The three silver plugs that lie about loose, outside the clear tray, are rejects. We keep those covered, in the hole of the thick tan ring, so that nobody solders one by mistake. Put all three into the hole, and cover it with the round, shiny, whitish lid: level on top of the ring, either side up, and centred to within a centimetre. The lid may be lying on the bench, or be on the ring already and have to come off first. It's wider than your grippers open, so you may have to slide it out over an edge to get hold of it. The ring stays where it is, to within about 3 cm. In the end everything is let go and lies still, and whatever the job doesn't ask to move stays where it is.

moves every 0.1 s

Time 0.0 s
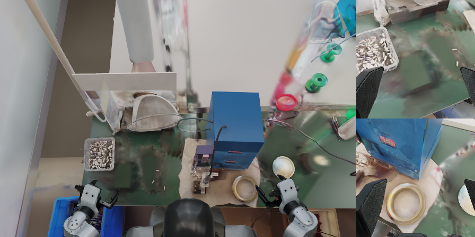C569 R573726280467558574592502539083e574718213 L437726277531559575593498463082e438722213

R495503499500498500460
R490505497500495500460
R486507496500493500464
R484507496499492500483
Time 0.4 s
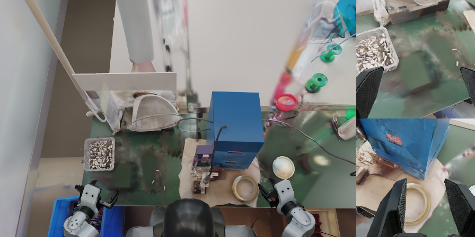C569 R570727279462558573590504544036e573719212 L437726277531559575593498463082e438722213

R484507496499492500494
R484507496500492500500
R484507495500492500500
R484507495500492500500e496497491
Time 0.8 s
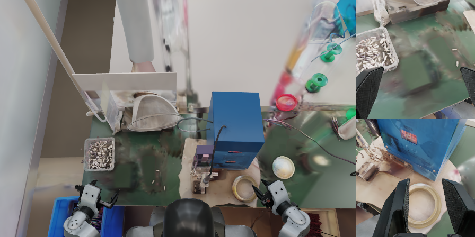C569 R564730278456558569586505551033e571720211 L437726277531559575593498463082e438722213

R484507495500492500500e496496491
R482506495500492501500
R482505496501493501500
R482506495500493501500
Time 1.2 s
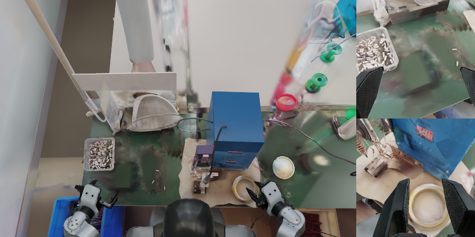C569 R559732276450557565581506558033e570719208 L437726277531559575593498463082e438722213

R483507495500493501500
R483507495500492500500
R484507495501493500500
R483507495501493500500e497494492
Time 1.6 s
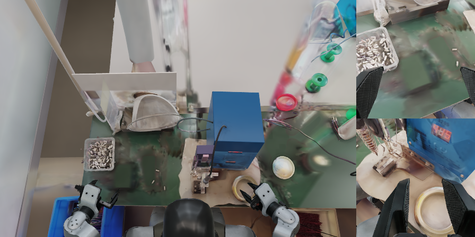C569 R554735275445556561577507563033e568720207 L437726277531559575593498463082e438722213

R483507495500493501500e498493492
R482506495501493501500
R481505496501493502500
R482506495501493501500
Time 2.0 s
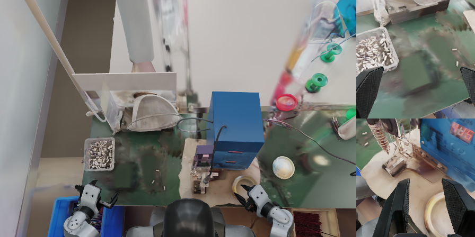C569 R549737273439555557572508569033e567718205 L437726277531559575593498463082e438722213

R483507495501493501500
R483507494501494501500
R483506495502494502500e498495494
R483506495502494501500e499494494
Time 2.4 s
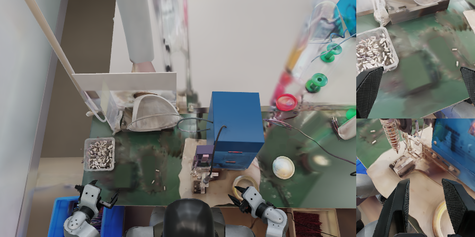C569 R544740272435554554568508573033e565718203 L437726277531559575593498463082e438722213

R482506495502494502500
R482506495502494502500
R483506495502495502500
R483506494502495502500
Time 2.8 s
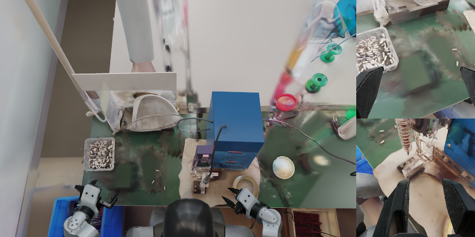C569 R538742270431551551563508577033e564718202 L437726277531559575593498463082e438722213

R483506494502495502500
R483506494502494502500e500497497
R482506494502494503500e501496498
R482506494502494503500
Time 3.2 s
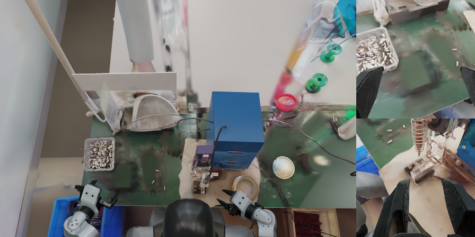C569 R534745269427549548558508581033e564718201 L437726277531559575593498463082e438722213

R482505495502495503500
R482505494502495503500
R482505494502495503500
R482505494502495503500
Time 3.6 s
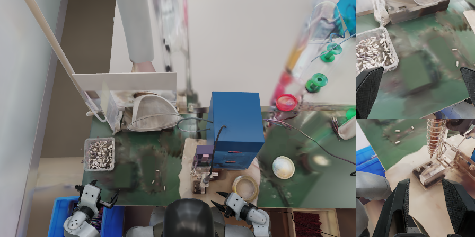C569 R529747267424546545554508584033e562719201 L437726277531559575593498463082e438722213

R481505494502496503500
R481504495502496503500
R481504495502495503500e500501501
R481504494501495503500e501501502
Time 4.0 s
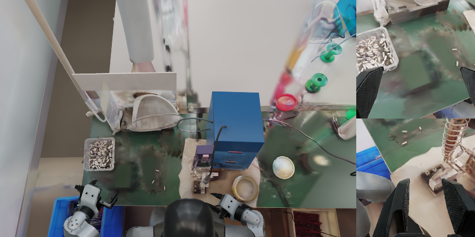C569 R524750266421544542550508586033e561720201 L437726277531559575593498463082e438722213

R481504494501495503500
R481503495501495504500
R486501497501496503500
R487501496501497503500
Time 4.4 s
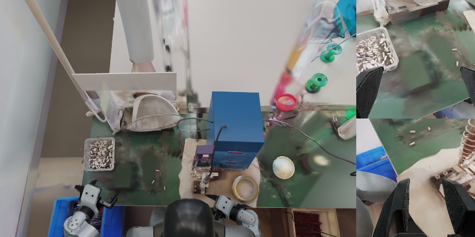C569 R519752265418543539546509588033e561721202 L437726277531559575593498463082e438722213

R487501496501497503500
R486501496501497503500
R486501497501497502500
R487501497500497502500
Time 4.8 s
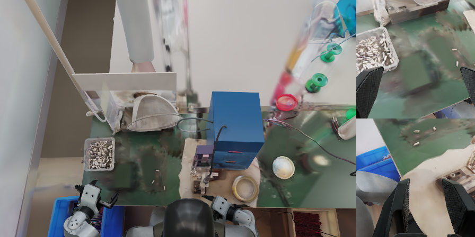C569 R516754264417542537544509589033e560722203 L437726277531559575593498463082e438722213

R488500497500497502500
R489500497500497503500
R489500497500497503500
R489499497501497502500
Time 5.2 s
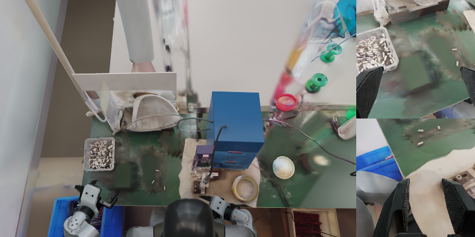C569 R514756264416542535542510590033e560723204 L437726277531559575593498463082e438722213

R489498497501498502500
R490498497501498502500
R490497497501498503500
R491497497501498503500
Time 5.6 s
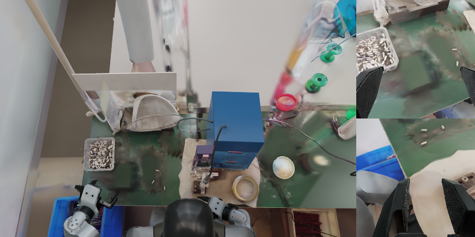C569 R512756263415542533541510591033e560723204 L437726277531559575593498463082e438722213

R491497498501498502500
R490498498501497502500
R490498498501497502500
R490499497500498502500
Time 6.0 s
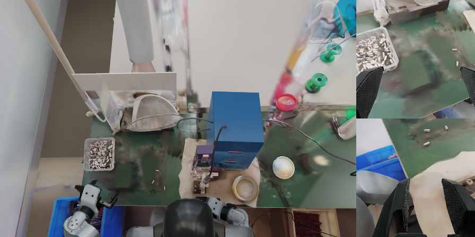C569 R511757263415541532539510592033e559724205 L437726277531559575593498463082e438722213

R490498497500498502500
R490498497501498503500
R491497497501498503500
R493496498501498503500
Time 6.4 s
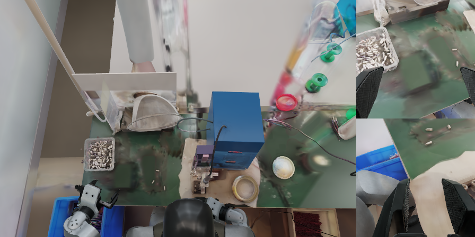C569 R510758262414541531538510592033e559725205 L437726277531559575593498463082e438722213

R494495498
R494495499
R494494498
R494494498
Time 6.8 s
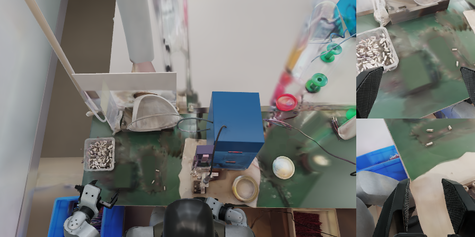C569 R509758262414541530537510592033e559725205 L437726277531559575593498463082e438722213

R496495499
R497497499
R498498499
R499498500
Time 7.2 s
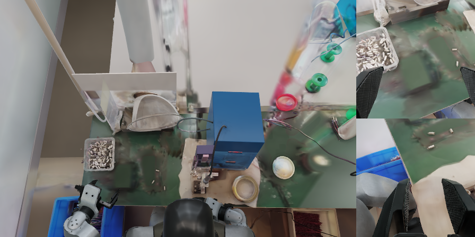C569 R508757262413539530537510593033e559725205 L437726277531559575593498463082e438722213

hold
hold
hold
hold
Re513496505
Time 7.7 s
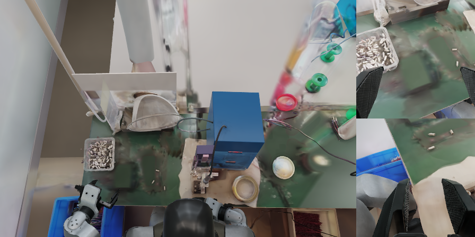C569 R508757262413539530536510593033e560725206 L437726277531559575593498463082e438722213

Re526491511
Re534488517
Re532487520
Re533485524
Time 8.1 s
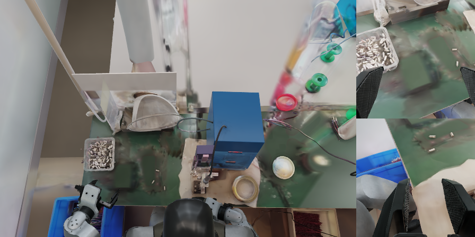C569 R508756262412538529535509593033e569722211 L437726277531559575593498463082e438722213

R501502499e533483529
R502503499e532481533
R503503500498502498500e529481536
R505503499498502498500e525480538
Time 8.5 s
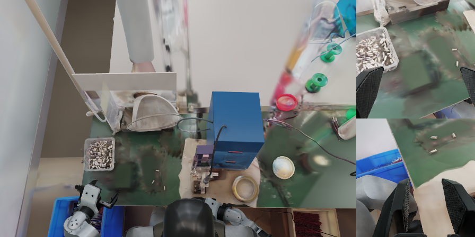C569 R507756262412538529535510593033e578717220 L437726277531559575593498463082e438722213

R504503499498502498500e521480541
R505503501e516483537
R506504501499502497500
R507504501499502497500
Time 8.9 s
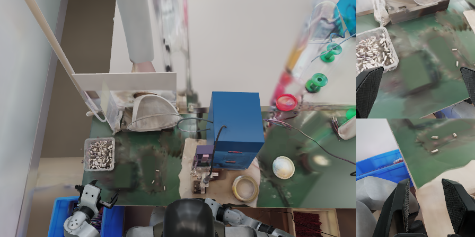C569 R507756261412538529535511593033e582714229 L437726277531559575593498463082e438722213

R507503503501501497500
R505502504
R503501503
R502501501
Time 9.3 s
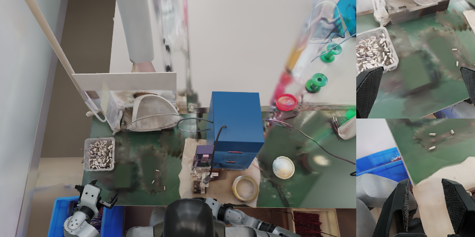C569 R508757262413539530536510593033e583713230 L437726277531559575593498463082e438722213

R501500501
hold
hold
hold
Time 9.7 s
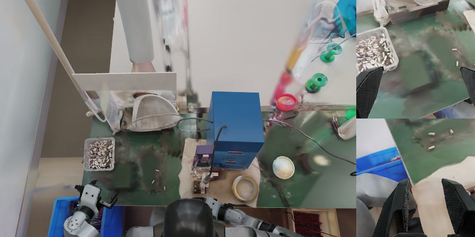C569 R508757262413540530536510593033e583713231 L437726277531559575593498463082e438722213

hold
R495502500499501499500
R489504500
R485505500498502498500
R485505499498502498500
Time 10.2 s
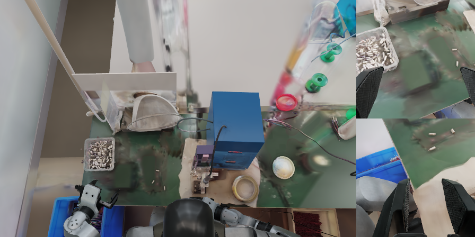C569 R505758263414541531539511591033e581716231 L437726277531559575593498463082e438722213

R485505499498502497500
R485505499498501497500
R484504500499501496500
R485505500498501496500
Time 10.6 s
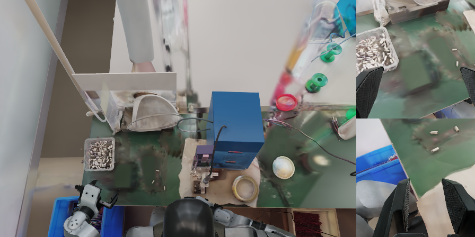C569 R499760263417545532542512590033e578721232 L437726277531559575593498463082e438722213

R485504500498501495500
R486505501497501495500
R485504502497501494500
R485504503497501494500
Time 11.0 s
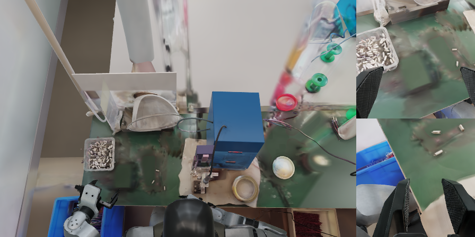C569 R494761264420551533544511589033e573726235 L437726277531559575593498463082e438722213

R487504504497500493500
R488504505497500493500
R493503504498500495500
R494502505498500495500
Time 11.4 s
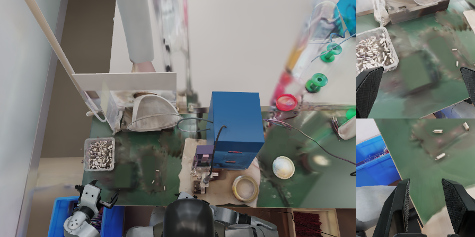C569 R491763266424558531545510589033e568731239 L437726277531559575593498463082e438722213

R494501507499500495500
R493500508499500496500
R494500507500501496500
R495501507500501496500
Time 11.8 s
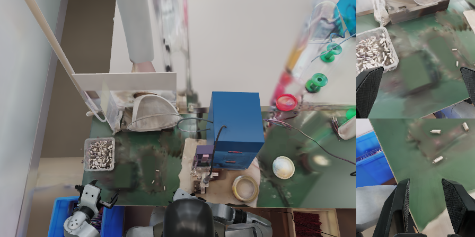C569 R489763268428562531545509589033e564733242 L437726277531559575593498463082e438722213

R495501508500502496500
R496501507500502496500
R496501507501502497500e492503509
R497501507501502497500e493502509
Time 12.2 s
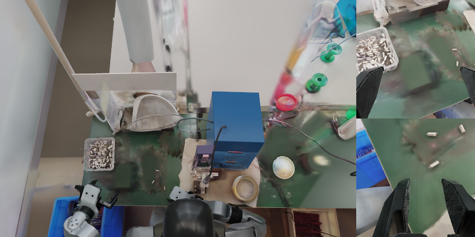C569 R488763271431565533548506588033e560735244 L437726277531559575593498463082e438722213

R497501505501502498500
R497501504500502498500
R496500505501502498500
R495499505
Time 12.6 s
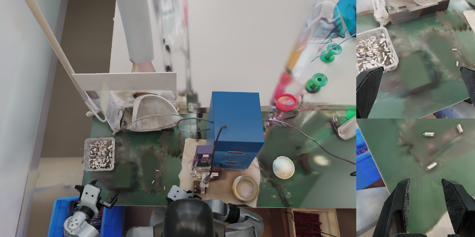C569 R487764272434566535550504587033e558736245 L437726277531559575593498463082e438722213

R496499507501502498500
R497499507501502497500
R496499506501502497500
R497500506501503497500
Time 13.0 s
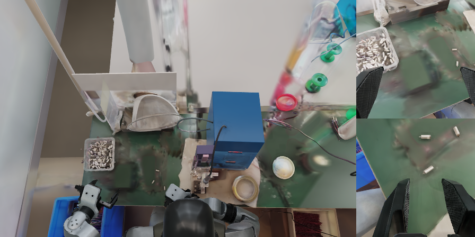C569 R486764273437568537552502586033e555737246 L437726277531559575593498463082e438722213

R497499507502503498500
R497499507502503498500
R497499505
R497498504
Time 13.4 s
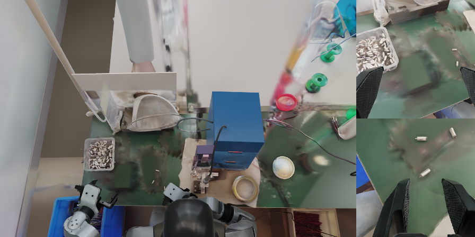C569 R486764274439569539554500584033e553737246 L437726277531559575593498463082e438722213

R498498503
R498498502
R497498501
R497498501
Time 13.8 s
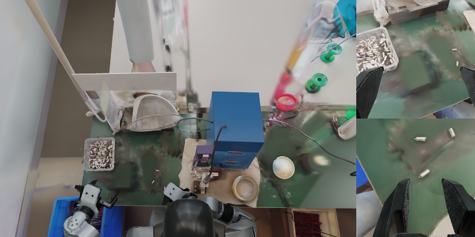C569 R485764275440569539554499584033e552737246 L437726277531559575593498463082e438722213

R498498501
hold
hold
hold
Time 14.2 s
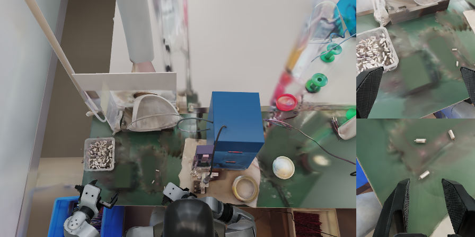C569 R485764275439569540554499584033e552737247 L437726277531559575593498463082e438722213

hold
R498502501500498500500
R497504503
R496506503499497499500
R497507502
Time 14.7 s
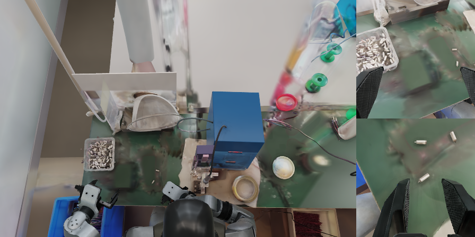C569 R484765276439570538552499585033e552737248 L437726277531559575593498463082e438722213

R497506502500498499500
R497506502
R497505502500498500500
R498506502
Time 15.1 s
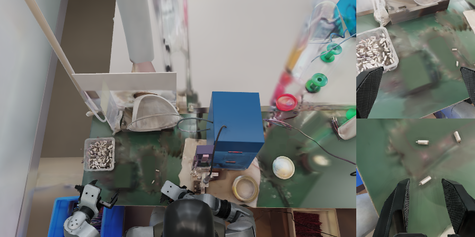C569 R483766276438570536550500586033e551737250 L437726277531559575593498463082e438722213

R499505502500498499500
R499505502
R499505503
R500506502
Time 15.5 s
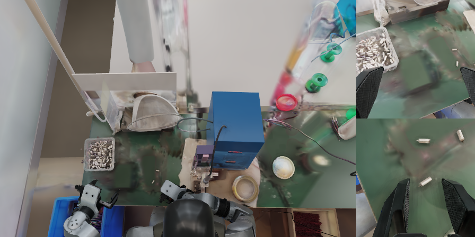C569 R482768277438571535549500587033e551737251 L437726277531559575593498463082e438722213

R499505502
R499505502
R500506502
R499505502
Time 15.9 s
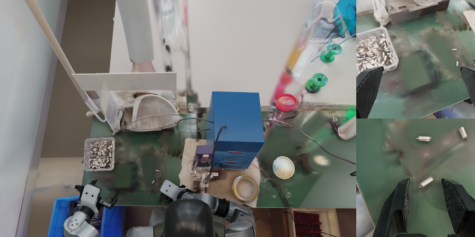C569 R482770277438570535549500587033e551736251 L437726277531559575593498463082e438722213

R500503502501500500468
R501502502501500500468
R502502501501500499482
R502502502501500499488
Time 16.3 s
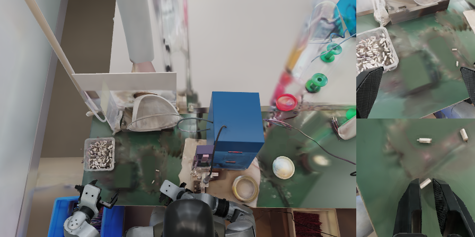C569 R481770277437570535549500587013e551736251 L437726277531559575593498463082e438722213

R502502501501500499488
R502502501500500499488
R502502501
R502502500
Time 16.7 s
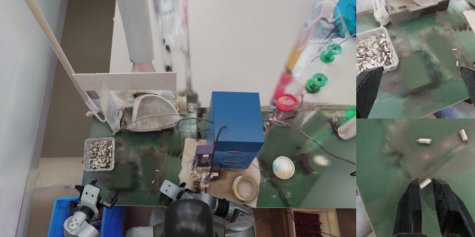C569 R481770277437569535549500587013e551736251 L437726277531559575593498463082e438722213

R502502500
R502502500
R501502500
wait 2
R501502500
R501501500
R501501499
hold
R502495499
R503489499
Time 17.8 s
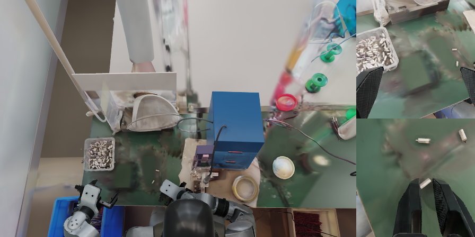C569 R482770278439571535549499587013e551736251 L437726277531559575593498463082e438722213

R504484497
R503481495
R501480492500498506490
R501483489500498507490
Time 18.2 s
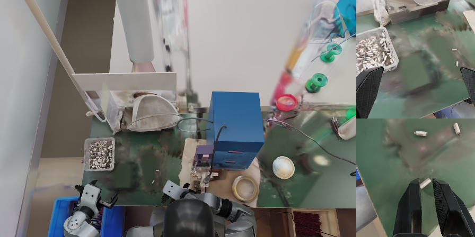C569 R486767276440573534548498587013e553736250 L437726277531559575593498463082e438722213

R501486487499497509490
R499487485499497510490
R499488485498497511490
R499488485498497511490
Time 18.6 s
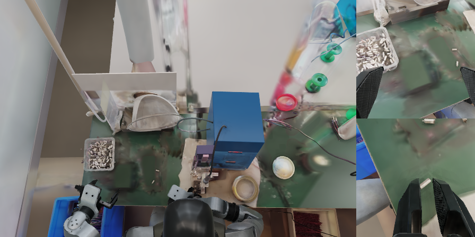C569 R489767271436571531546504589013e559735247 L437726277531559575593498463082e438722213

R500487487499498511490
R501488487499499511490
R502488488500500511490
R502487490500501511490
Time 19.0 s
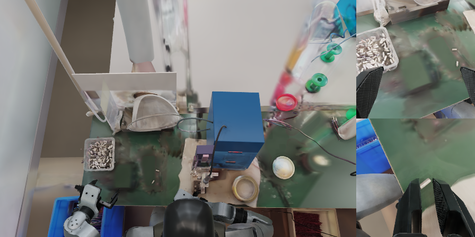C569 R493767267432568529546509588013e566732242 L437726277531559575593498463082e438722213

R504486492501501510490
R504485492502501510490
R506486493503501509490
R505485494503500509490
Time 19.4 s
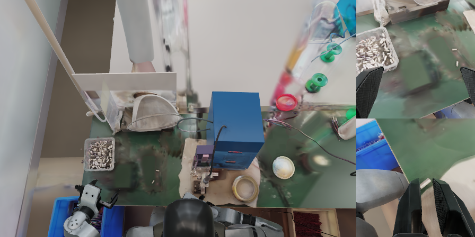C569 R498767264430565531548510587013e572727237 L437726277531559575593498463082e438722213

R505485496503500509490
R506486497503500508490
R506485498504500508490
R507485500504500507490
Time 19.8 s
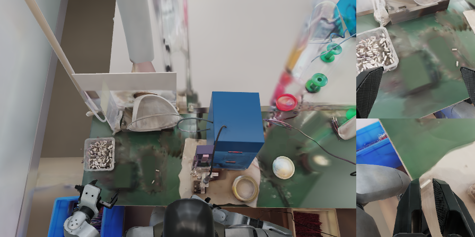C569 R503766262429562532548510587013e578722234 L437726277531559575593498463082e438722213

R508486501504500507490e512482499
R508486502504500507490e511482500
R508488500503500506490
R509488500502499505490
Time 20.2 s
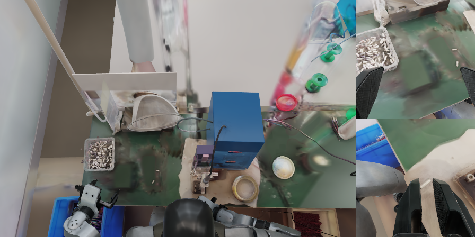C569 R509764263428560534548508587013e582715234 L437726277531559575593498463082e438722213

R509488501503499505490
R510489502503499504490
R509488502503499504490
R510489503503499503490
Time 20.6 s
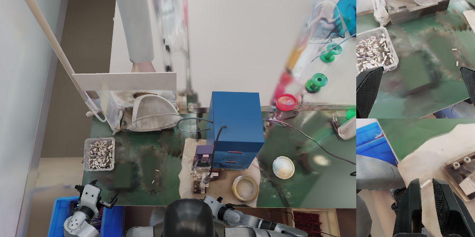C569 R515763263428560535547506588013e584709233 L437726277531559575593498463082e438722213

R510489503502499504490
R510489503501499504490
R510490503501499503490
R510490503501499503490
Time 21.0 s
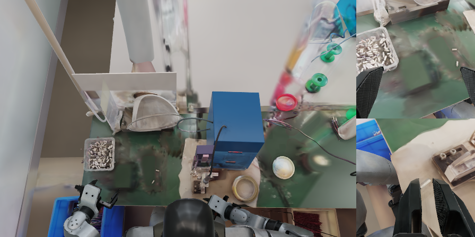C569 R520762264428560535546504589013e586703234 L437726277531559575593498463082e438722213

R510490504501499503490
R511490504
R510490505500499503490
R511491504500499502490
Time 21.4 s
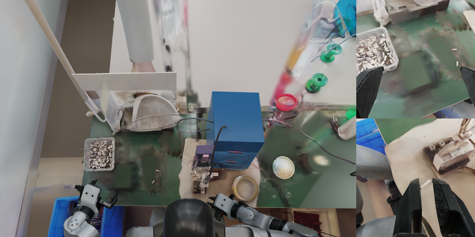C569 R526761265428561533545504589013e587698235 L437726277531559575593498463082e438722213

R511491505
R511491505501500502490
R511491505501499502490
R511492505500499501490
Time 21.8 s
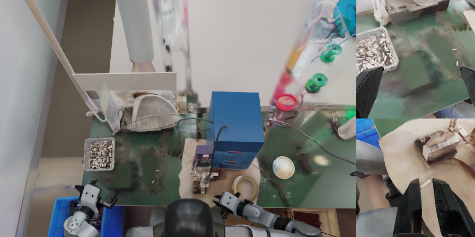C569 R531760266429562533544503590013e587694236 L437726277531559575593498463082e438722213

R512492506
R512493506500499501490
R512493506
R512493506500499501490
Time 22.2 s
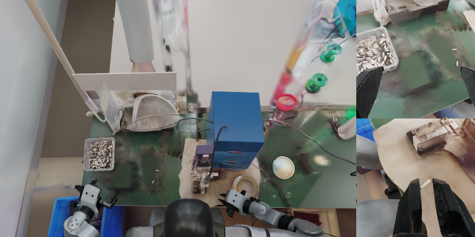C569 R537759268430564531543504590013e587690237 L437726277531559575593498463082e438722213

R512493506
R512493506501499500490
R512493507
R513493507501499500490
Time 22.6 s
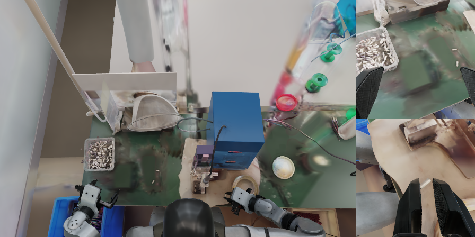C569 R542759269431566530543503590013e586688238 L437726277531559575593498463082e438722213

R513494507501499500490
R514494508501499499490
R514495508
R514495509501500499490
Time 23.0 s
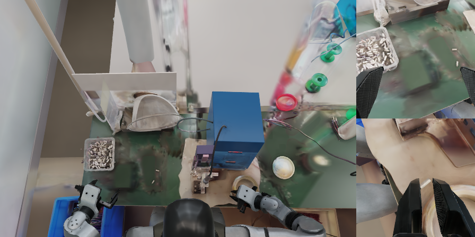C569 R548759271433568529542503591013e586686238 L437726277531559575593498463082e438722213

R513495509
R513494509502500499490
R514494509502500499490
R514495509502499498490
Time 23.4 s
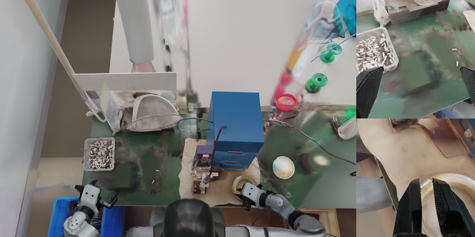C569 R553758272435570529543503590013e586685239 L437726277531559575593498463082e438722213

R509495508
R508495507
R508495507502500500490
R509495508502500499490
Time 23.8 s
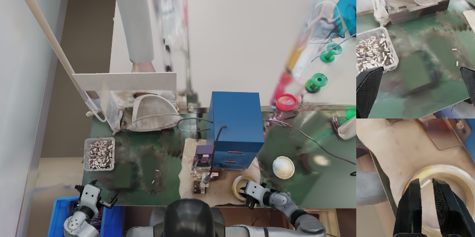C569 R556758274437572528543502590013e586685239 L437726277531559575593498463082e438722213

R508495507
R508496507502500499490
R508497507503500499490
R505497507
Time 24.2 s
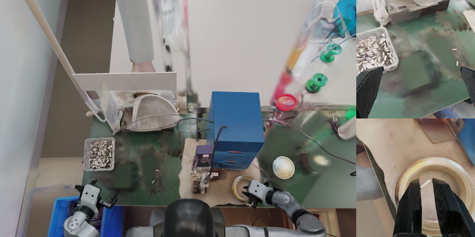C569 R559759274439574529544501590013e586686239 L437726277531559575593498463082e438722213

R503499506
R501500505
R500501504
R501501504
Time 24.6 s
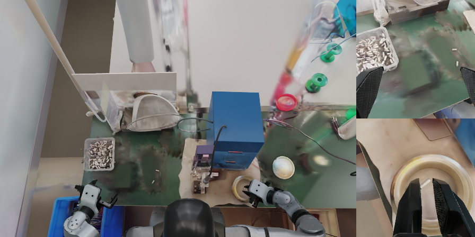C569 R560760275438573530544501590013e586688238 L437726277531559575593498463082e438722213

R501501504
R500500504
R500501503
R499501503
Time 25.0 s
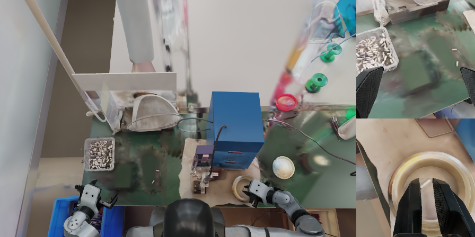C569 R561762275438573530544501590013e586689238 L437726277531559575593498463082e438722213

R499501503
R499501503
R500501503
R500502503
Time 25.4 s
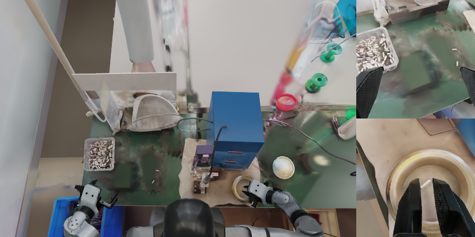C569 R560764275438573530544501590013e587691238 L437726277531559575593498463082e438722213

R499500503
R499499502
R499497502
R499497503502499500514
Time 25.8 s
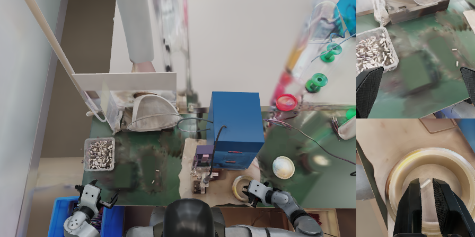C569 R561764275439573530544501590014e587692238 L437726277531559575593498463082e438722213

R499497503501499500507
R499496502
R499496502
R499497502
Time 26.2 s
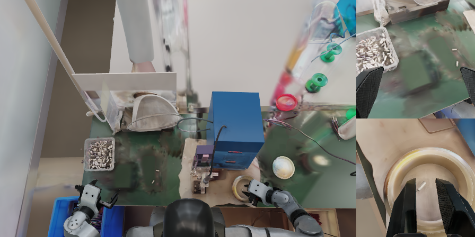C569 R561764276439573530544500590019e587692238 L437726277531559575593498463082e438722213

R499498501
hold
hold
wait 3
R500495500
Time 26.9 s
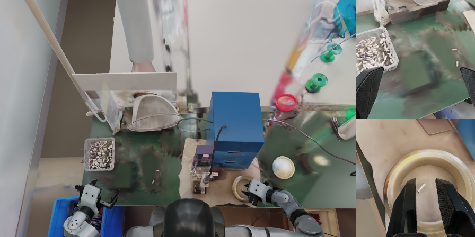C569 R561763276439573529543500590019e587691238 L437726277531559575593498463082e438722213

R500489500
R495486499
R491488498
R486493497501501503500
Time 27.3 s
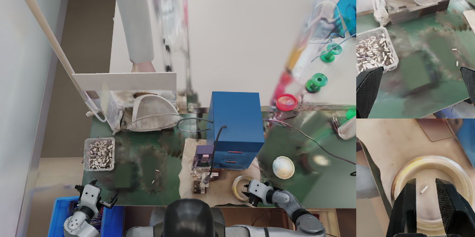C569 R559759275439574529542500591019e586687239 L437726277531559575593498463082e438722213

R484498496501501503500
R484501495
R484503492499499502500
R485503491
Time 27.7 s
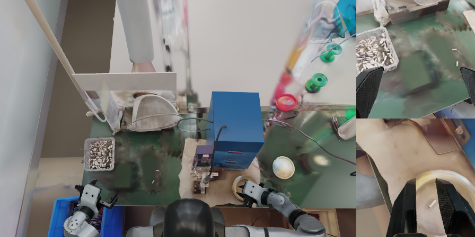C569 R554759274436571530543500590019e586686239 L437726277531559575593498463082e438722213

R485503492
R484503491499500501500
R485503491499500501500
R484503490499499502500
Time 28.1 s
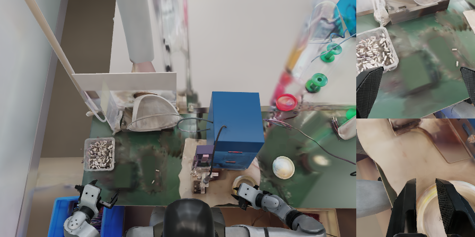C569 R549759272435570530543501590019e586686239 L437726277531559575593498463082e438722213

R484503491
R483503490
R483503490499500502500
R483503490
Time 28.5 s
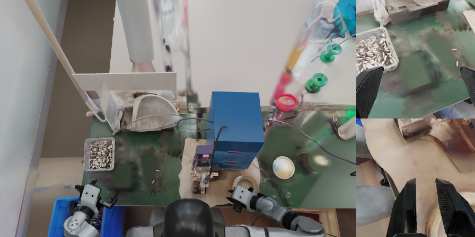C569 R543759270434569530542501591019e586687238 L437726277531559575593498463082e438722213

R483503491
R483503491499500502500
R482503491
R483503491499499502509
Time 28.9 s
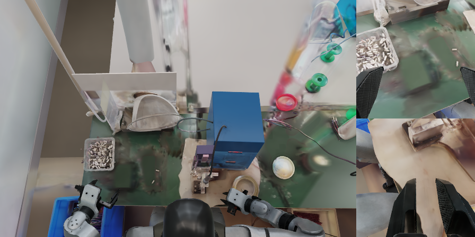C569 R538760268433568530543503590021e586690237 L437726277531559575593498463082e438722213

R483503491499499502509
R482503492499499502507
R481502492
R481502492500499502500
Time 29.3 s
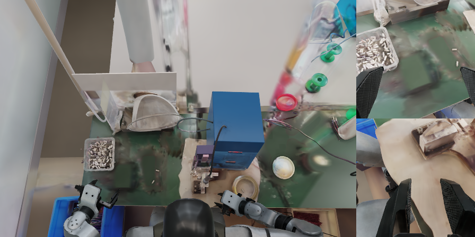C569 R533761266432567529543504590030e587693237 L437726277531559575593498463082e438722213

R481502492
R482502492
R482502492499499502500
R481502492
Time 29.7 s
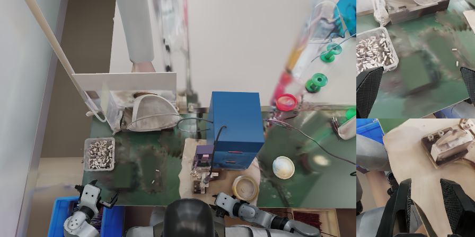C569 R527762265431566529543504590030e587697236 L437726277531559575593498463082e438722213

R481502493
R481501492500499502500
R481501492
R480501493
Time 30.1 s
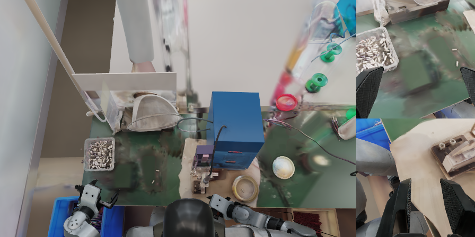C569 R522763263430565530543505590030e586702235 L437726277531559575593498463082e438722213

R480500493500499502500
R480500493500499503500
R480500493500499503500
R480500494
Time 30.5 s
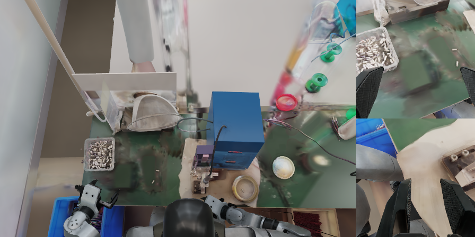C569 R516764263429564530543505590030e585708235 L437726277531559575593498463082e438722213

R480500494501498502500
R480499495
R479498495
R480498495500498502500
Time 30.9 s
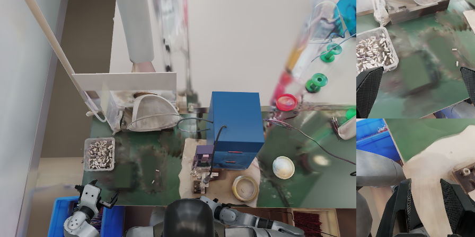C569 R510764262428563530542505591030e582714235 L437726277531559575593498463082e438722213

R480498495500498502500
R480499496
R479498497500498502500
R480498497
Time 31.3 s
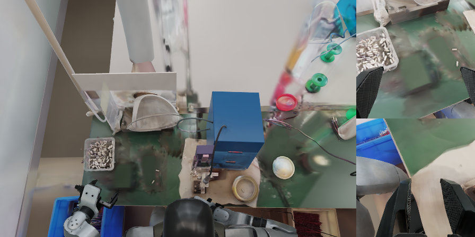C569 R504765263427562530541505591030e579720236 L437726277531559575593498463082e438722213

R480497497
R481498498500499502500
R480497499
R481498500
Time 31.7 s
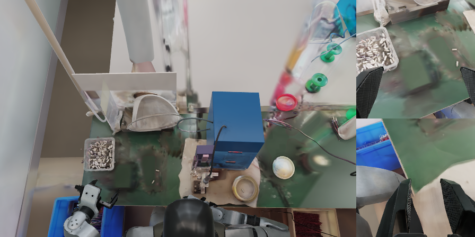C569 R499764264427561531541504591030e575725238 L437726277531559575593498463082e438722213

R481499501
R482499501
R482499502
R483498503500500500500
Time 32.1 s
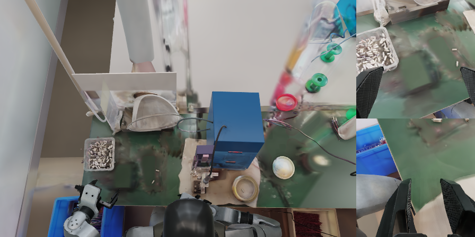C569 R493765266427561531542504591030e570729241 L437726277531559575593498463082e438722213

R483497504
R484497505500501500500e485508513
R484497506e485508514
R483497504499500500500
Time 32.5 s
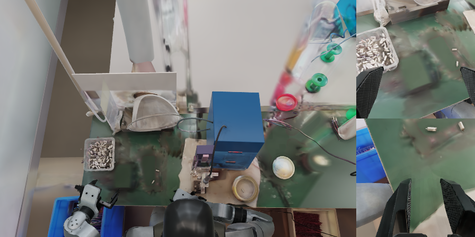C569 R489765270429562533544503590030e565732245 L437726277531559575593498463082e438722213

R483497504499501500500
R484497507
R485497508500502500500
R484496509501502500500
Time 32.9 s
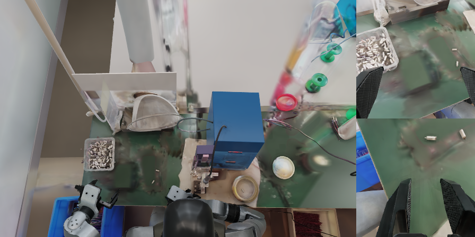C569 R485765273430563535547503588030e560735247 L437726277531559575593498463082e438722213

R484496508501502500500
R488496505
R489496504501501501500
R488495504501502501500
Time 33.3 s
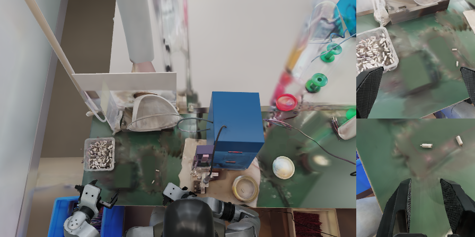C569 R482765275432563537550502587030e555736248 L437726277531559575593498463082e438722213

R486494504
R488495505502501501500
R489495505502501501500
R488494504502501501500
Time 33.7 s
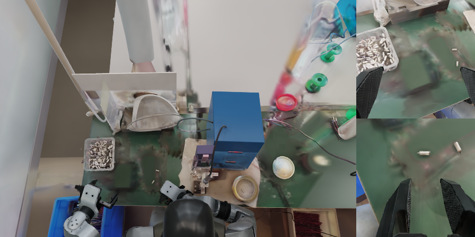C569 R480765277434564540552502585030e552737249 L437726277531559575593498463082e438722213

R488494504502501501500
R489494503501501501500
R489494502501501501500
R490493502
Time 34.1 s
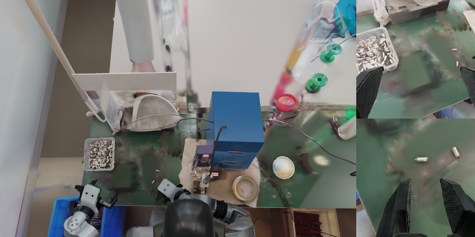C569 R478766279436564542555501583030e549737249 L437726277531559575593498463082e438722213

R490494502502500501500
R490493502
R489493501502500502500
R490493501502500501500
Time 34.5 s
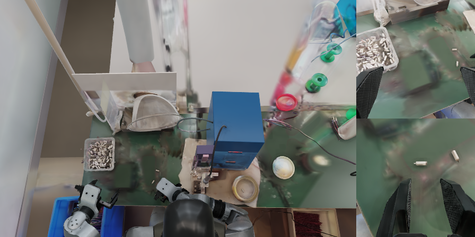C569 R477766280437565543556501583030e547738250 L437726277531559575593498463082e438722213

R489493501502501501500
R489493502
R489493502502501501500
R490493503
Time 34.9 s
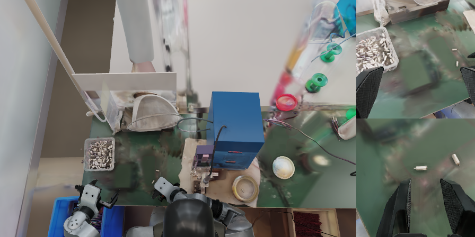C569 R475766281438565544558500581030e545738250 L437726277531559575593498463082e438722213

R490492502
R491493501502500502500
R491492500
R492492499
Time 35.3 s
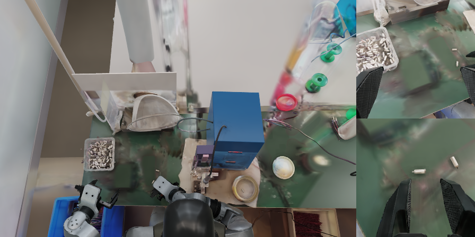C569 R475766282439565545560499580030e543738250 L437726277531559575593498463082e438722213

R492492498
R492491498502498502500
R492492498502498502500
R494494498
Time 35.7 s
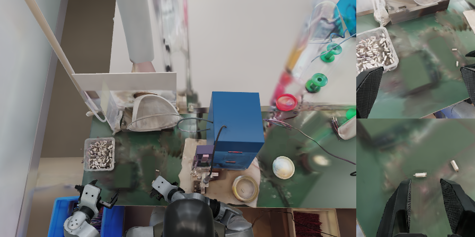C569 R474765282439564546560499580030e543738250 L437726277531559575593498463082e438722213

R496495498
R497497499
R499498499
hold
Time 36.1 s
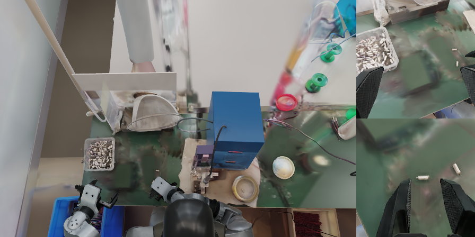C569 R473764282438563546559499581030e542738250 L437726277531559575593498463082e438722213

hold
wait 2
R498503501
R497505502
R496507503
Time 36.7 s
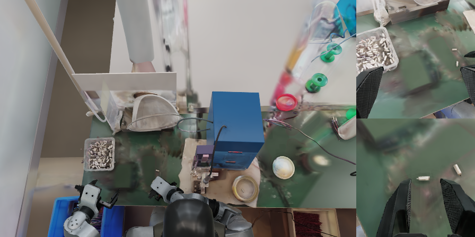C569 R472765282438564546559499581030e542738250 L437726277531559575593498463082e438722213

R496507503499500500500
R496506502
R497506502
R498505502500499500500
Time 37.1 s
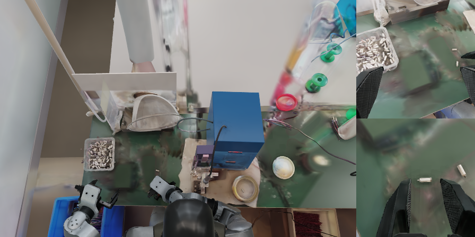C569 R471767283438564545558499581030e541738251 L437726277531559575593498463082e438722213

R498505502
R498505502
R499506502
R499505502
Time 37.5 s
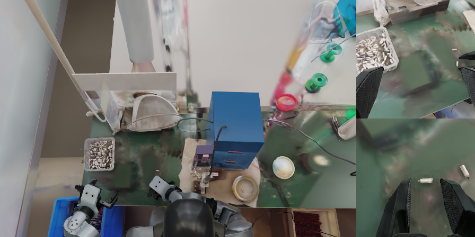C569 R471768283437564545557499582030e541738251 L437726277531559575593498463082e438722213

R498505502
R498505502
R498505502
R498505502
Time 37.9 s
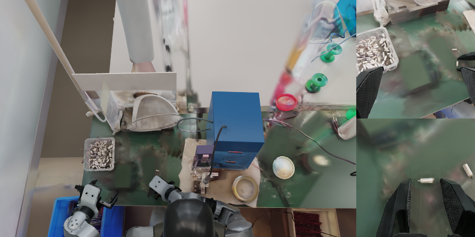C569 R470770283437564545558499582030e541738251 L437726277531559575593498463082e438722213

R498504502
R500504501500500500471
R501504501500500499471
R502504501500500499485
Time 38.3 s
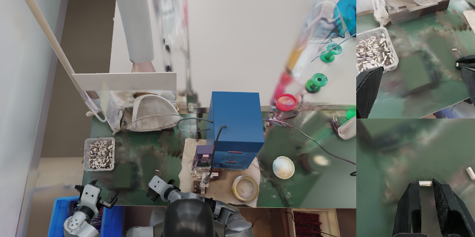C569 R469770283436563544557500582013e541738251 L437726277531559575593498463082e438722213

R503504501500500499488
R503504501499500499488
R503504501500501498488
R503504501
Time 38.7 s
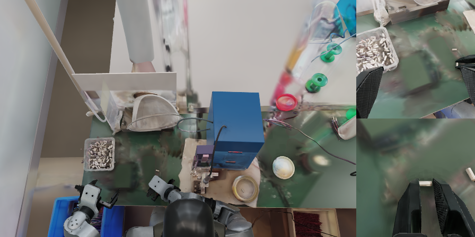C569 R469770283436563544557500582013e541738252 L437726277531559575593498463082e438722213

R503503500
R502503500
R502503500
R502503500
R502502500
R502502500
R502502500
R502502500
R502502500
R502502500
R502502500
R502502500
R501502500
R502495499
R504490498
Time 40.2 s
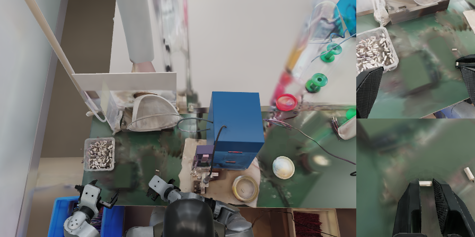C569 R470770284438564545558498582013e541738251 L437726277531559575593498463082e438722213

R504485496
R503483493499498503490
R502481491499497506490
R500478491500496508490
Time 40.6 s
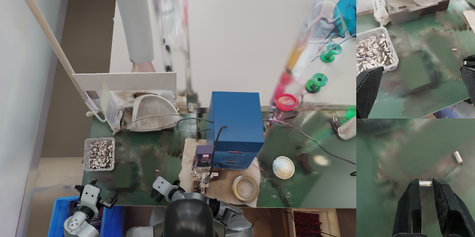C569 R475769282441567544557496582013e544738251 L437726277531559575593498463082e438722213

R499480490501495509490
R501483489501494509490
R501485488500494510490
R498483486500493511490
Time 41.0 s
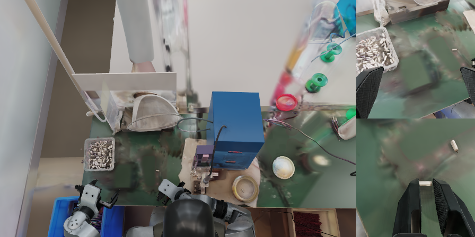C569 R480768279437566541553497585013e551737250 L437726277531559575593498463082e438722213

R499483486500494510490
R499483486501494510490
R499483487501495510490
R500484488501495510490
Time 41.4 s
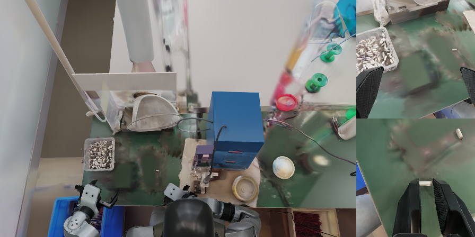C569 R484768275433564538549500587013e557735248 L437726277531559575593498463082e438722213

R499484488501495510490
R500484488501495510490
R501485488502496509490
R500484488502496509490
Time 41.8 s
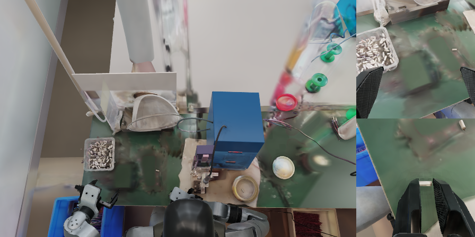C569 R488767271430563535546501589013e563733245 L437726277531559575593498463082e438722213

R500484488502497509490
R501484488501497510490
R502484489501497510490
R502484490502498509490
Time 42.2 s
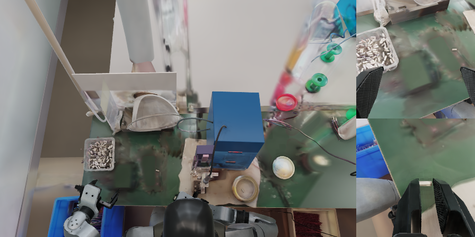C569 R493767268429561535545502590013e569730242 L437726277531559575593498463082e438722213

R502484491502498509490
R502484491501498509490
R503483492501499509490
R504484493501499508490
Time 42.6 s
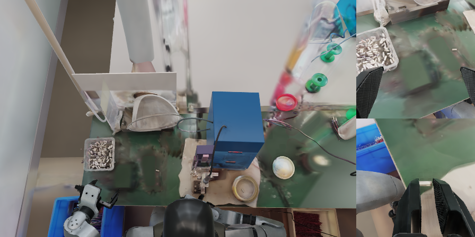C569 R498767265428560535545502590013e574726239 L437726277531559575593498463082e438722213

R504484494501499508490
R504484495501500508490
R505484496500500507490
R506484498501500507490
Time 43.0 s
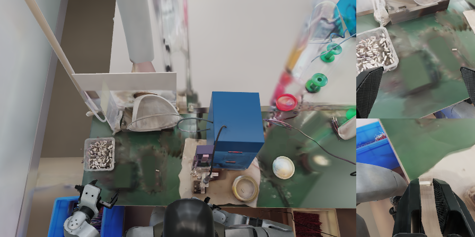C569 R503766263428560535545502589013e578721237 L437726277531559575593498463082e438722213

R505484499500500507490
R506485499500501507490
R505485500500501506490
R506485500500501506490
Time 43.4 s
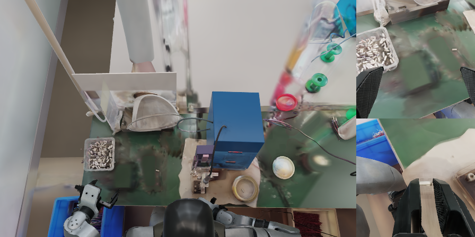C569 R509766263429560536547502588013e581715235 L437726277531559575593498463082e438722213

R506485501499500506490
R507486501499501506490
R506486502499501505490
R507487502499501505490
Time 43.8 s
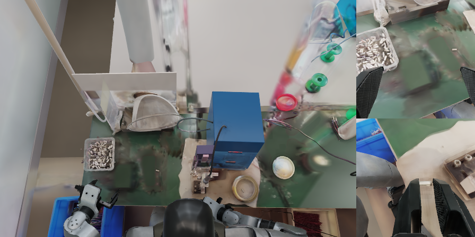C569 R515765263430562536548503588013e584710235 L437726277531559575593498463082e438722213

R507487502499501505490
R507486502499501505490
R507487504499501504490
R507488504498501504490
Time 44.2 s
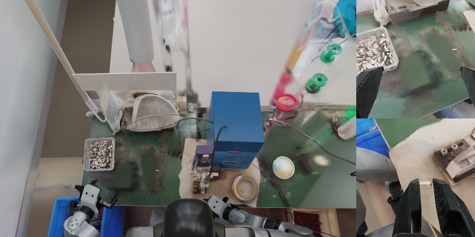C569 R520763264431563536549504587013e586704235 L437726277531559575593498463082e438722213

R507488504498501504490
R508489504498501503490
R508489505499501503490
R508489505499501503490
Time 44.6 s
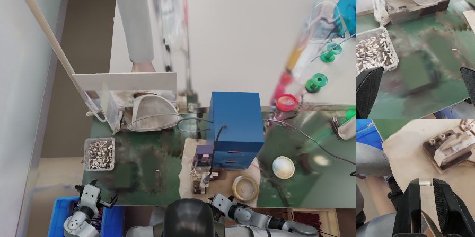C569 R526762264434566535550505587013e587698236 L437726277531559575593498463082e438722213

R509489506499501503490
R509489506499501503490
R508490506499501503490
R508490506499501503490
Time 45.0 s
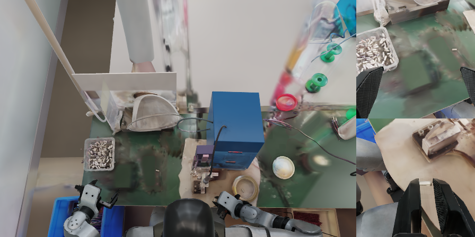C569 R531761266436569533551506586013e587693237 L437726277531559575593498463082e438722213

R508490507499501503490
R509491507499501503490
R510491508499501502490
R510491508499501502490
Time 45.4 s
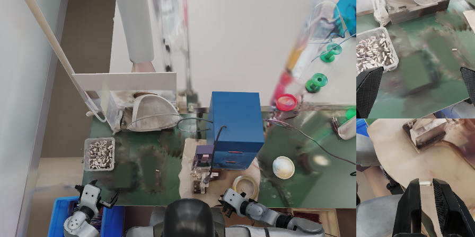C569 R537760267438571532552507585013e586688238 L437726277531559575593498463082e438722213

R509491508499501502490
R509491509499501502490
R510491509
R510492510500501502490
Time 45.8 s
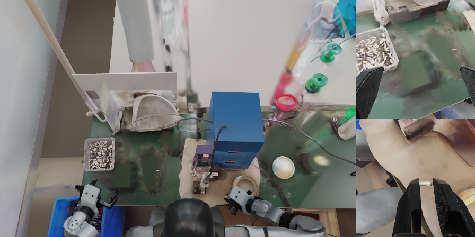C569 R542760268440574530553508585013e586684239 L437726277531559575593498463082e438722213

R510492510500501502490
R510493509500501501490
R511492510500501501490
R511493511
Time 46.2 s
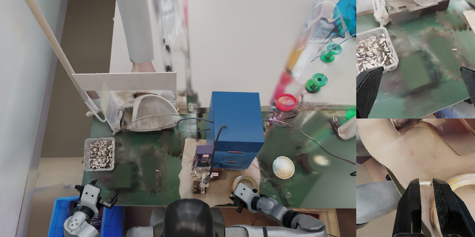C569 R548759270442576528554510584013e585682240 L437726277531559575593498463082e438722213

R511493511501501501490
R511494511501501501490
R511494511501501501490
R512494512501501501490
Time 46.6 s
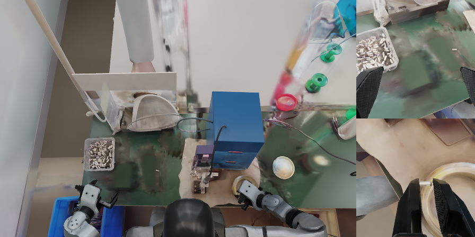C569 R553759271444578527555511583013e585681240 L437726277531559575593498463082e438722213

R511494511501500500490
R510493511
R509494510501500500490
R509494510
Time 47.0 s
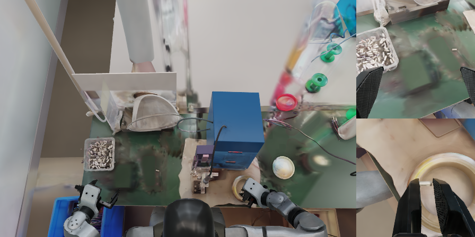C569 R557759272446580526556511582013e585681240 L437726277531559575593498463082e438722213

R504494509
R503496509
R502498509502500502490
R503499509
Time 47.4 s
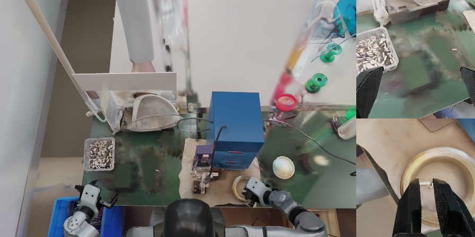C569 R560760273447581525557512582013e585682240 L437726277531559575593498463082e438722213

R503499508502500501490
R502499509
R501498508503500501490
R500497508503499502490
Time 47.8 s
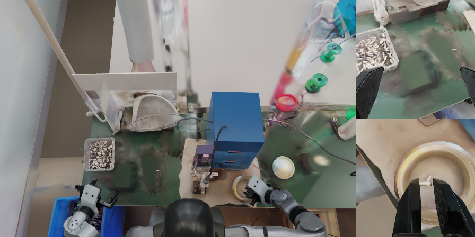C569 R562761274448581525558512581013e585683240 L437726277531559575593498463082e438722213

R498497507503499502490
R497499507503499502490
R496499506503499502490
R497500507504498502490
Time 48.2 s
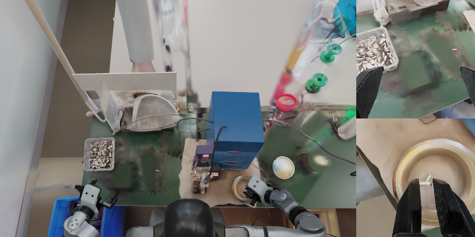C569 R562763274448581525558512580013e586685240 L437726277531559575593498463082e438722213

R498500507504498502490
R497500507504498502490
R497499507503499501490
R497499506503499501490
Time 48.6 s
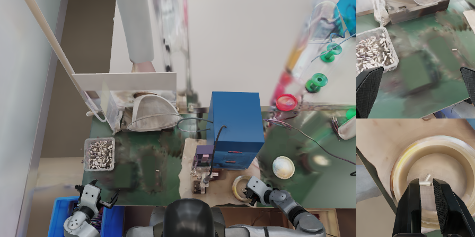C569 R562765274448582525558512581013e586687240 L437726277531559575593498463082e438722213

R497500507503499502490
R496499507503498503490
R497497506503498502490
R497495506503499502490
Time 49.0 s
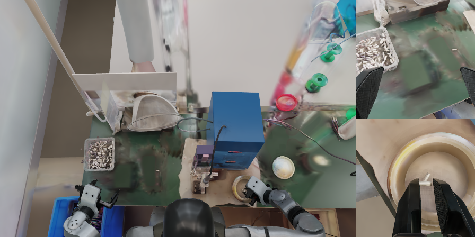C569 R562766274448582525558512581013e586688239 L437726277531559575593498463082e438722213

R496494506504499502514
R497495506504499502507
R497495506503499502500
R498496505
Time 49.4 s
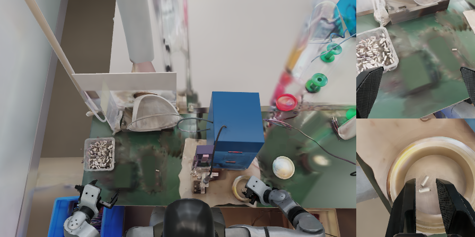C569 R561765275447581526557511581020e586688239 L437726277531559575593498463082e438722213

R498497503
R499498503
R499498502
hold
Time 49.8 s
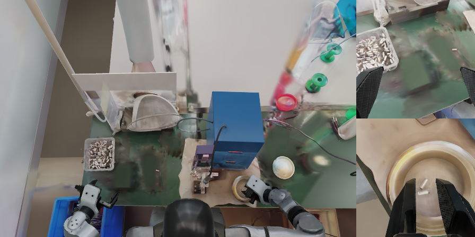C569 R561765276447580527557511582020e586688240 L437726277531559575593498463082e438722213

hold
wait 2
R500494500
R499488500
R498485499
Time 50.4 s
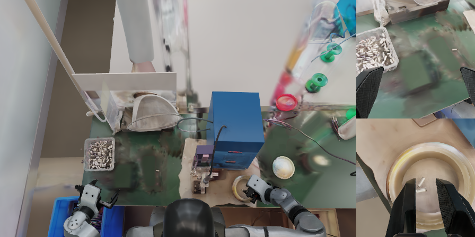C569 R562762276448581527557510582020e586685240 L437726277531559575593498463082e438722213

R491489497501499502500
R486493495501499503500
R484495494501499503500
R484498493500499503500
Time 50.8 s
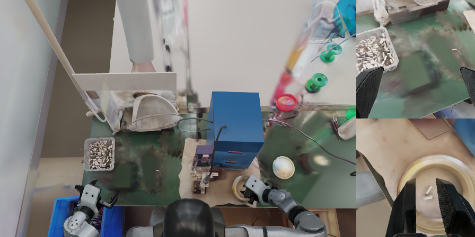C569 R558759275445579528556510583020e585682240 L437726277531559575593498463082e438722213

R484501492500499503500
R484503492500498503500
R483503491500498503500
R482503490501498503500
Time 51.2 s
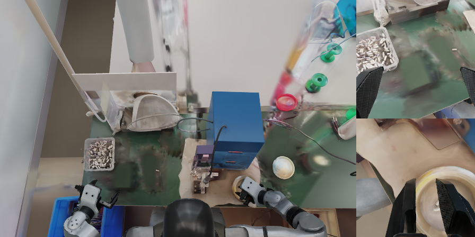C569 R553759274442577528554510583020e585683240 L437726277531559575593498463082e438722213

R482502490
R482502490500499503500
R482502490500499503500
R482502490500498503500
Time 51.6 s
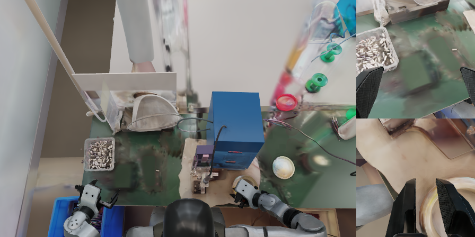C569 R547759272440575530554510584020e585684240 L437726277531559575593498463082e438722213

R482502489500498503500
R482502489500498503500
R482502489500499503500
R481502489500499503500
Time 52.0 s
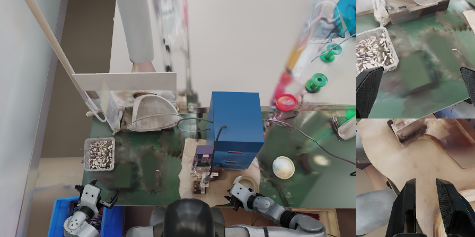C569 R542759271438572530553510585020e586685239 L437726277531559575593498463082e438722213

R481502489500499503500
R481502489500498503500
R482502489501498503500
R481502489501498503500
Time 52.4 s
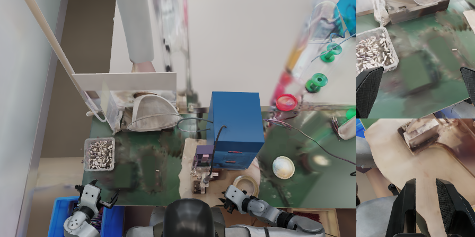C569 R537760269436570531552509585020e586688239 L437726277531559575593498463082e438722213

R481502489500498503500
R481501489500498503505
R481501490501499503505
R480500490501499503500
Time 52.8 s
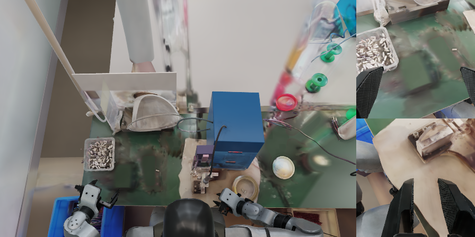C569 R531760267434568532551509585024e587692238 L437726277531559575593498463082e438722213

R480501490501498503500
R480501490501498503500
R480500491501498504500
R480500491501498503500
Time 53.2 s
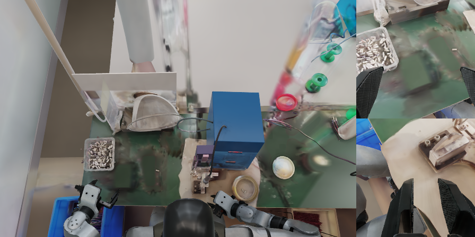C569 R526761265432565533550509586024e587697237 L437726277531559575593498463082e438722213

R479500491501498503500
R479500491501498503500
R480499491501498504500
R480499491501498504500
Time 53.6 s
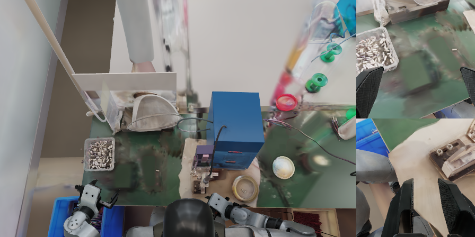C569 R520762264430563534550508586024e586703236 L437726277531559575593498463082e438722213

R479499491501498503500
R479499492501498503500
R479499492501498503500
R479499492500498504500
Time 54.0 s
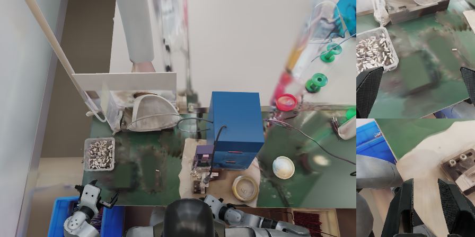C569 R514763263429561534549508587024e584709235 L437726277531559575593498463082e438722213

R479498493500498503500
R479498493500498503500
R479498493501498503500
R479497494501498504500
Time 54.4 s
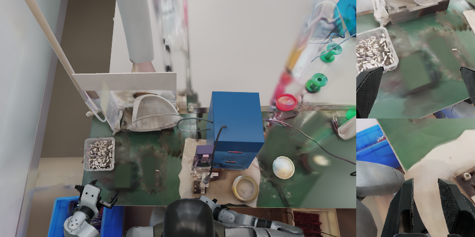C569 R508763263427559535548508587024e582714236 L437726277531559575593498463082e438722213

R479498495501498503500
R480498496500498503500
R480499497500498502500
R481499497500498502500
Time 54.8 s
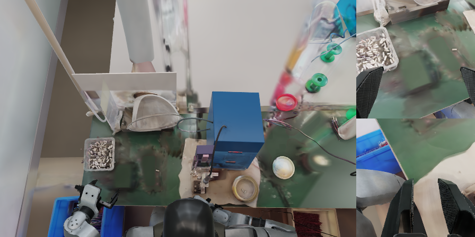C569 R502763264425557535547508588024e579720237 L437726277531559575593498463082e438722213

R480498497500498503500
R481498498500498502500
R480497500501498503500
R482497500500498502500
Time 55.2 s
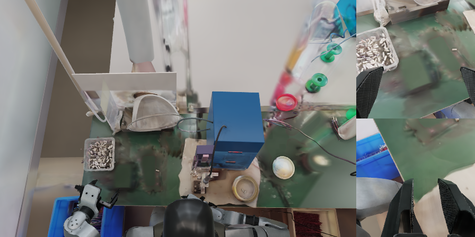C569 R497763265424555535546507588024e575725239 L437726277531559575593498463082e438722213

R482498501
R481497502
R482497503500499502500
R483497504501500502500
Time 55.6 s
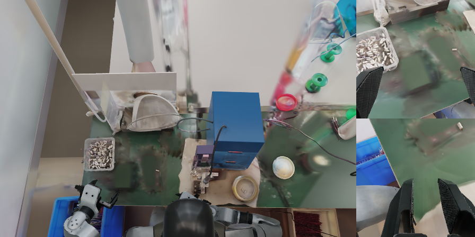C569 R492764268424555535546507589025e570729241 L437726277531559575593498463082e438722213

R484497506501501502500
R484496506
R484496507500502501500
R485496508500503501500
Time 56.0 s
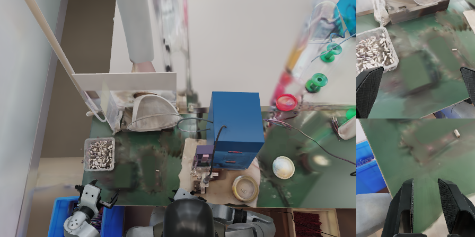C569 R488764271425555538549506587025e566732244 L437726277531559575593498463082e438722213

R485495508501503501500e485507509
R486496510501503501500e486506509
R485496509501503501500
R486497507500503501500
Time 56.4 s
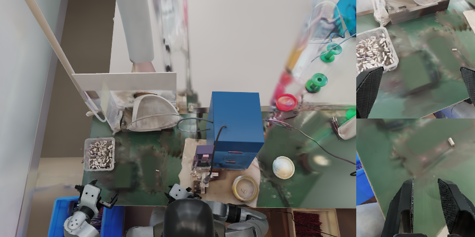C569 R484764276428555542553505585025e561734246 L437726277531559575593498463082e438722213

R488496511501504501500
R487495511502505501500
R487495511502505501500
R489495511502504501500
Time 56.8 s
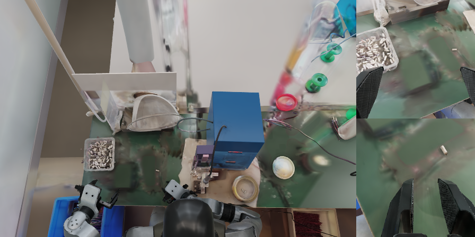C569 R482764280432556548559503581025e557736247 L437726277531559575593498463082e438722213

R490495512502504501500
R489495510502503502500
R489494508502503502500
R491494508503503502500
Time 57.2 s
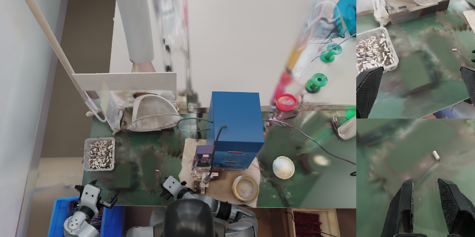C569 R481765284435556551563502578025e553737248 L437726277531559575593498463082e438722213

R490492507503502503500
R491493507503502503500
R491492507503502503500
R491492506503502503500
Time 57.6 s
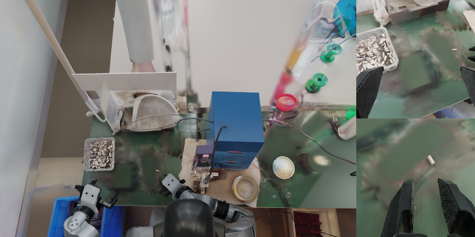C569 R480766287437555554566501575025e552737249 L437726277531559575593498463082e438722213

R491491506503501503500
R491491504503501503500
R491491504503501502500
R491491503503501503500
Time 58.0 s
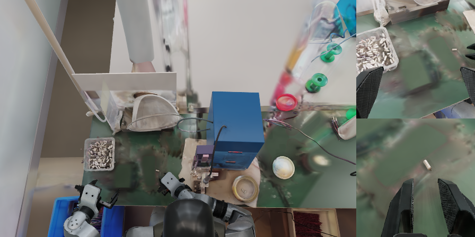C569 R479766289439555557568500573025e550737249 L437726277531559575593498463082e438722213

R491491503503500502500
R491491504503501502500
R490491504502501503500
R491492504502501503500
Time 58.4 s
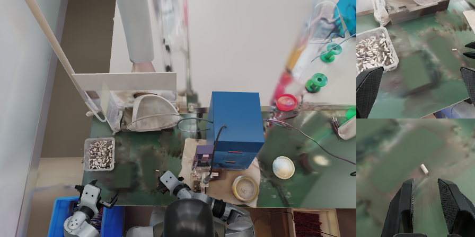C569 R479766291440555559570500572025e549737249 L437726277531559575593498463082e438722213

R492492504503501502500
R490490504503500503500
R490490504503500503500
R491491503503500503500
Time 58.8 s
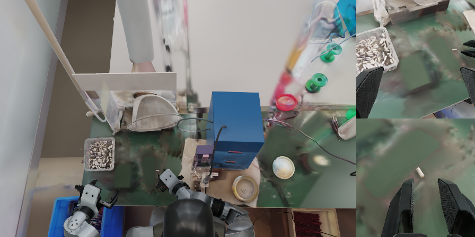C569 R478766293442554560571499570025e548737250 L437726277531559575593498463082e438722213

R491491500502500503500
R492490499502499503500
R492490498502499503500
R492491498502499502500
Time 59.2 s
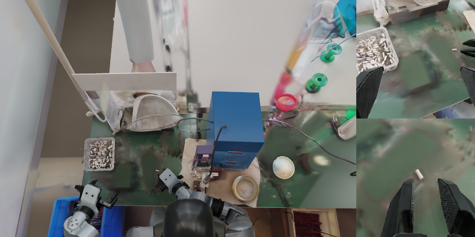C569 R478766293442554561572499569025e547738250 L437726277531559575593498463082e438722213

R492491498502499502500
R493493497502498502500
R495495498
R497497499
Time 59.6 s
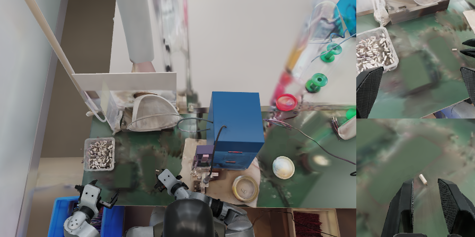C569 R477764293441552562571499570025e547738250 L437726277531559575593498463082e438722213

R499498500
hold
hold
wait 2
R498503501
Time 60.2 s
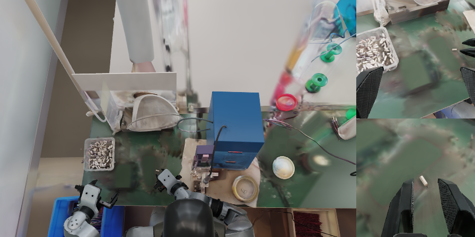C569 R476764293440551562571499570025e546738250 L437726277531559575593498463082e438722213

R497505503499499500500
R497508504
R497508504499499499500
R498507504
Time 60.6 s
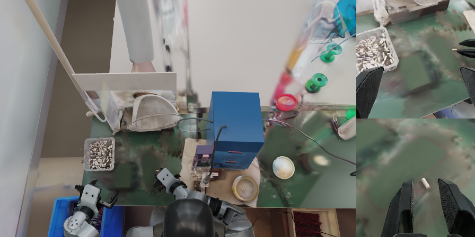C569 R475765294439551561570499571025e545737251 L437726277531559575593498463082e438722213

R498506503499499499500
R498506502
R498506502
R498506503499500499500
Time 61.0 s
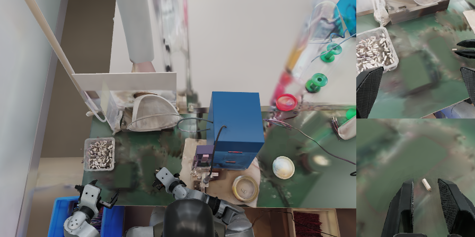C569 R474767295439552560570499572025e545737252 L437726277531559575593498463082e438722213

R499506503
R499506502
R500506502
R499506502
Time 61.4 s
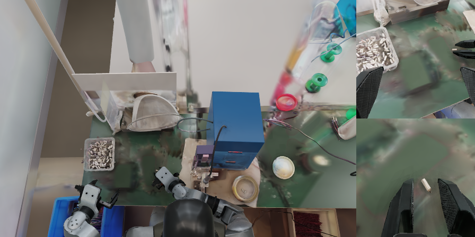C569 R474769295439553559570499572025e544737252 L437726277531559575593498463082e438722213

R499506501
R499506501
R499506501
R499505501
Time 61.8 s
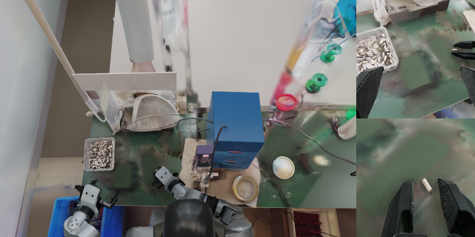C569 R473770296439552560570499572025e543737252 L437726277531559575593498463082e438722213

R500504501499499499476
R501504500499499499476
R502504500499500498489
R503504500
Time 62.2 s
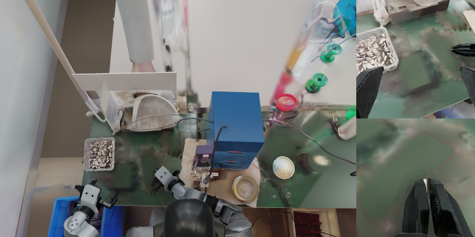C569 R473770296438552559569499573004e543737252 L437726277531559575593498463082e438722213

R502504500
R502504499
R502504499
R502504500
R502503500
R502503500
R502503499
R502503499
R502502500
R501502500
R501502500
R501502500
R501502499
R501502499
R501502500
R501502500
R501502499
R503496498
R504490497
R503485496
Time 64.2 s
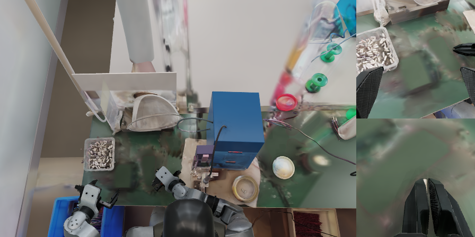C569 R475770295441555559569498572004e544737252 L437726277531559575593498463082e438722213

R502483493501499503498
R499480490502497505498
R498478490503497506498
R495480487503495507498
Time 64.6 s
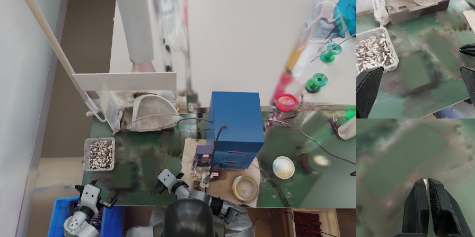C569 R477768292440556557568497574004e547737251 L437726277531559575593498463082e438722213

R496484485503494507498
R495484484504493508498
R495483484504493508498
R496483485504493508498
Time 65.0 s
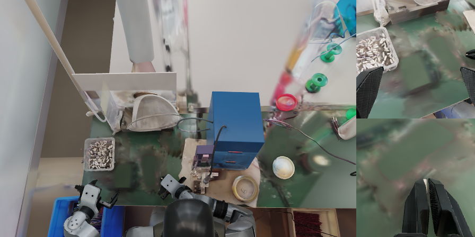C569 R479767287436554554563497578004e552737249 L437726277531559575593498463082e438722213

R496483485504493508498
R496483485504493508498
R497483485504493508498
R498483485503493508498
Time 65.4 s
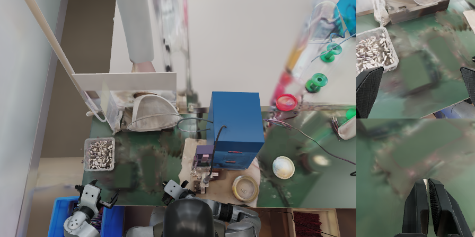C569 R481766281431552550557497582004e557736247 L437726277531559575593498463082e438722213

R499483485503493508498
R499484485503493508498
R499484485503493508498
R500484486502493508498
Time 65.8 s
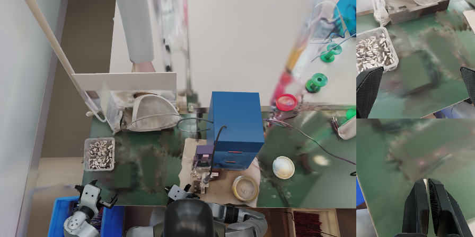C569 R484766276426550545551498586004e562734246 L437726277531559575593498463082e438722213

R501483486502494508498
R502484486501494508498
R502484486501495508498
R503484487501496508498
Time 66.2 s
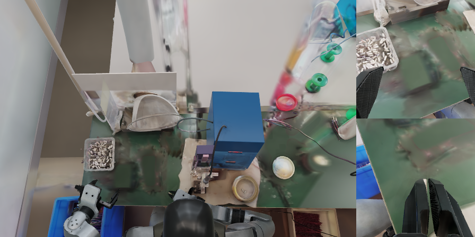C569 R487765272423548541547500589004e567731244 L437726277531559575593498463082e438722213

R503484488500496508498
R504484488500497508498
R505485489500498507498
R505486489500498507498
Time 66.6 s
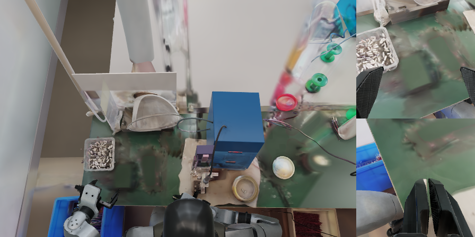C569 R492765268421548538545502589004e571728241 L437726277531559575593498463082e438722213

R505485490500499507498
R507486491500499506498
R506486491500499505498
R507487493500499505498
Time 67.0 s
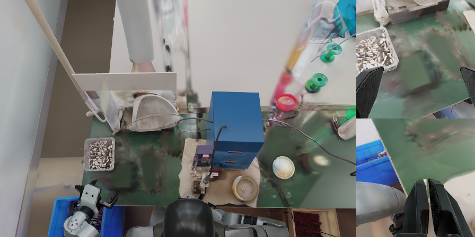C569 R496764265421549538545504589004e575724239 L437726277531559575593498463082e438722213

R507488494499500505498
R508488495499500505498
R508487497500500505498
R510488499500500504498
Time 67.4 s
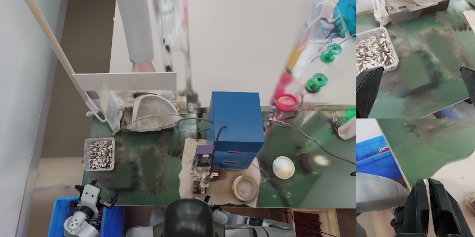C569 R502764264422550537545504589004e579720238 L437726277531559575593498463082e438722213

R508487499500500504498
R509487500500500504497
R509487500500499504498
R509488501501499505498
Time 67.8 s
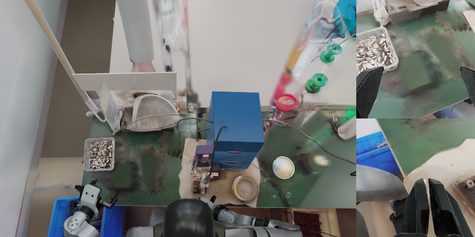C569 R508764264423552536545504589004e582715237 L437726277531559575593498463082e438722213

R508487501501499505498
R510489502501499504498
R510489502501499503498
R510489502501499503498
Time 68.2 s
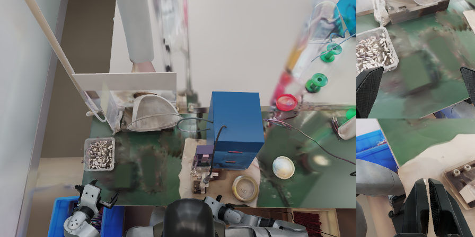C569 R513763264423553536544504590004e584710237 L437726277531559575593498463082e438722213

R511490503501499503498
R511490503501498502498
R511490503
R510490503501498502498
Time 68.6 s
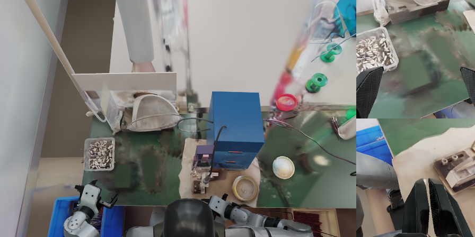C569 R519762265424555534542503591004e586704237 L437726277531559575593498463082e438722213

R510490504
R511490504501498502498
R512491504501498501498
R512491504
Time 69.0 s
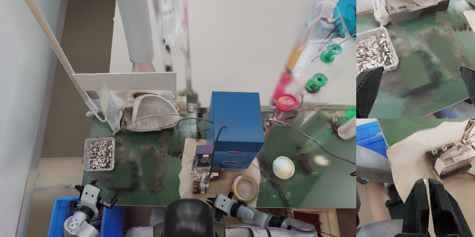C569 R525761265424557532541502591004e586700238 L437726277531559575593498463082e438722213

R511491505501499501498
R511491505501499501498
R511492505501498501498
R511492506501498501498
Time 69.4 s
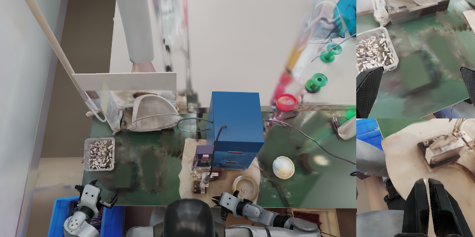C569 R530761267426559531539501592004e587695238 L437726277531559575593498463082e438722213

R512492506501498500498
R512491507
R512491508502499500498
R512492509502499500498
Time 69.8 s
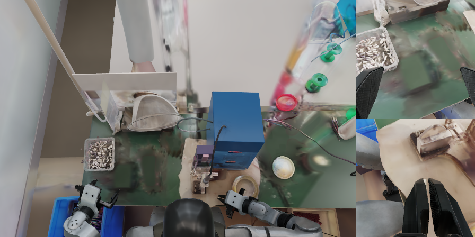C569 R536760268427562530538501592004e587692239 L437726277531559575593498463082e438722213

R512492508502498499498
R512492509
R512492509502498499498
R512493509502499499498
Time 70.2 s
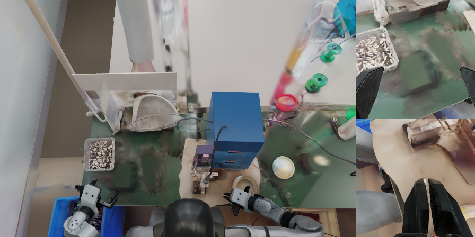C569 R541760270429565528537500593004e586690239 L437726277531559575593498463082e438722213

R513493509502499498498
R513494510503499498498
R513494510503498498498
R513494510502498497498
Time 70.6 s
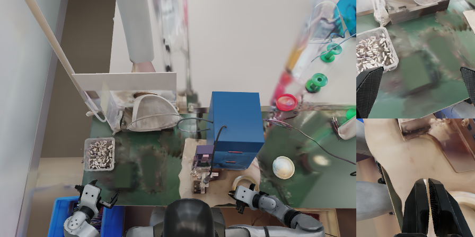C569 R546760272432568528536498593004e586688240 L437726277531559575593498463082e438722213

R514494510502498497498
R514494510502499497498
R514495509502499496498
R514494510502499496498
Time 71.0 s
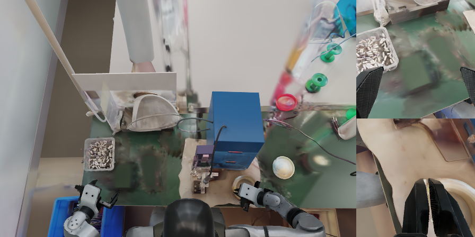C569 R551759273436572527535496594004e586686240 L437726277531559575593498463082e438722213

R514495510502499496498
R514496510502499496498
R513495509502499496498
R512495509503499497498
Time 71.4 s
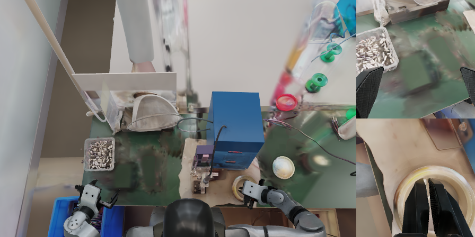C569 R556760275441576526534495594004e586685240 L437726277531559575593498463082e438722213

R511494508503499497498
R506494507503499499498
R503496507503499500498
R503499508503499500498
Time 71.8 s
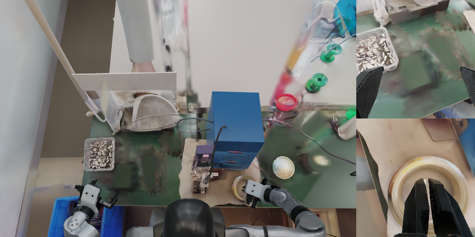C569 R559760276443578526535494594004e586685240 L437726277531559575593498463082e438722213

R504500508503499499498
R504500506502498499498
R504500505502498499498
R503500506502498499498
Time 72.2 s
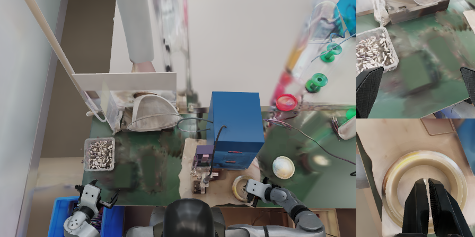C569 R561762277445579526535494593004e586686240 L437726277531559575593498463082e438722213

R501498505503498500498
R500498505503498500498
R499499504503498501498
R498500504502498501498
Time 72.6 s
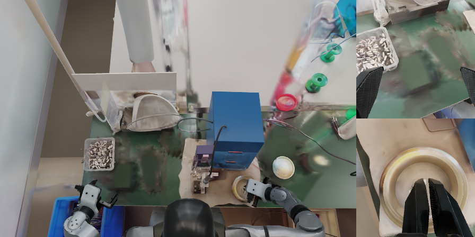C569 R562763277445579526535493594004e586687241 L437726277531559575593498463082e438722213

R498501504502498501498
R499501504503498501498
R499501504503498501498
R499500505503498501498
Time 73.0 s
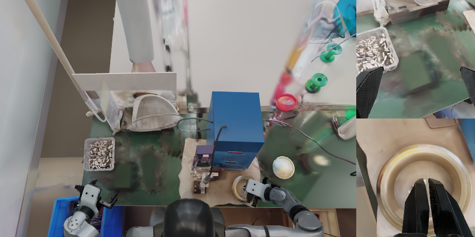C569 R562765277445579526535493594004e586689241 L437726277531559575593498463082e438722213

R498500504
R499500504
R499500504
R499498504
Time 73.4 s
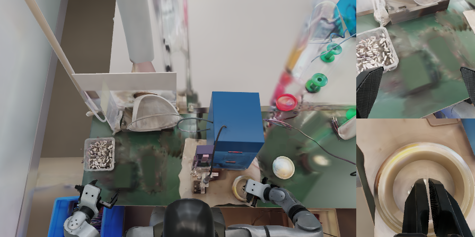C569 R562766277445579526534493594004e586691241 L437726277531559575593498463082e438722213

R499497504
R499496503502499501514
R499496503502499501512
R498496503502499501508
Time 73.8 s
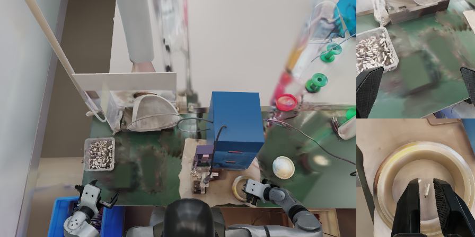C569 R562766277445579526535493594015e586691241 L437726277531559575593498463082e438722213

R498496503
R499496503
R499496502
R500498502
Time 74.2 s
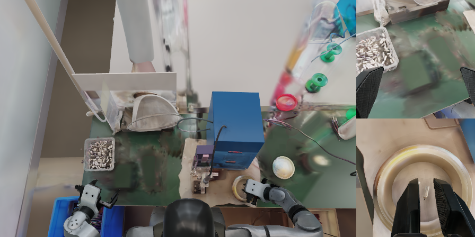C569 R561766278444578527534492594015e586691241 L437726277531559575593498463082e438722213

hold
hold
hold
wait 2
R500494500
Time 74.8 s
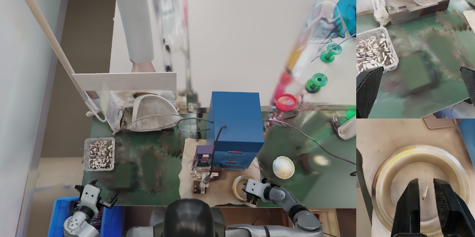C569 R562765278444578527534491594015e586690241 L437726277531559575593498463082e438722213

R499489500
R500485500
R500484501
R505488503499506500500
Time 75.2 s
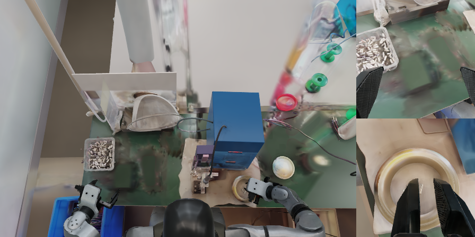C569 R563761278445579527533491594015e586687241 L437726277531559575593498463082e438722213

R509493505498511500500
R512498506497514500500
R514500507497514500500
R516501507497514499500
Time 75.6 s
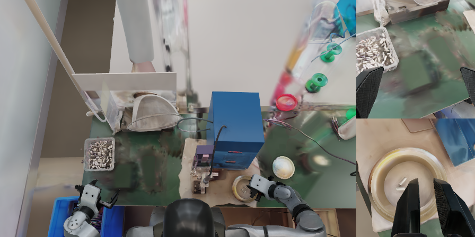C569 R565759281448579533545493589015e585684241 L437726277531559575593498463082e438722213

R518502506497514499500
R519502506498515498500
R519501506498515498500
R518501506498514499500
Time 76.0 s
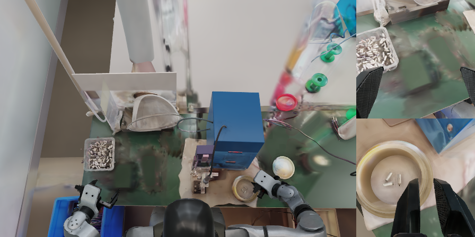C569 R571759284455580539558493581015e585684241 L437726277531559575593498463082e438722213

R518501506498514499500
R518502506498515499506
R518502506498515499506
R519502507498515499511
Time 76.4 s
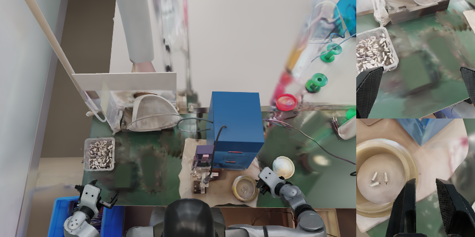C569 R576759286462581545570494571022e585684241 L437726277531559575593498463082e438722213

R519501508498515500508
R518501509499515500511
R517500509499515500507
R517500509500515500511
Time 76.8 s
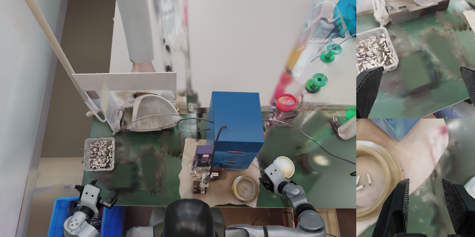C569 R581760289469581549581495559036e585684241 L437726277531559575593498463082e438722213

R517500509500515500508
R517500509500515500511
R517500509500514501508
R517500509501515501511
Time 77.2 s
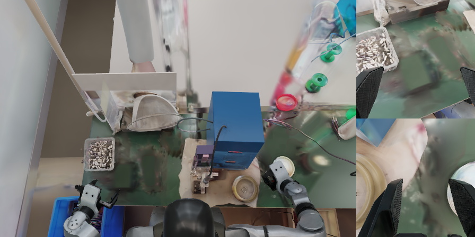C569 R586760292477581554589496545050e586685241 L437726277531559575593498463082e438722213

R518500509501515501508
R518500509501515500511
R518499509501515500508
R517499509502514501510
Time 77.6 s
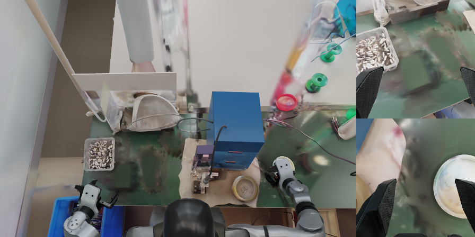C569 R591760294485580558596497529064e586686241 L437726277531559575593498463082e438722213

R517499509502514501507
R513499506502510501500
R512498506502509500500
R512498506502509500500
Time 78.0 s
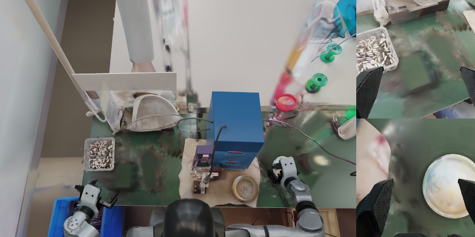C569 R595760297491579561598497518069e586688241 L437726277531559575593498463082e438722213

R512499506502509501500
R512499505502509501500
R511498506502508500500
R511498505502508500500
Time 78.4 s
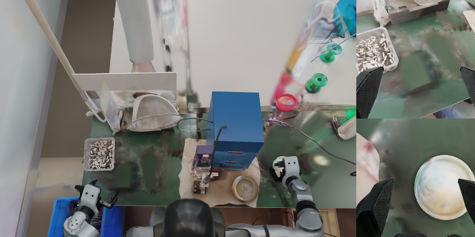C569 R598760298496577563600498509069e586689241 L437726277531559575593498463082e438722213

R509498505502507500500
R509498504502507500500
R509498504502506500500
R508498504502506500500
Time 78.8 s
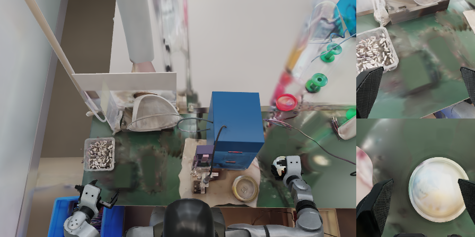C569 R600760299500576565600498502069e586690242 L437726277531559575593498463082e438722213

R508498504502505500500
R508498504502505500500
R508498504501505500500
R508498504501505500500
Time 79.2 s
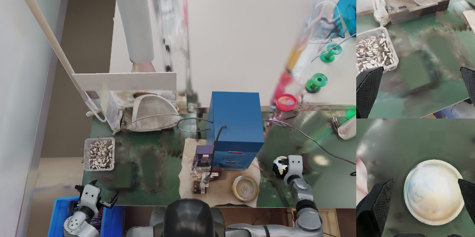C569 R601760300502575566600499498069e586690242 L437726277531559575593498463082e438722213

R507498503501505500500
R508499503502506500500
R508498503502506500500e501506496
R508498503502506500500
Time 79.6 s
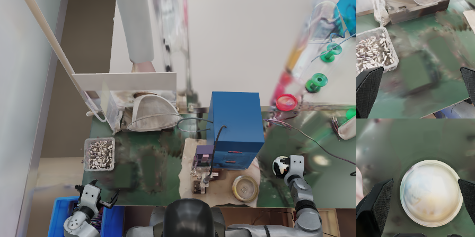C569 R603760300506575566600500491069e586692241 L437726277531559575593498463082e438722213

R508494507503505500500
R505494508503503499500
R504498503
R503498502
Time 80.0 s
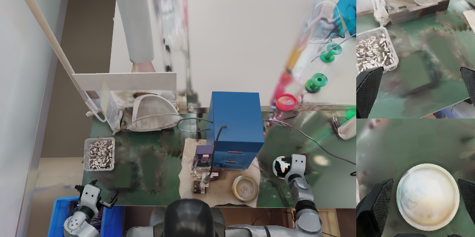C569 R604760302508573568599500488069e586693241 L437726277531559575593498463082e438722213

R502498501
R502498501
R502498501
R502498501
R502499500
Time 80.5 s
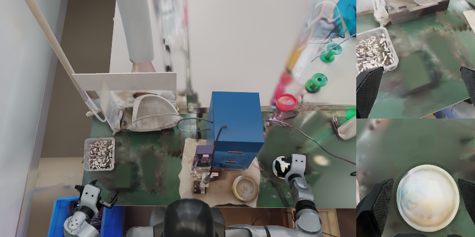C569 R604759302508573568599500488069e586693241 L437726277531559575593498463082e438722213

R502499500
hold
hold
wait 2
R501504504
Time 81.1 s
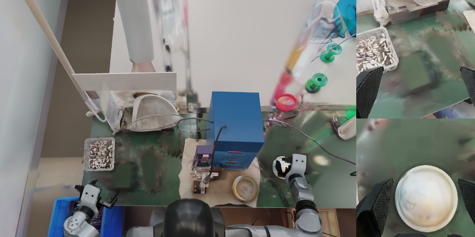C569 R605759302509573568599500487069e586693241 L437726277531559575593498463082e438722213

R502507509
R502509510
R503511508
R504512508
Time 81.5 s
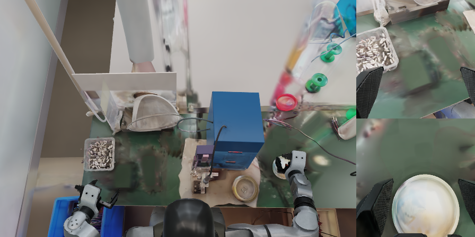C569 R606761307509572569599500487069e586698243 L437726277531559575593498463082e438722213

R503511507
R503512506
R503512508
R501512507
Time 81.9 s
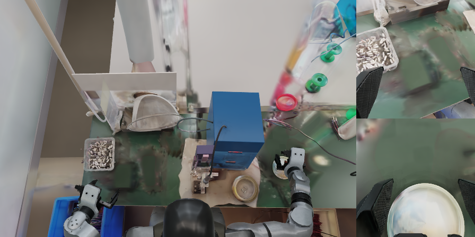C569 R607765310509572569599500487069e585703246 L437726277531559575593498463082e438722213

R501515502
R500516500
R499514501
R500507501
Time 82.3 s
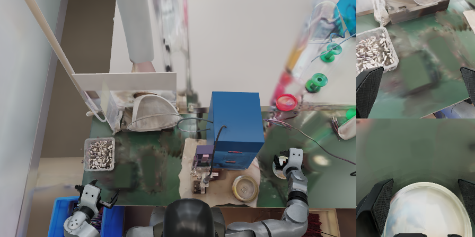C569 R608769310510573568599500486069e583706248 L437726277531559575593498463082e438722213

R499503501
R495502496
R492502491
R491501488
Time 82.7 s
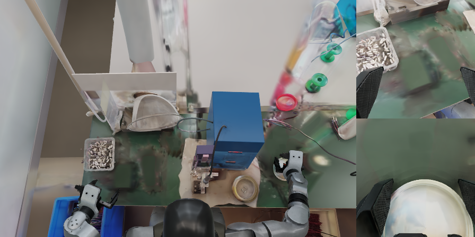C569 R608770307510573567599498487069e584706246 L437726277531559575593498463082e438722213

R490500488
R489500488
R489501488
R489500489
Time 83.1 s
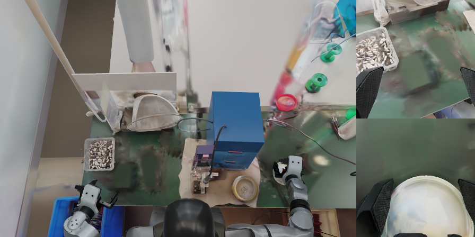C569 R606770302510573567599498487069e585703242 L437726277531559575593498463082e438722213

R489501487
R490501487
R490501488
R490501487
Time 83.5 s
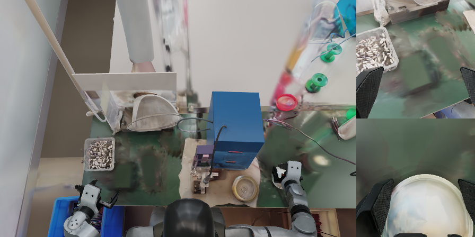C569 R604770297510573568599498488069e586700239 L437726277531559575593498463082e438722213

R490501486
R490502485e501497488
R490502485e501498488
R491501488
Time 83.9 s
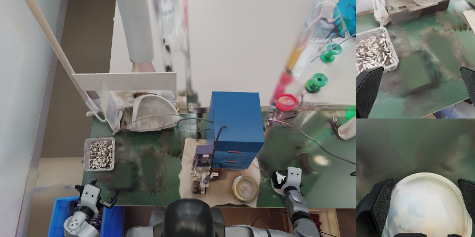C569 R603769292511573568599498486069e587698235 L437726277531559575593498463082e438722213

R489502487
R490502485
R490502485
R490502485
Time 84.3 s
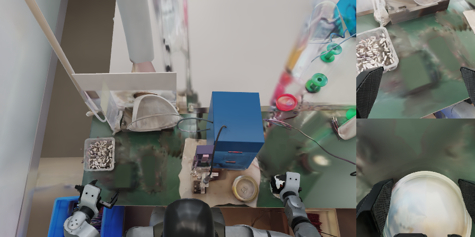C569 R601769287510572568599498488069e587696233 L437726277531559575593498463082e438722213

R490503484
R491503483
R491503482
R491503482
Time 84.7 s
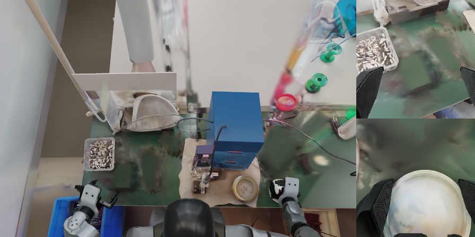C569 R600769282510572569599498488069e587694232 L437726277531559575593498463082e438722213

R491503483
R491504482
R491504480
R491504482
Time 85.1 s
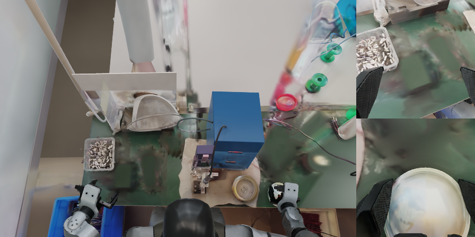C569 R598768278510571569599498487069e587693230 L437726277531559575593498463082e438722213

R492504484
R492505484498499502500
R493505484e499500491
R492505484498500502500
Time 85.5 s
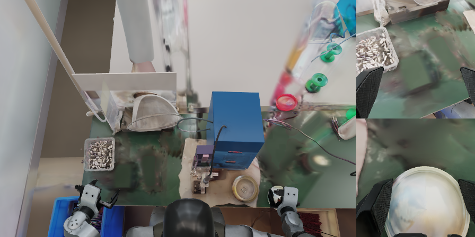C569 R597768275510571570599498488069e586693229 L437726277531559575593498463082e438722213

R493505488498500502500
R493505492498500502500
R494500495498500502500
R495494497498500502500
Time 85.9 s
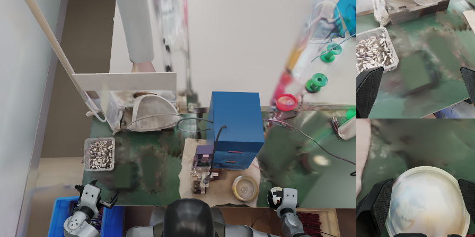C569 R596768274509572569599497489069e586692228 L437726277531559575593498463082e438722213

R496491499498501503500
R498489497500500500500
R498489492501497497500
R497493491501498497500
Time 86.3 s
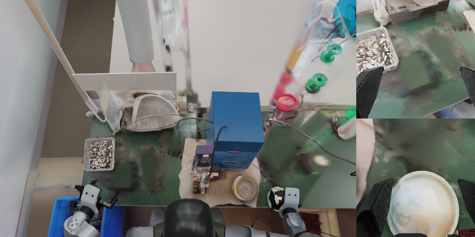C569 R597763274510571570599494491069e586687231 L437726277531559575593498463082e438722213

R496497488503494493500
R496500482504491490500
R496502481502492491500
R497500481502491489500
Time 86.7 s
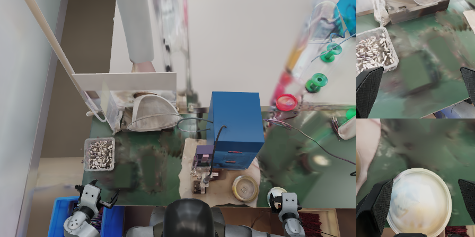C569 R597761271511565575599483500069e586688228 L437726277531559575593498463082e438722213

R496500480503490488500
R496501481502492490500
R495501480502491489474
R495500478503490486474
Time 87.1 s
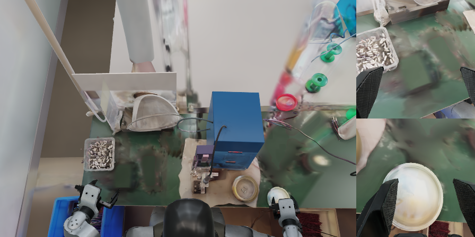C569 R597760268513559580594467509051e586690225 L437726277531559575593498463082e438722213

R495501475504489483485
R494501475504488483500
R493502476504488482500
R492502477504489482500
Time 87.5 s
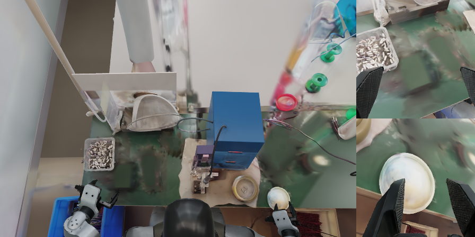C569 R596759262514549586582446517043e585694220 L437726277531559575593498463082e438722213

R493503482501493488500
R494503483501493488500
R494504482501493487500
R495505482501494489500
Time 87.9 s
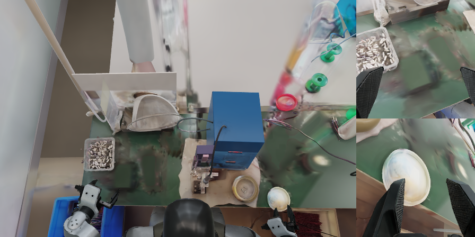C569 R595758259514542590570432521043e583696216 L437726277531559575593498463082e438722213

R495505482500494488500
R495504483500494487500
R495504484500495488500
R495505484500495488500
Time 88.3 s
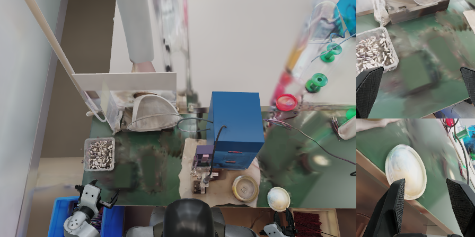C569 R594758256514536592557421523043e582698214 L437726277531559575593498463082e438722213

R495506484500496487500
R495506485500496487500
R496505488499497492500
R495506488499498493500
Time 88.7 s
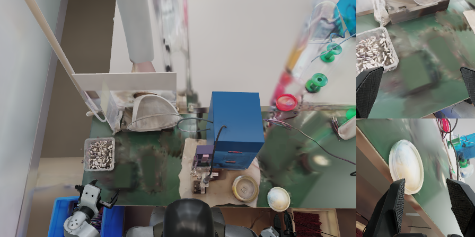C569 R594758254514532594544413523043e581699212 L437726277531559575593498463082e438722213

R495506489499498492500
R495507488500498490500
R494506489500498490500
R494507489499498490500
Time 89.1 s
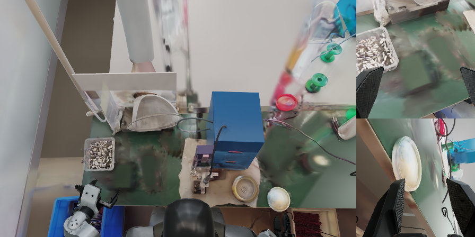C569 R594759253515528595531408522043e580701211 L437726277531559575593498463082e438722213

R494507489498498489500
R494508489499498489500
R493507490499499491500
R493507490499499490500e490507488
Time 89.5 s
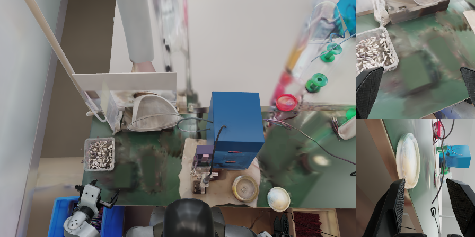C569 R594760252517525595517404522043e578703209 L437726277531559575593498463082e438722213

R493508489498499489500e489506487
R493508489499499488500
R495506491498498490500
R495504492498499495500
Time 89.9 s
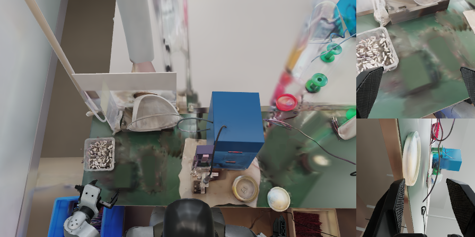C569 R593761251519522596503402521043e576705206 L437726277531559575593498463082e438722213

R495504493
R495504493
R494504492
R494504493
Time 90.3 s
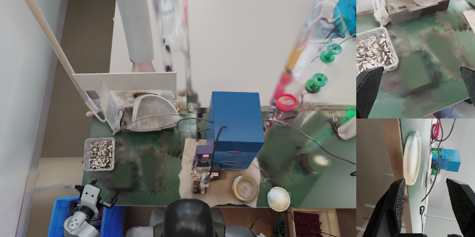C569 R593762250519522596502402522043e576706206 L437726277531559575593498463082e438722213

R495503494
R497502496
R498501497
hold
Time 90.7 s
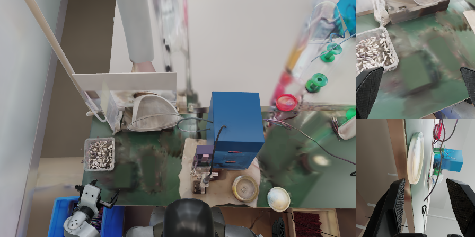C569 R592762249519523595503403523043e575706206 L437726277531559575593498463082e438722213

hold
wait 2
R501504502
R503508505
R504511507
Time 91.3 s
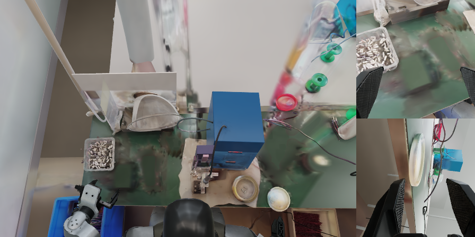C569 R592764250519522596503403522043e575707206 L437726277531559575593498463082e438722213

R505512506
R503508503
R503508503
R503508504
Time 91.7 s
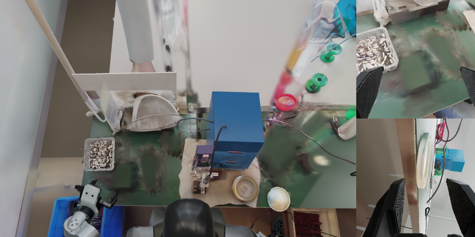C569 R593767252519523595503403522043e575710208 L437726277531559575593498463082e438722213

R504508505
R503505502
R502502501
R502501504
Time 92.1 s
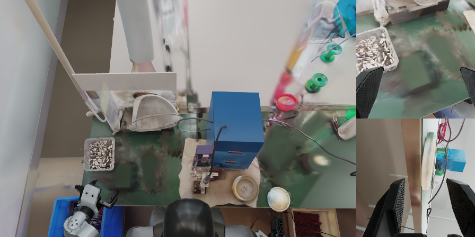C569 R593768252519523595504403523043e575712208 L437726277531559575593498463082e438722213

R502501507
R503500509
R504499510
R504498509
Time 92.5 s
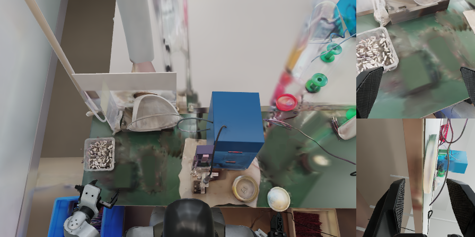C569 R593769254518524595504403524043e575712209 L437726277531559575593498463082e438722213

R505498508e499501499
R505498508e499502499
R503498508
R503499507
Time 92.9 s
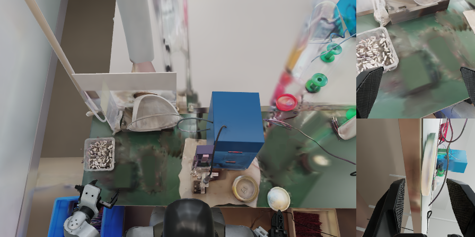C569 R594769256519524595504403524043e575712209 L437726277531559575593498463082e438722213

R503499507
R504499508
R504498507
R503497506
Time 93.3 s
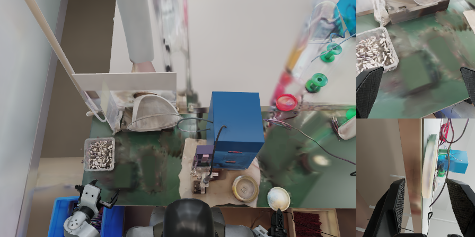C569 R594769257519524595504403524043e575712209 L437726277531559575593498463082e438722213

R503495505501500499479
R503494504501500499479
R504493503501501499467
R504492503501501499477
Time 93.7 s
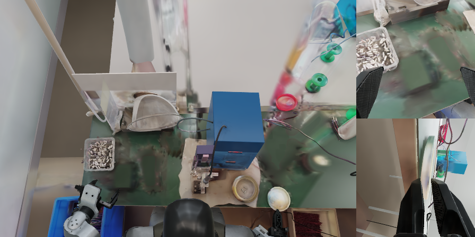C569 R594768257518524595504403524009e575711209 L437726277531559575593498463082e438722213

R504493503501501499491
R504496503501501499493
R504497503501501499493
R504498503501501499493
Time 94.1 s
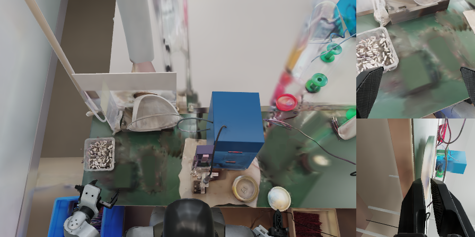C569 R594767257519524595503403524008e575710208 L437726277531559575593498463082e438722213

R504498503
R504498503
R503498503
R502499502
R501499502
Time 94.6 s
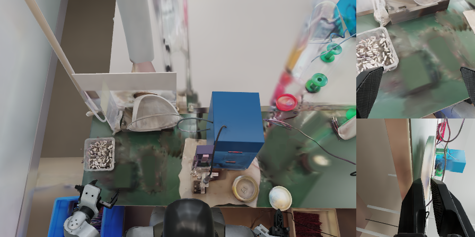C569 R595766257520523595503403523008e575710208 L437726277531559575593498463082e438722213

hold
hold
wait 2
R500494500
R500489500
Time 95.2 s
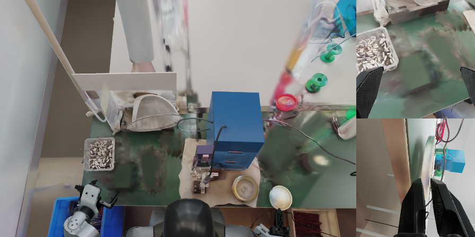C569 R595765258519523595503403523008e576709208 L437726277531559575593498463082e438722213

R498485500500499501493
R496485501
R491487501502496502493
R487490502503495502493
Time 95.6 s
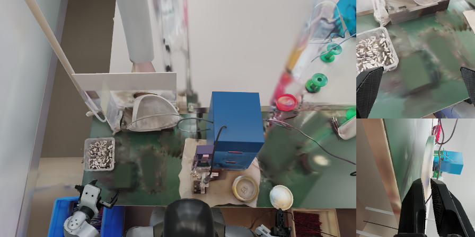C569 R594760258517523596503403523008e577704207 L437726277531559575593498463082e438722213

R484492502503493502493
R481494501502492502493
R481495500502491502493
R481496500502491502493
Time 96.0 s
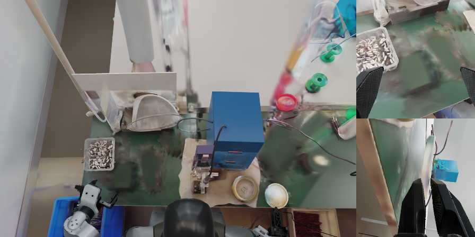C569 R589758259509520598503402520008e578703207 L437726277531559575593498463082e438722213

R480497499501491502493
R480498499501492501493
R480498499500492501493
R480499500500492500493
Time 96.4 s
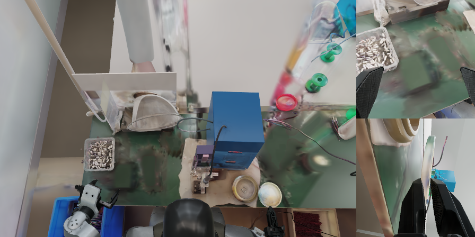C569 R583757260500519598502402519008e578702207 L437726277531559575593498463082e438722213

R479499500499493500493
R479500500499493500493
R480500500499494500493
R480500500499494499493
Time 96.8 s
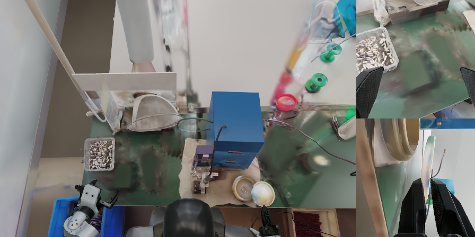C569 R577756261493519598500402519008e578702207 L437726277531559575593498463082e438722213

R480500500498494499493
R479500500498494499493
R480500500498495499493
R480500500498495499493
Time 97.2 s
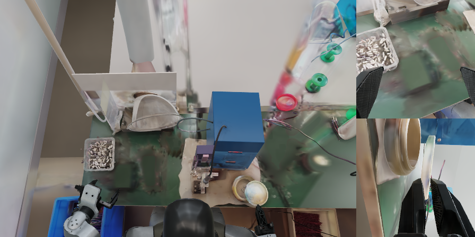C569 R571756261488521597497402521008e578701207 L437726277531559575593498463082e438722213

R485500500498497500493
R486502500499497500493
R486503499499497500493
R487503499499497500493
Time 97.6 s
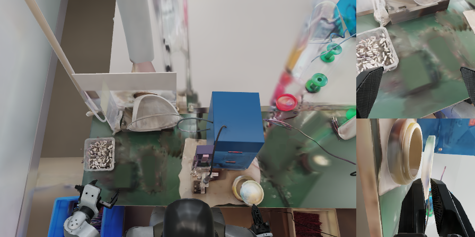C569 R568757262485523596495403522008e577701206 L437726277531559575593498463082e438722213

R490505499
R493507499
R495509499
R496509497
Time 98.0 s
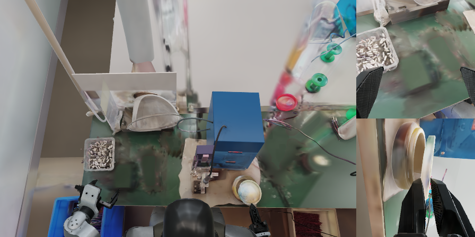C569 R567759262485523596494403522008e577703206 L437726277531559575593498463082e438722213

R495508497
R495507497
R495506498
R496504498
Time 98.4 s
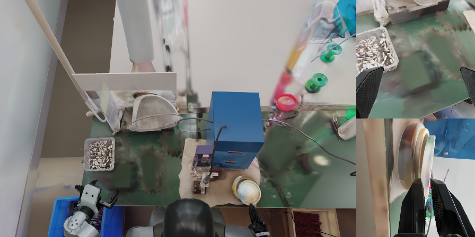C569 R567761262485522596494403522008e576705206 L437726277531559575593498463082e438722213

R496503497
R496502497498499501519
R496502497499499501519
R495501497499499501514
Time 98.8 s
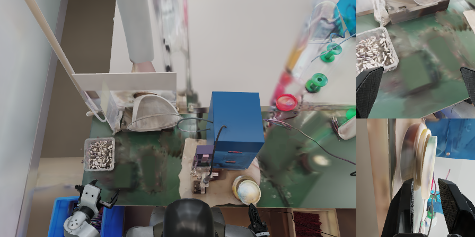C569 R566761262484524596494403523025e576705206 L437726277531559575593498463082e438722213

R496500498
R498500499
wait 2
R500500498
R500500496
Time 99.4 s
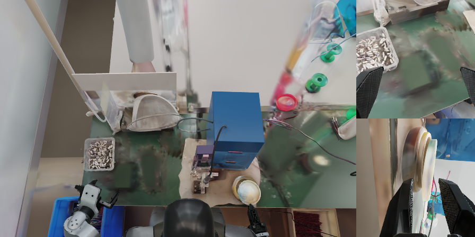C569 R566761261484523596495403523026e576705206 L437726277531559575593498463082e438722213

R501500495
R502501494
R502501494
R502501494
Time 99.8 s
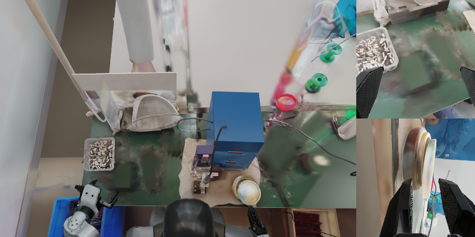C569 R566761260484523596495403523026e576705206 L437726277531559575593498463082e438722213

R501501494
R502501494
R502501494
R502501494
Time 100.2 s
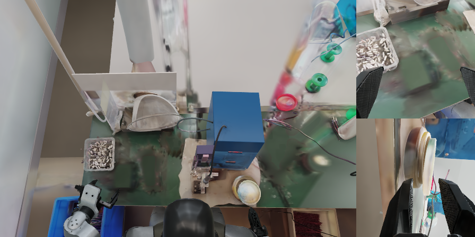C569 R566761258484523596495403522026e576704205 L437726277531559575593498463082e438722213

R501501495
R501501497
R501501498
R501501498
R501501498
R501501499
R501501499
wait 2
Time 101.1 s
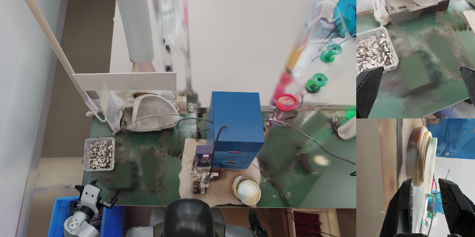C569 R566761257484523596495403523026e576704206 L437726277531559575593498463082e438722213

R505501500499495500494
R510500501498490499494
R513500501497486499489
R514500502497486499492
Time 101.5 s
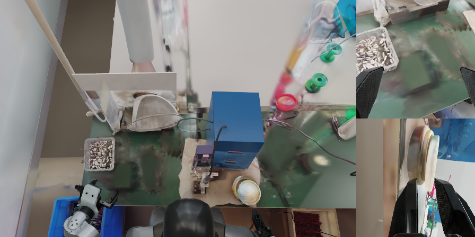C569 R569761257472526592491404525015e579703209 L437726277531559575593498463082e438722213

R514500502497486499491
R513500501496487499495
R510501500497490499500
R506500504498490499500
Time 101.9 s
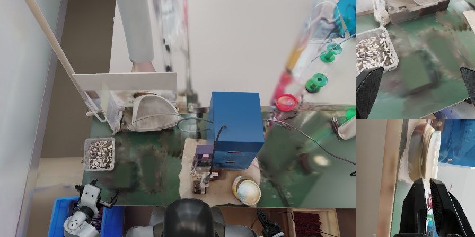C569 R573761258459529587487404526007e582702215 L437726277531559575593498463082e438722213

R503500507498489499500
R502499506499491499500
R500500505499496499500
R499500506
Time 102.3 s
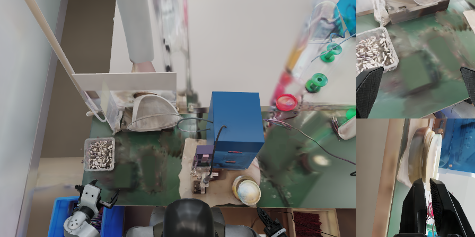C569 R572761259452531582484405527007e583702218 L437726277531559575593498463082e438722213

R499499509
R499499510
R500498510
R500498510
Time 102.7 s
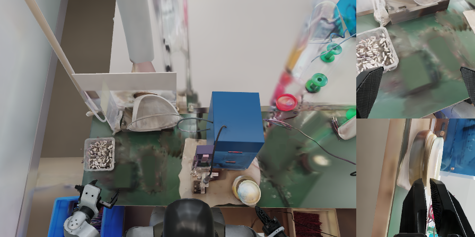C569 R571762260452532581484405528007e583702218 L437726277531559575593498463082e438722213

R500498511
R500498511
R500497511
R501497509
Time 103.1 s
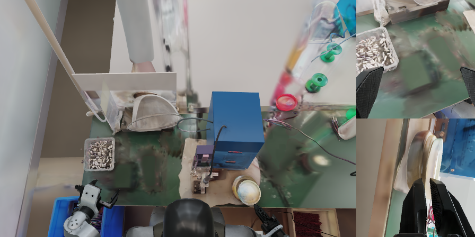C569 R570762262452532581484405528007e583702218 L437726277531559575593498463082e438722213

R501497509
R501498510
R500498511
R500497511
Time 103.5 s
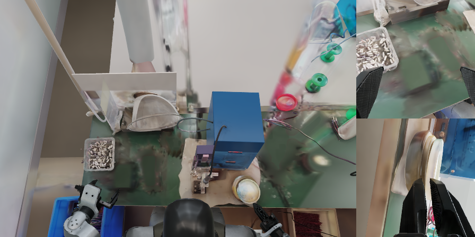C569 R569762263452532581484405528007e583702218 L437726277531559575593498463082e438722213

R500497511
R501497510
R502497508
R503497507
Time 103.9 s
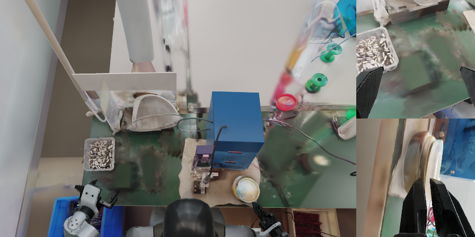C569 R569762264452532581484405528007e583702219 L437726277531559575593498463082e438722213

R503497507
R503497507
R502497506
R502498505
R501499503
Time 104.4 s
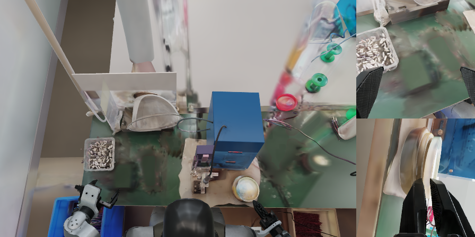C569 R569761265452532582483405527007e584702219 L437726277531559575593498463082e438722213

hold
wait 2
R499500501
R497500501
R495500502
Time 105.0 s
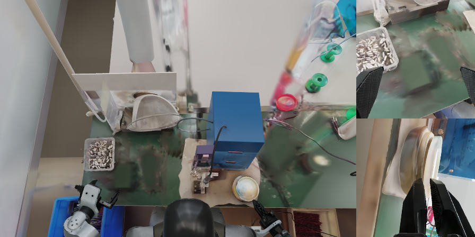C569 R569761266452532582483405527007e584702219 L437726277531559575593498463082e438722213

R496499501
R497500500
hold
hold
R499500499500499501508
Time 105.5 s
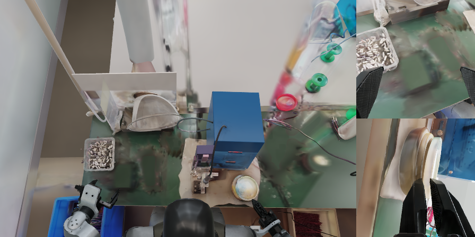C569 R569761266452532582483405526008e584702219 L437726277531559575593498463082e438722213

R499500499500499501508
R499500499500499501505
hold
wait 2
R502500495
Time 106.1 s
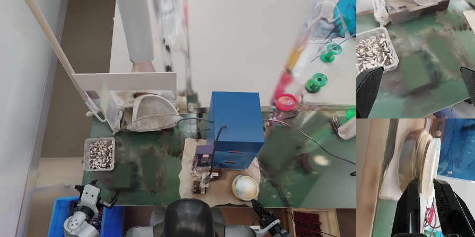C569 R568761266452531582484405526014e584702219 L437726277531559575593498463082e438722213

R505500490
R505500491
R505497490499500500510
R506494489500500500510
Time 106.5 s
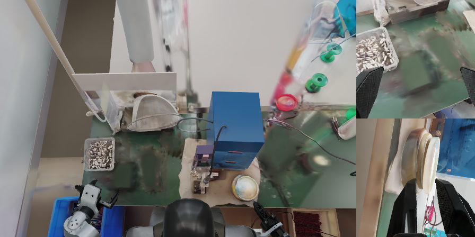C569 R570760263451530582484405526021e584701219 L437726277531559575593498463082e438722213

R507491488500500500512
R507489490500500499507
R507488490500500499509
R506487491501500500506
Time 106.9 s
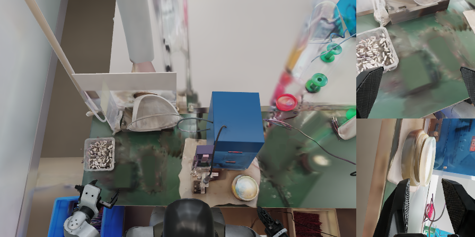C569 R572757258451532581483405527034e584697218 L437726277531559575593498463082e438722213

R506486493501501500508
R507487493501501500505
R505491496
R503496499
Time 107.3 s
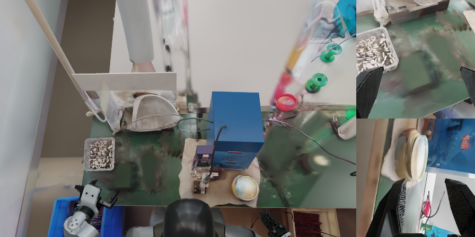C569 R573754256451530582484405526040e584695218 L437726277531559575593498463082e438722213

R502498500
hold
hold
hold
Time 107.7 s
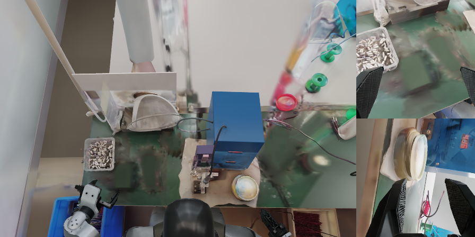C569 R574753256451530582484405526040e584694218 L437726277531559575593498463082e438722213

hold
hold
hold
hold
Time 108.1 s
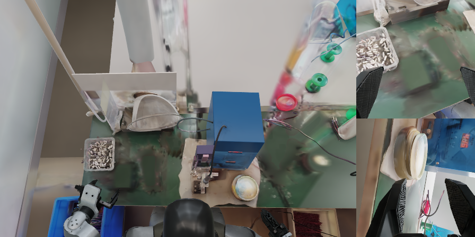C569 R574753256452531582484405526040e584694218 L437726277531559575593498463082e438722213

hold
hold
hold
hold
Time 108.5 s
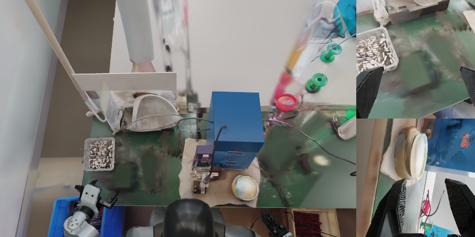C569 R574753256452531582484405526040e584694218 L437726277531559575593498463082e438722213

hold
hold
hold
hold
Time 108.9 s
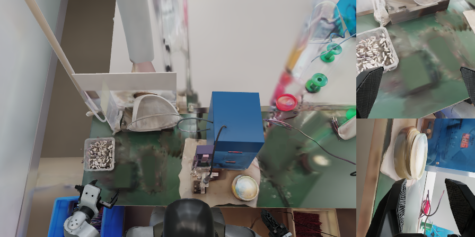C569 R574753256452531582484405526040e584694218 L437726277531559575593498463082e438722213

done
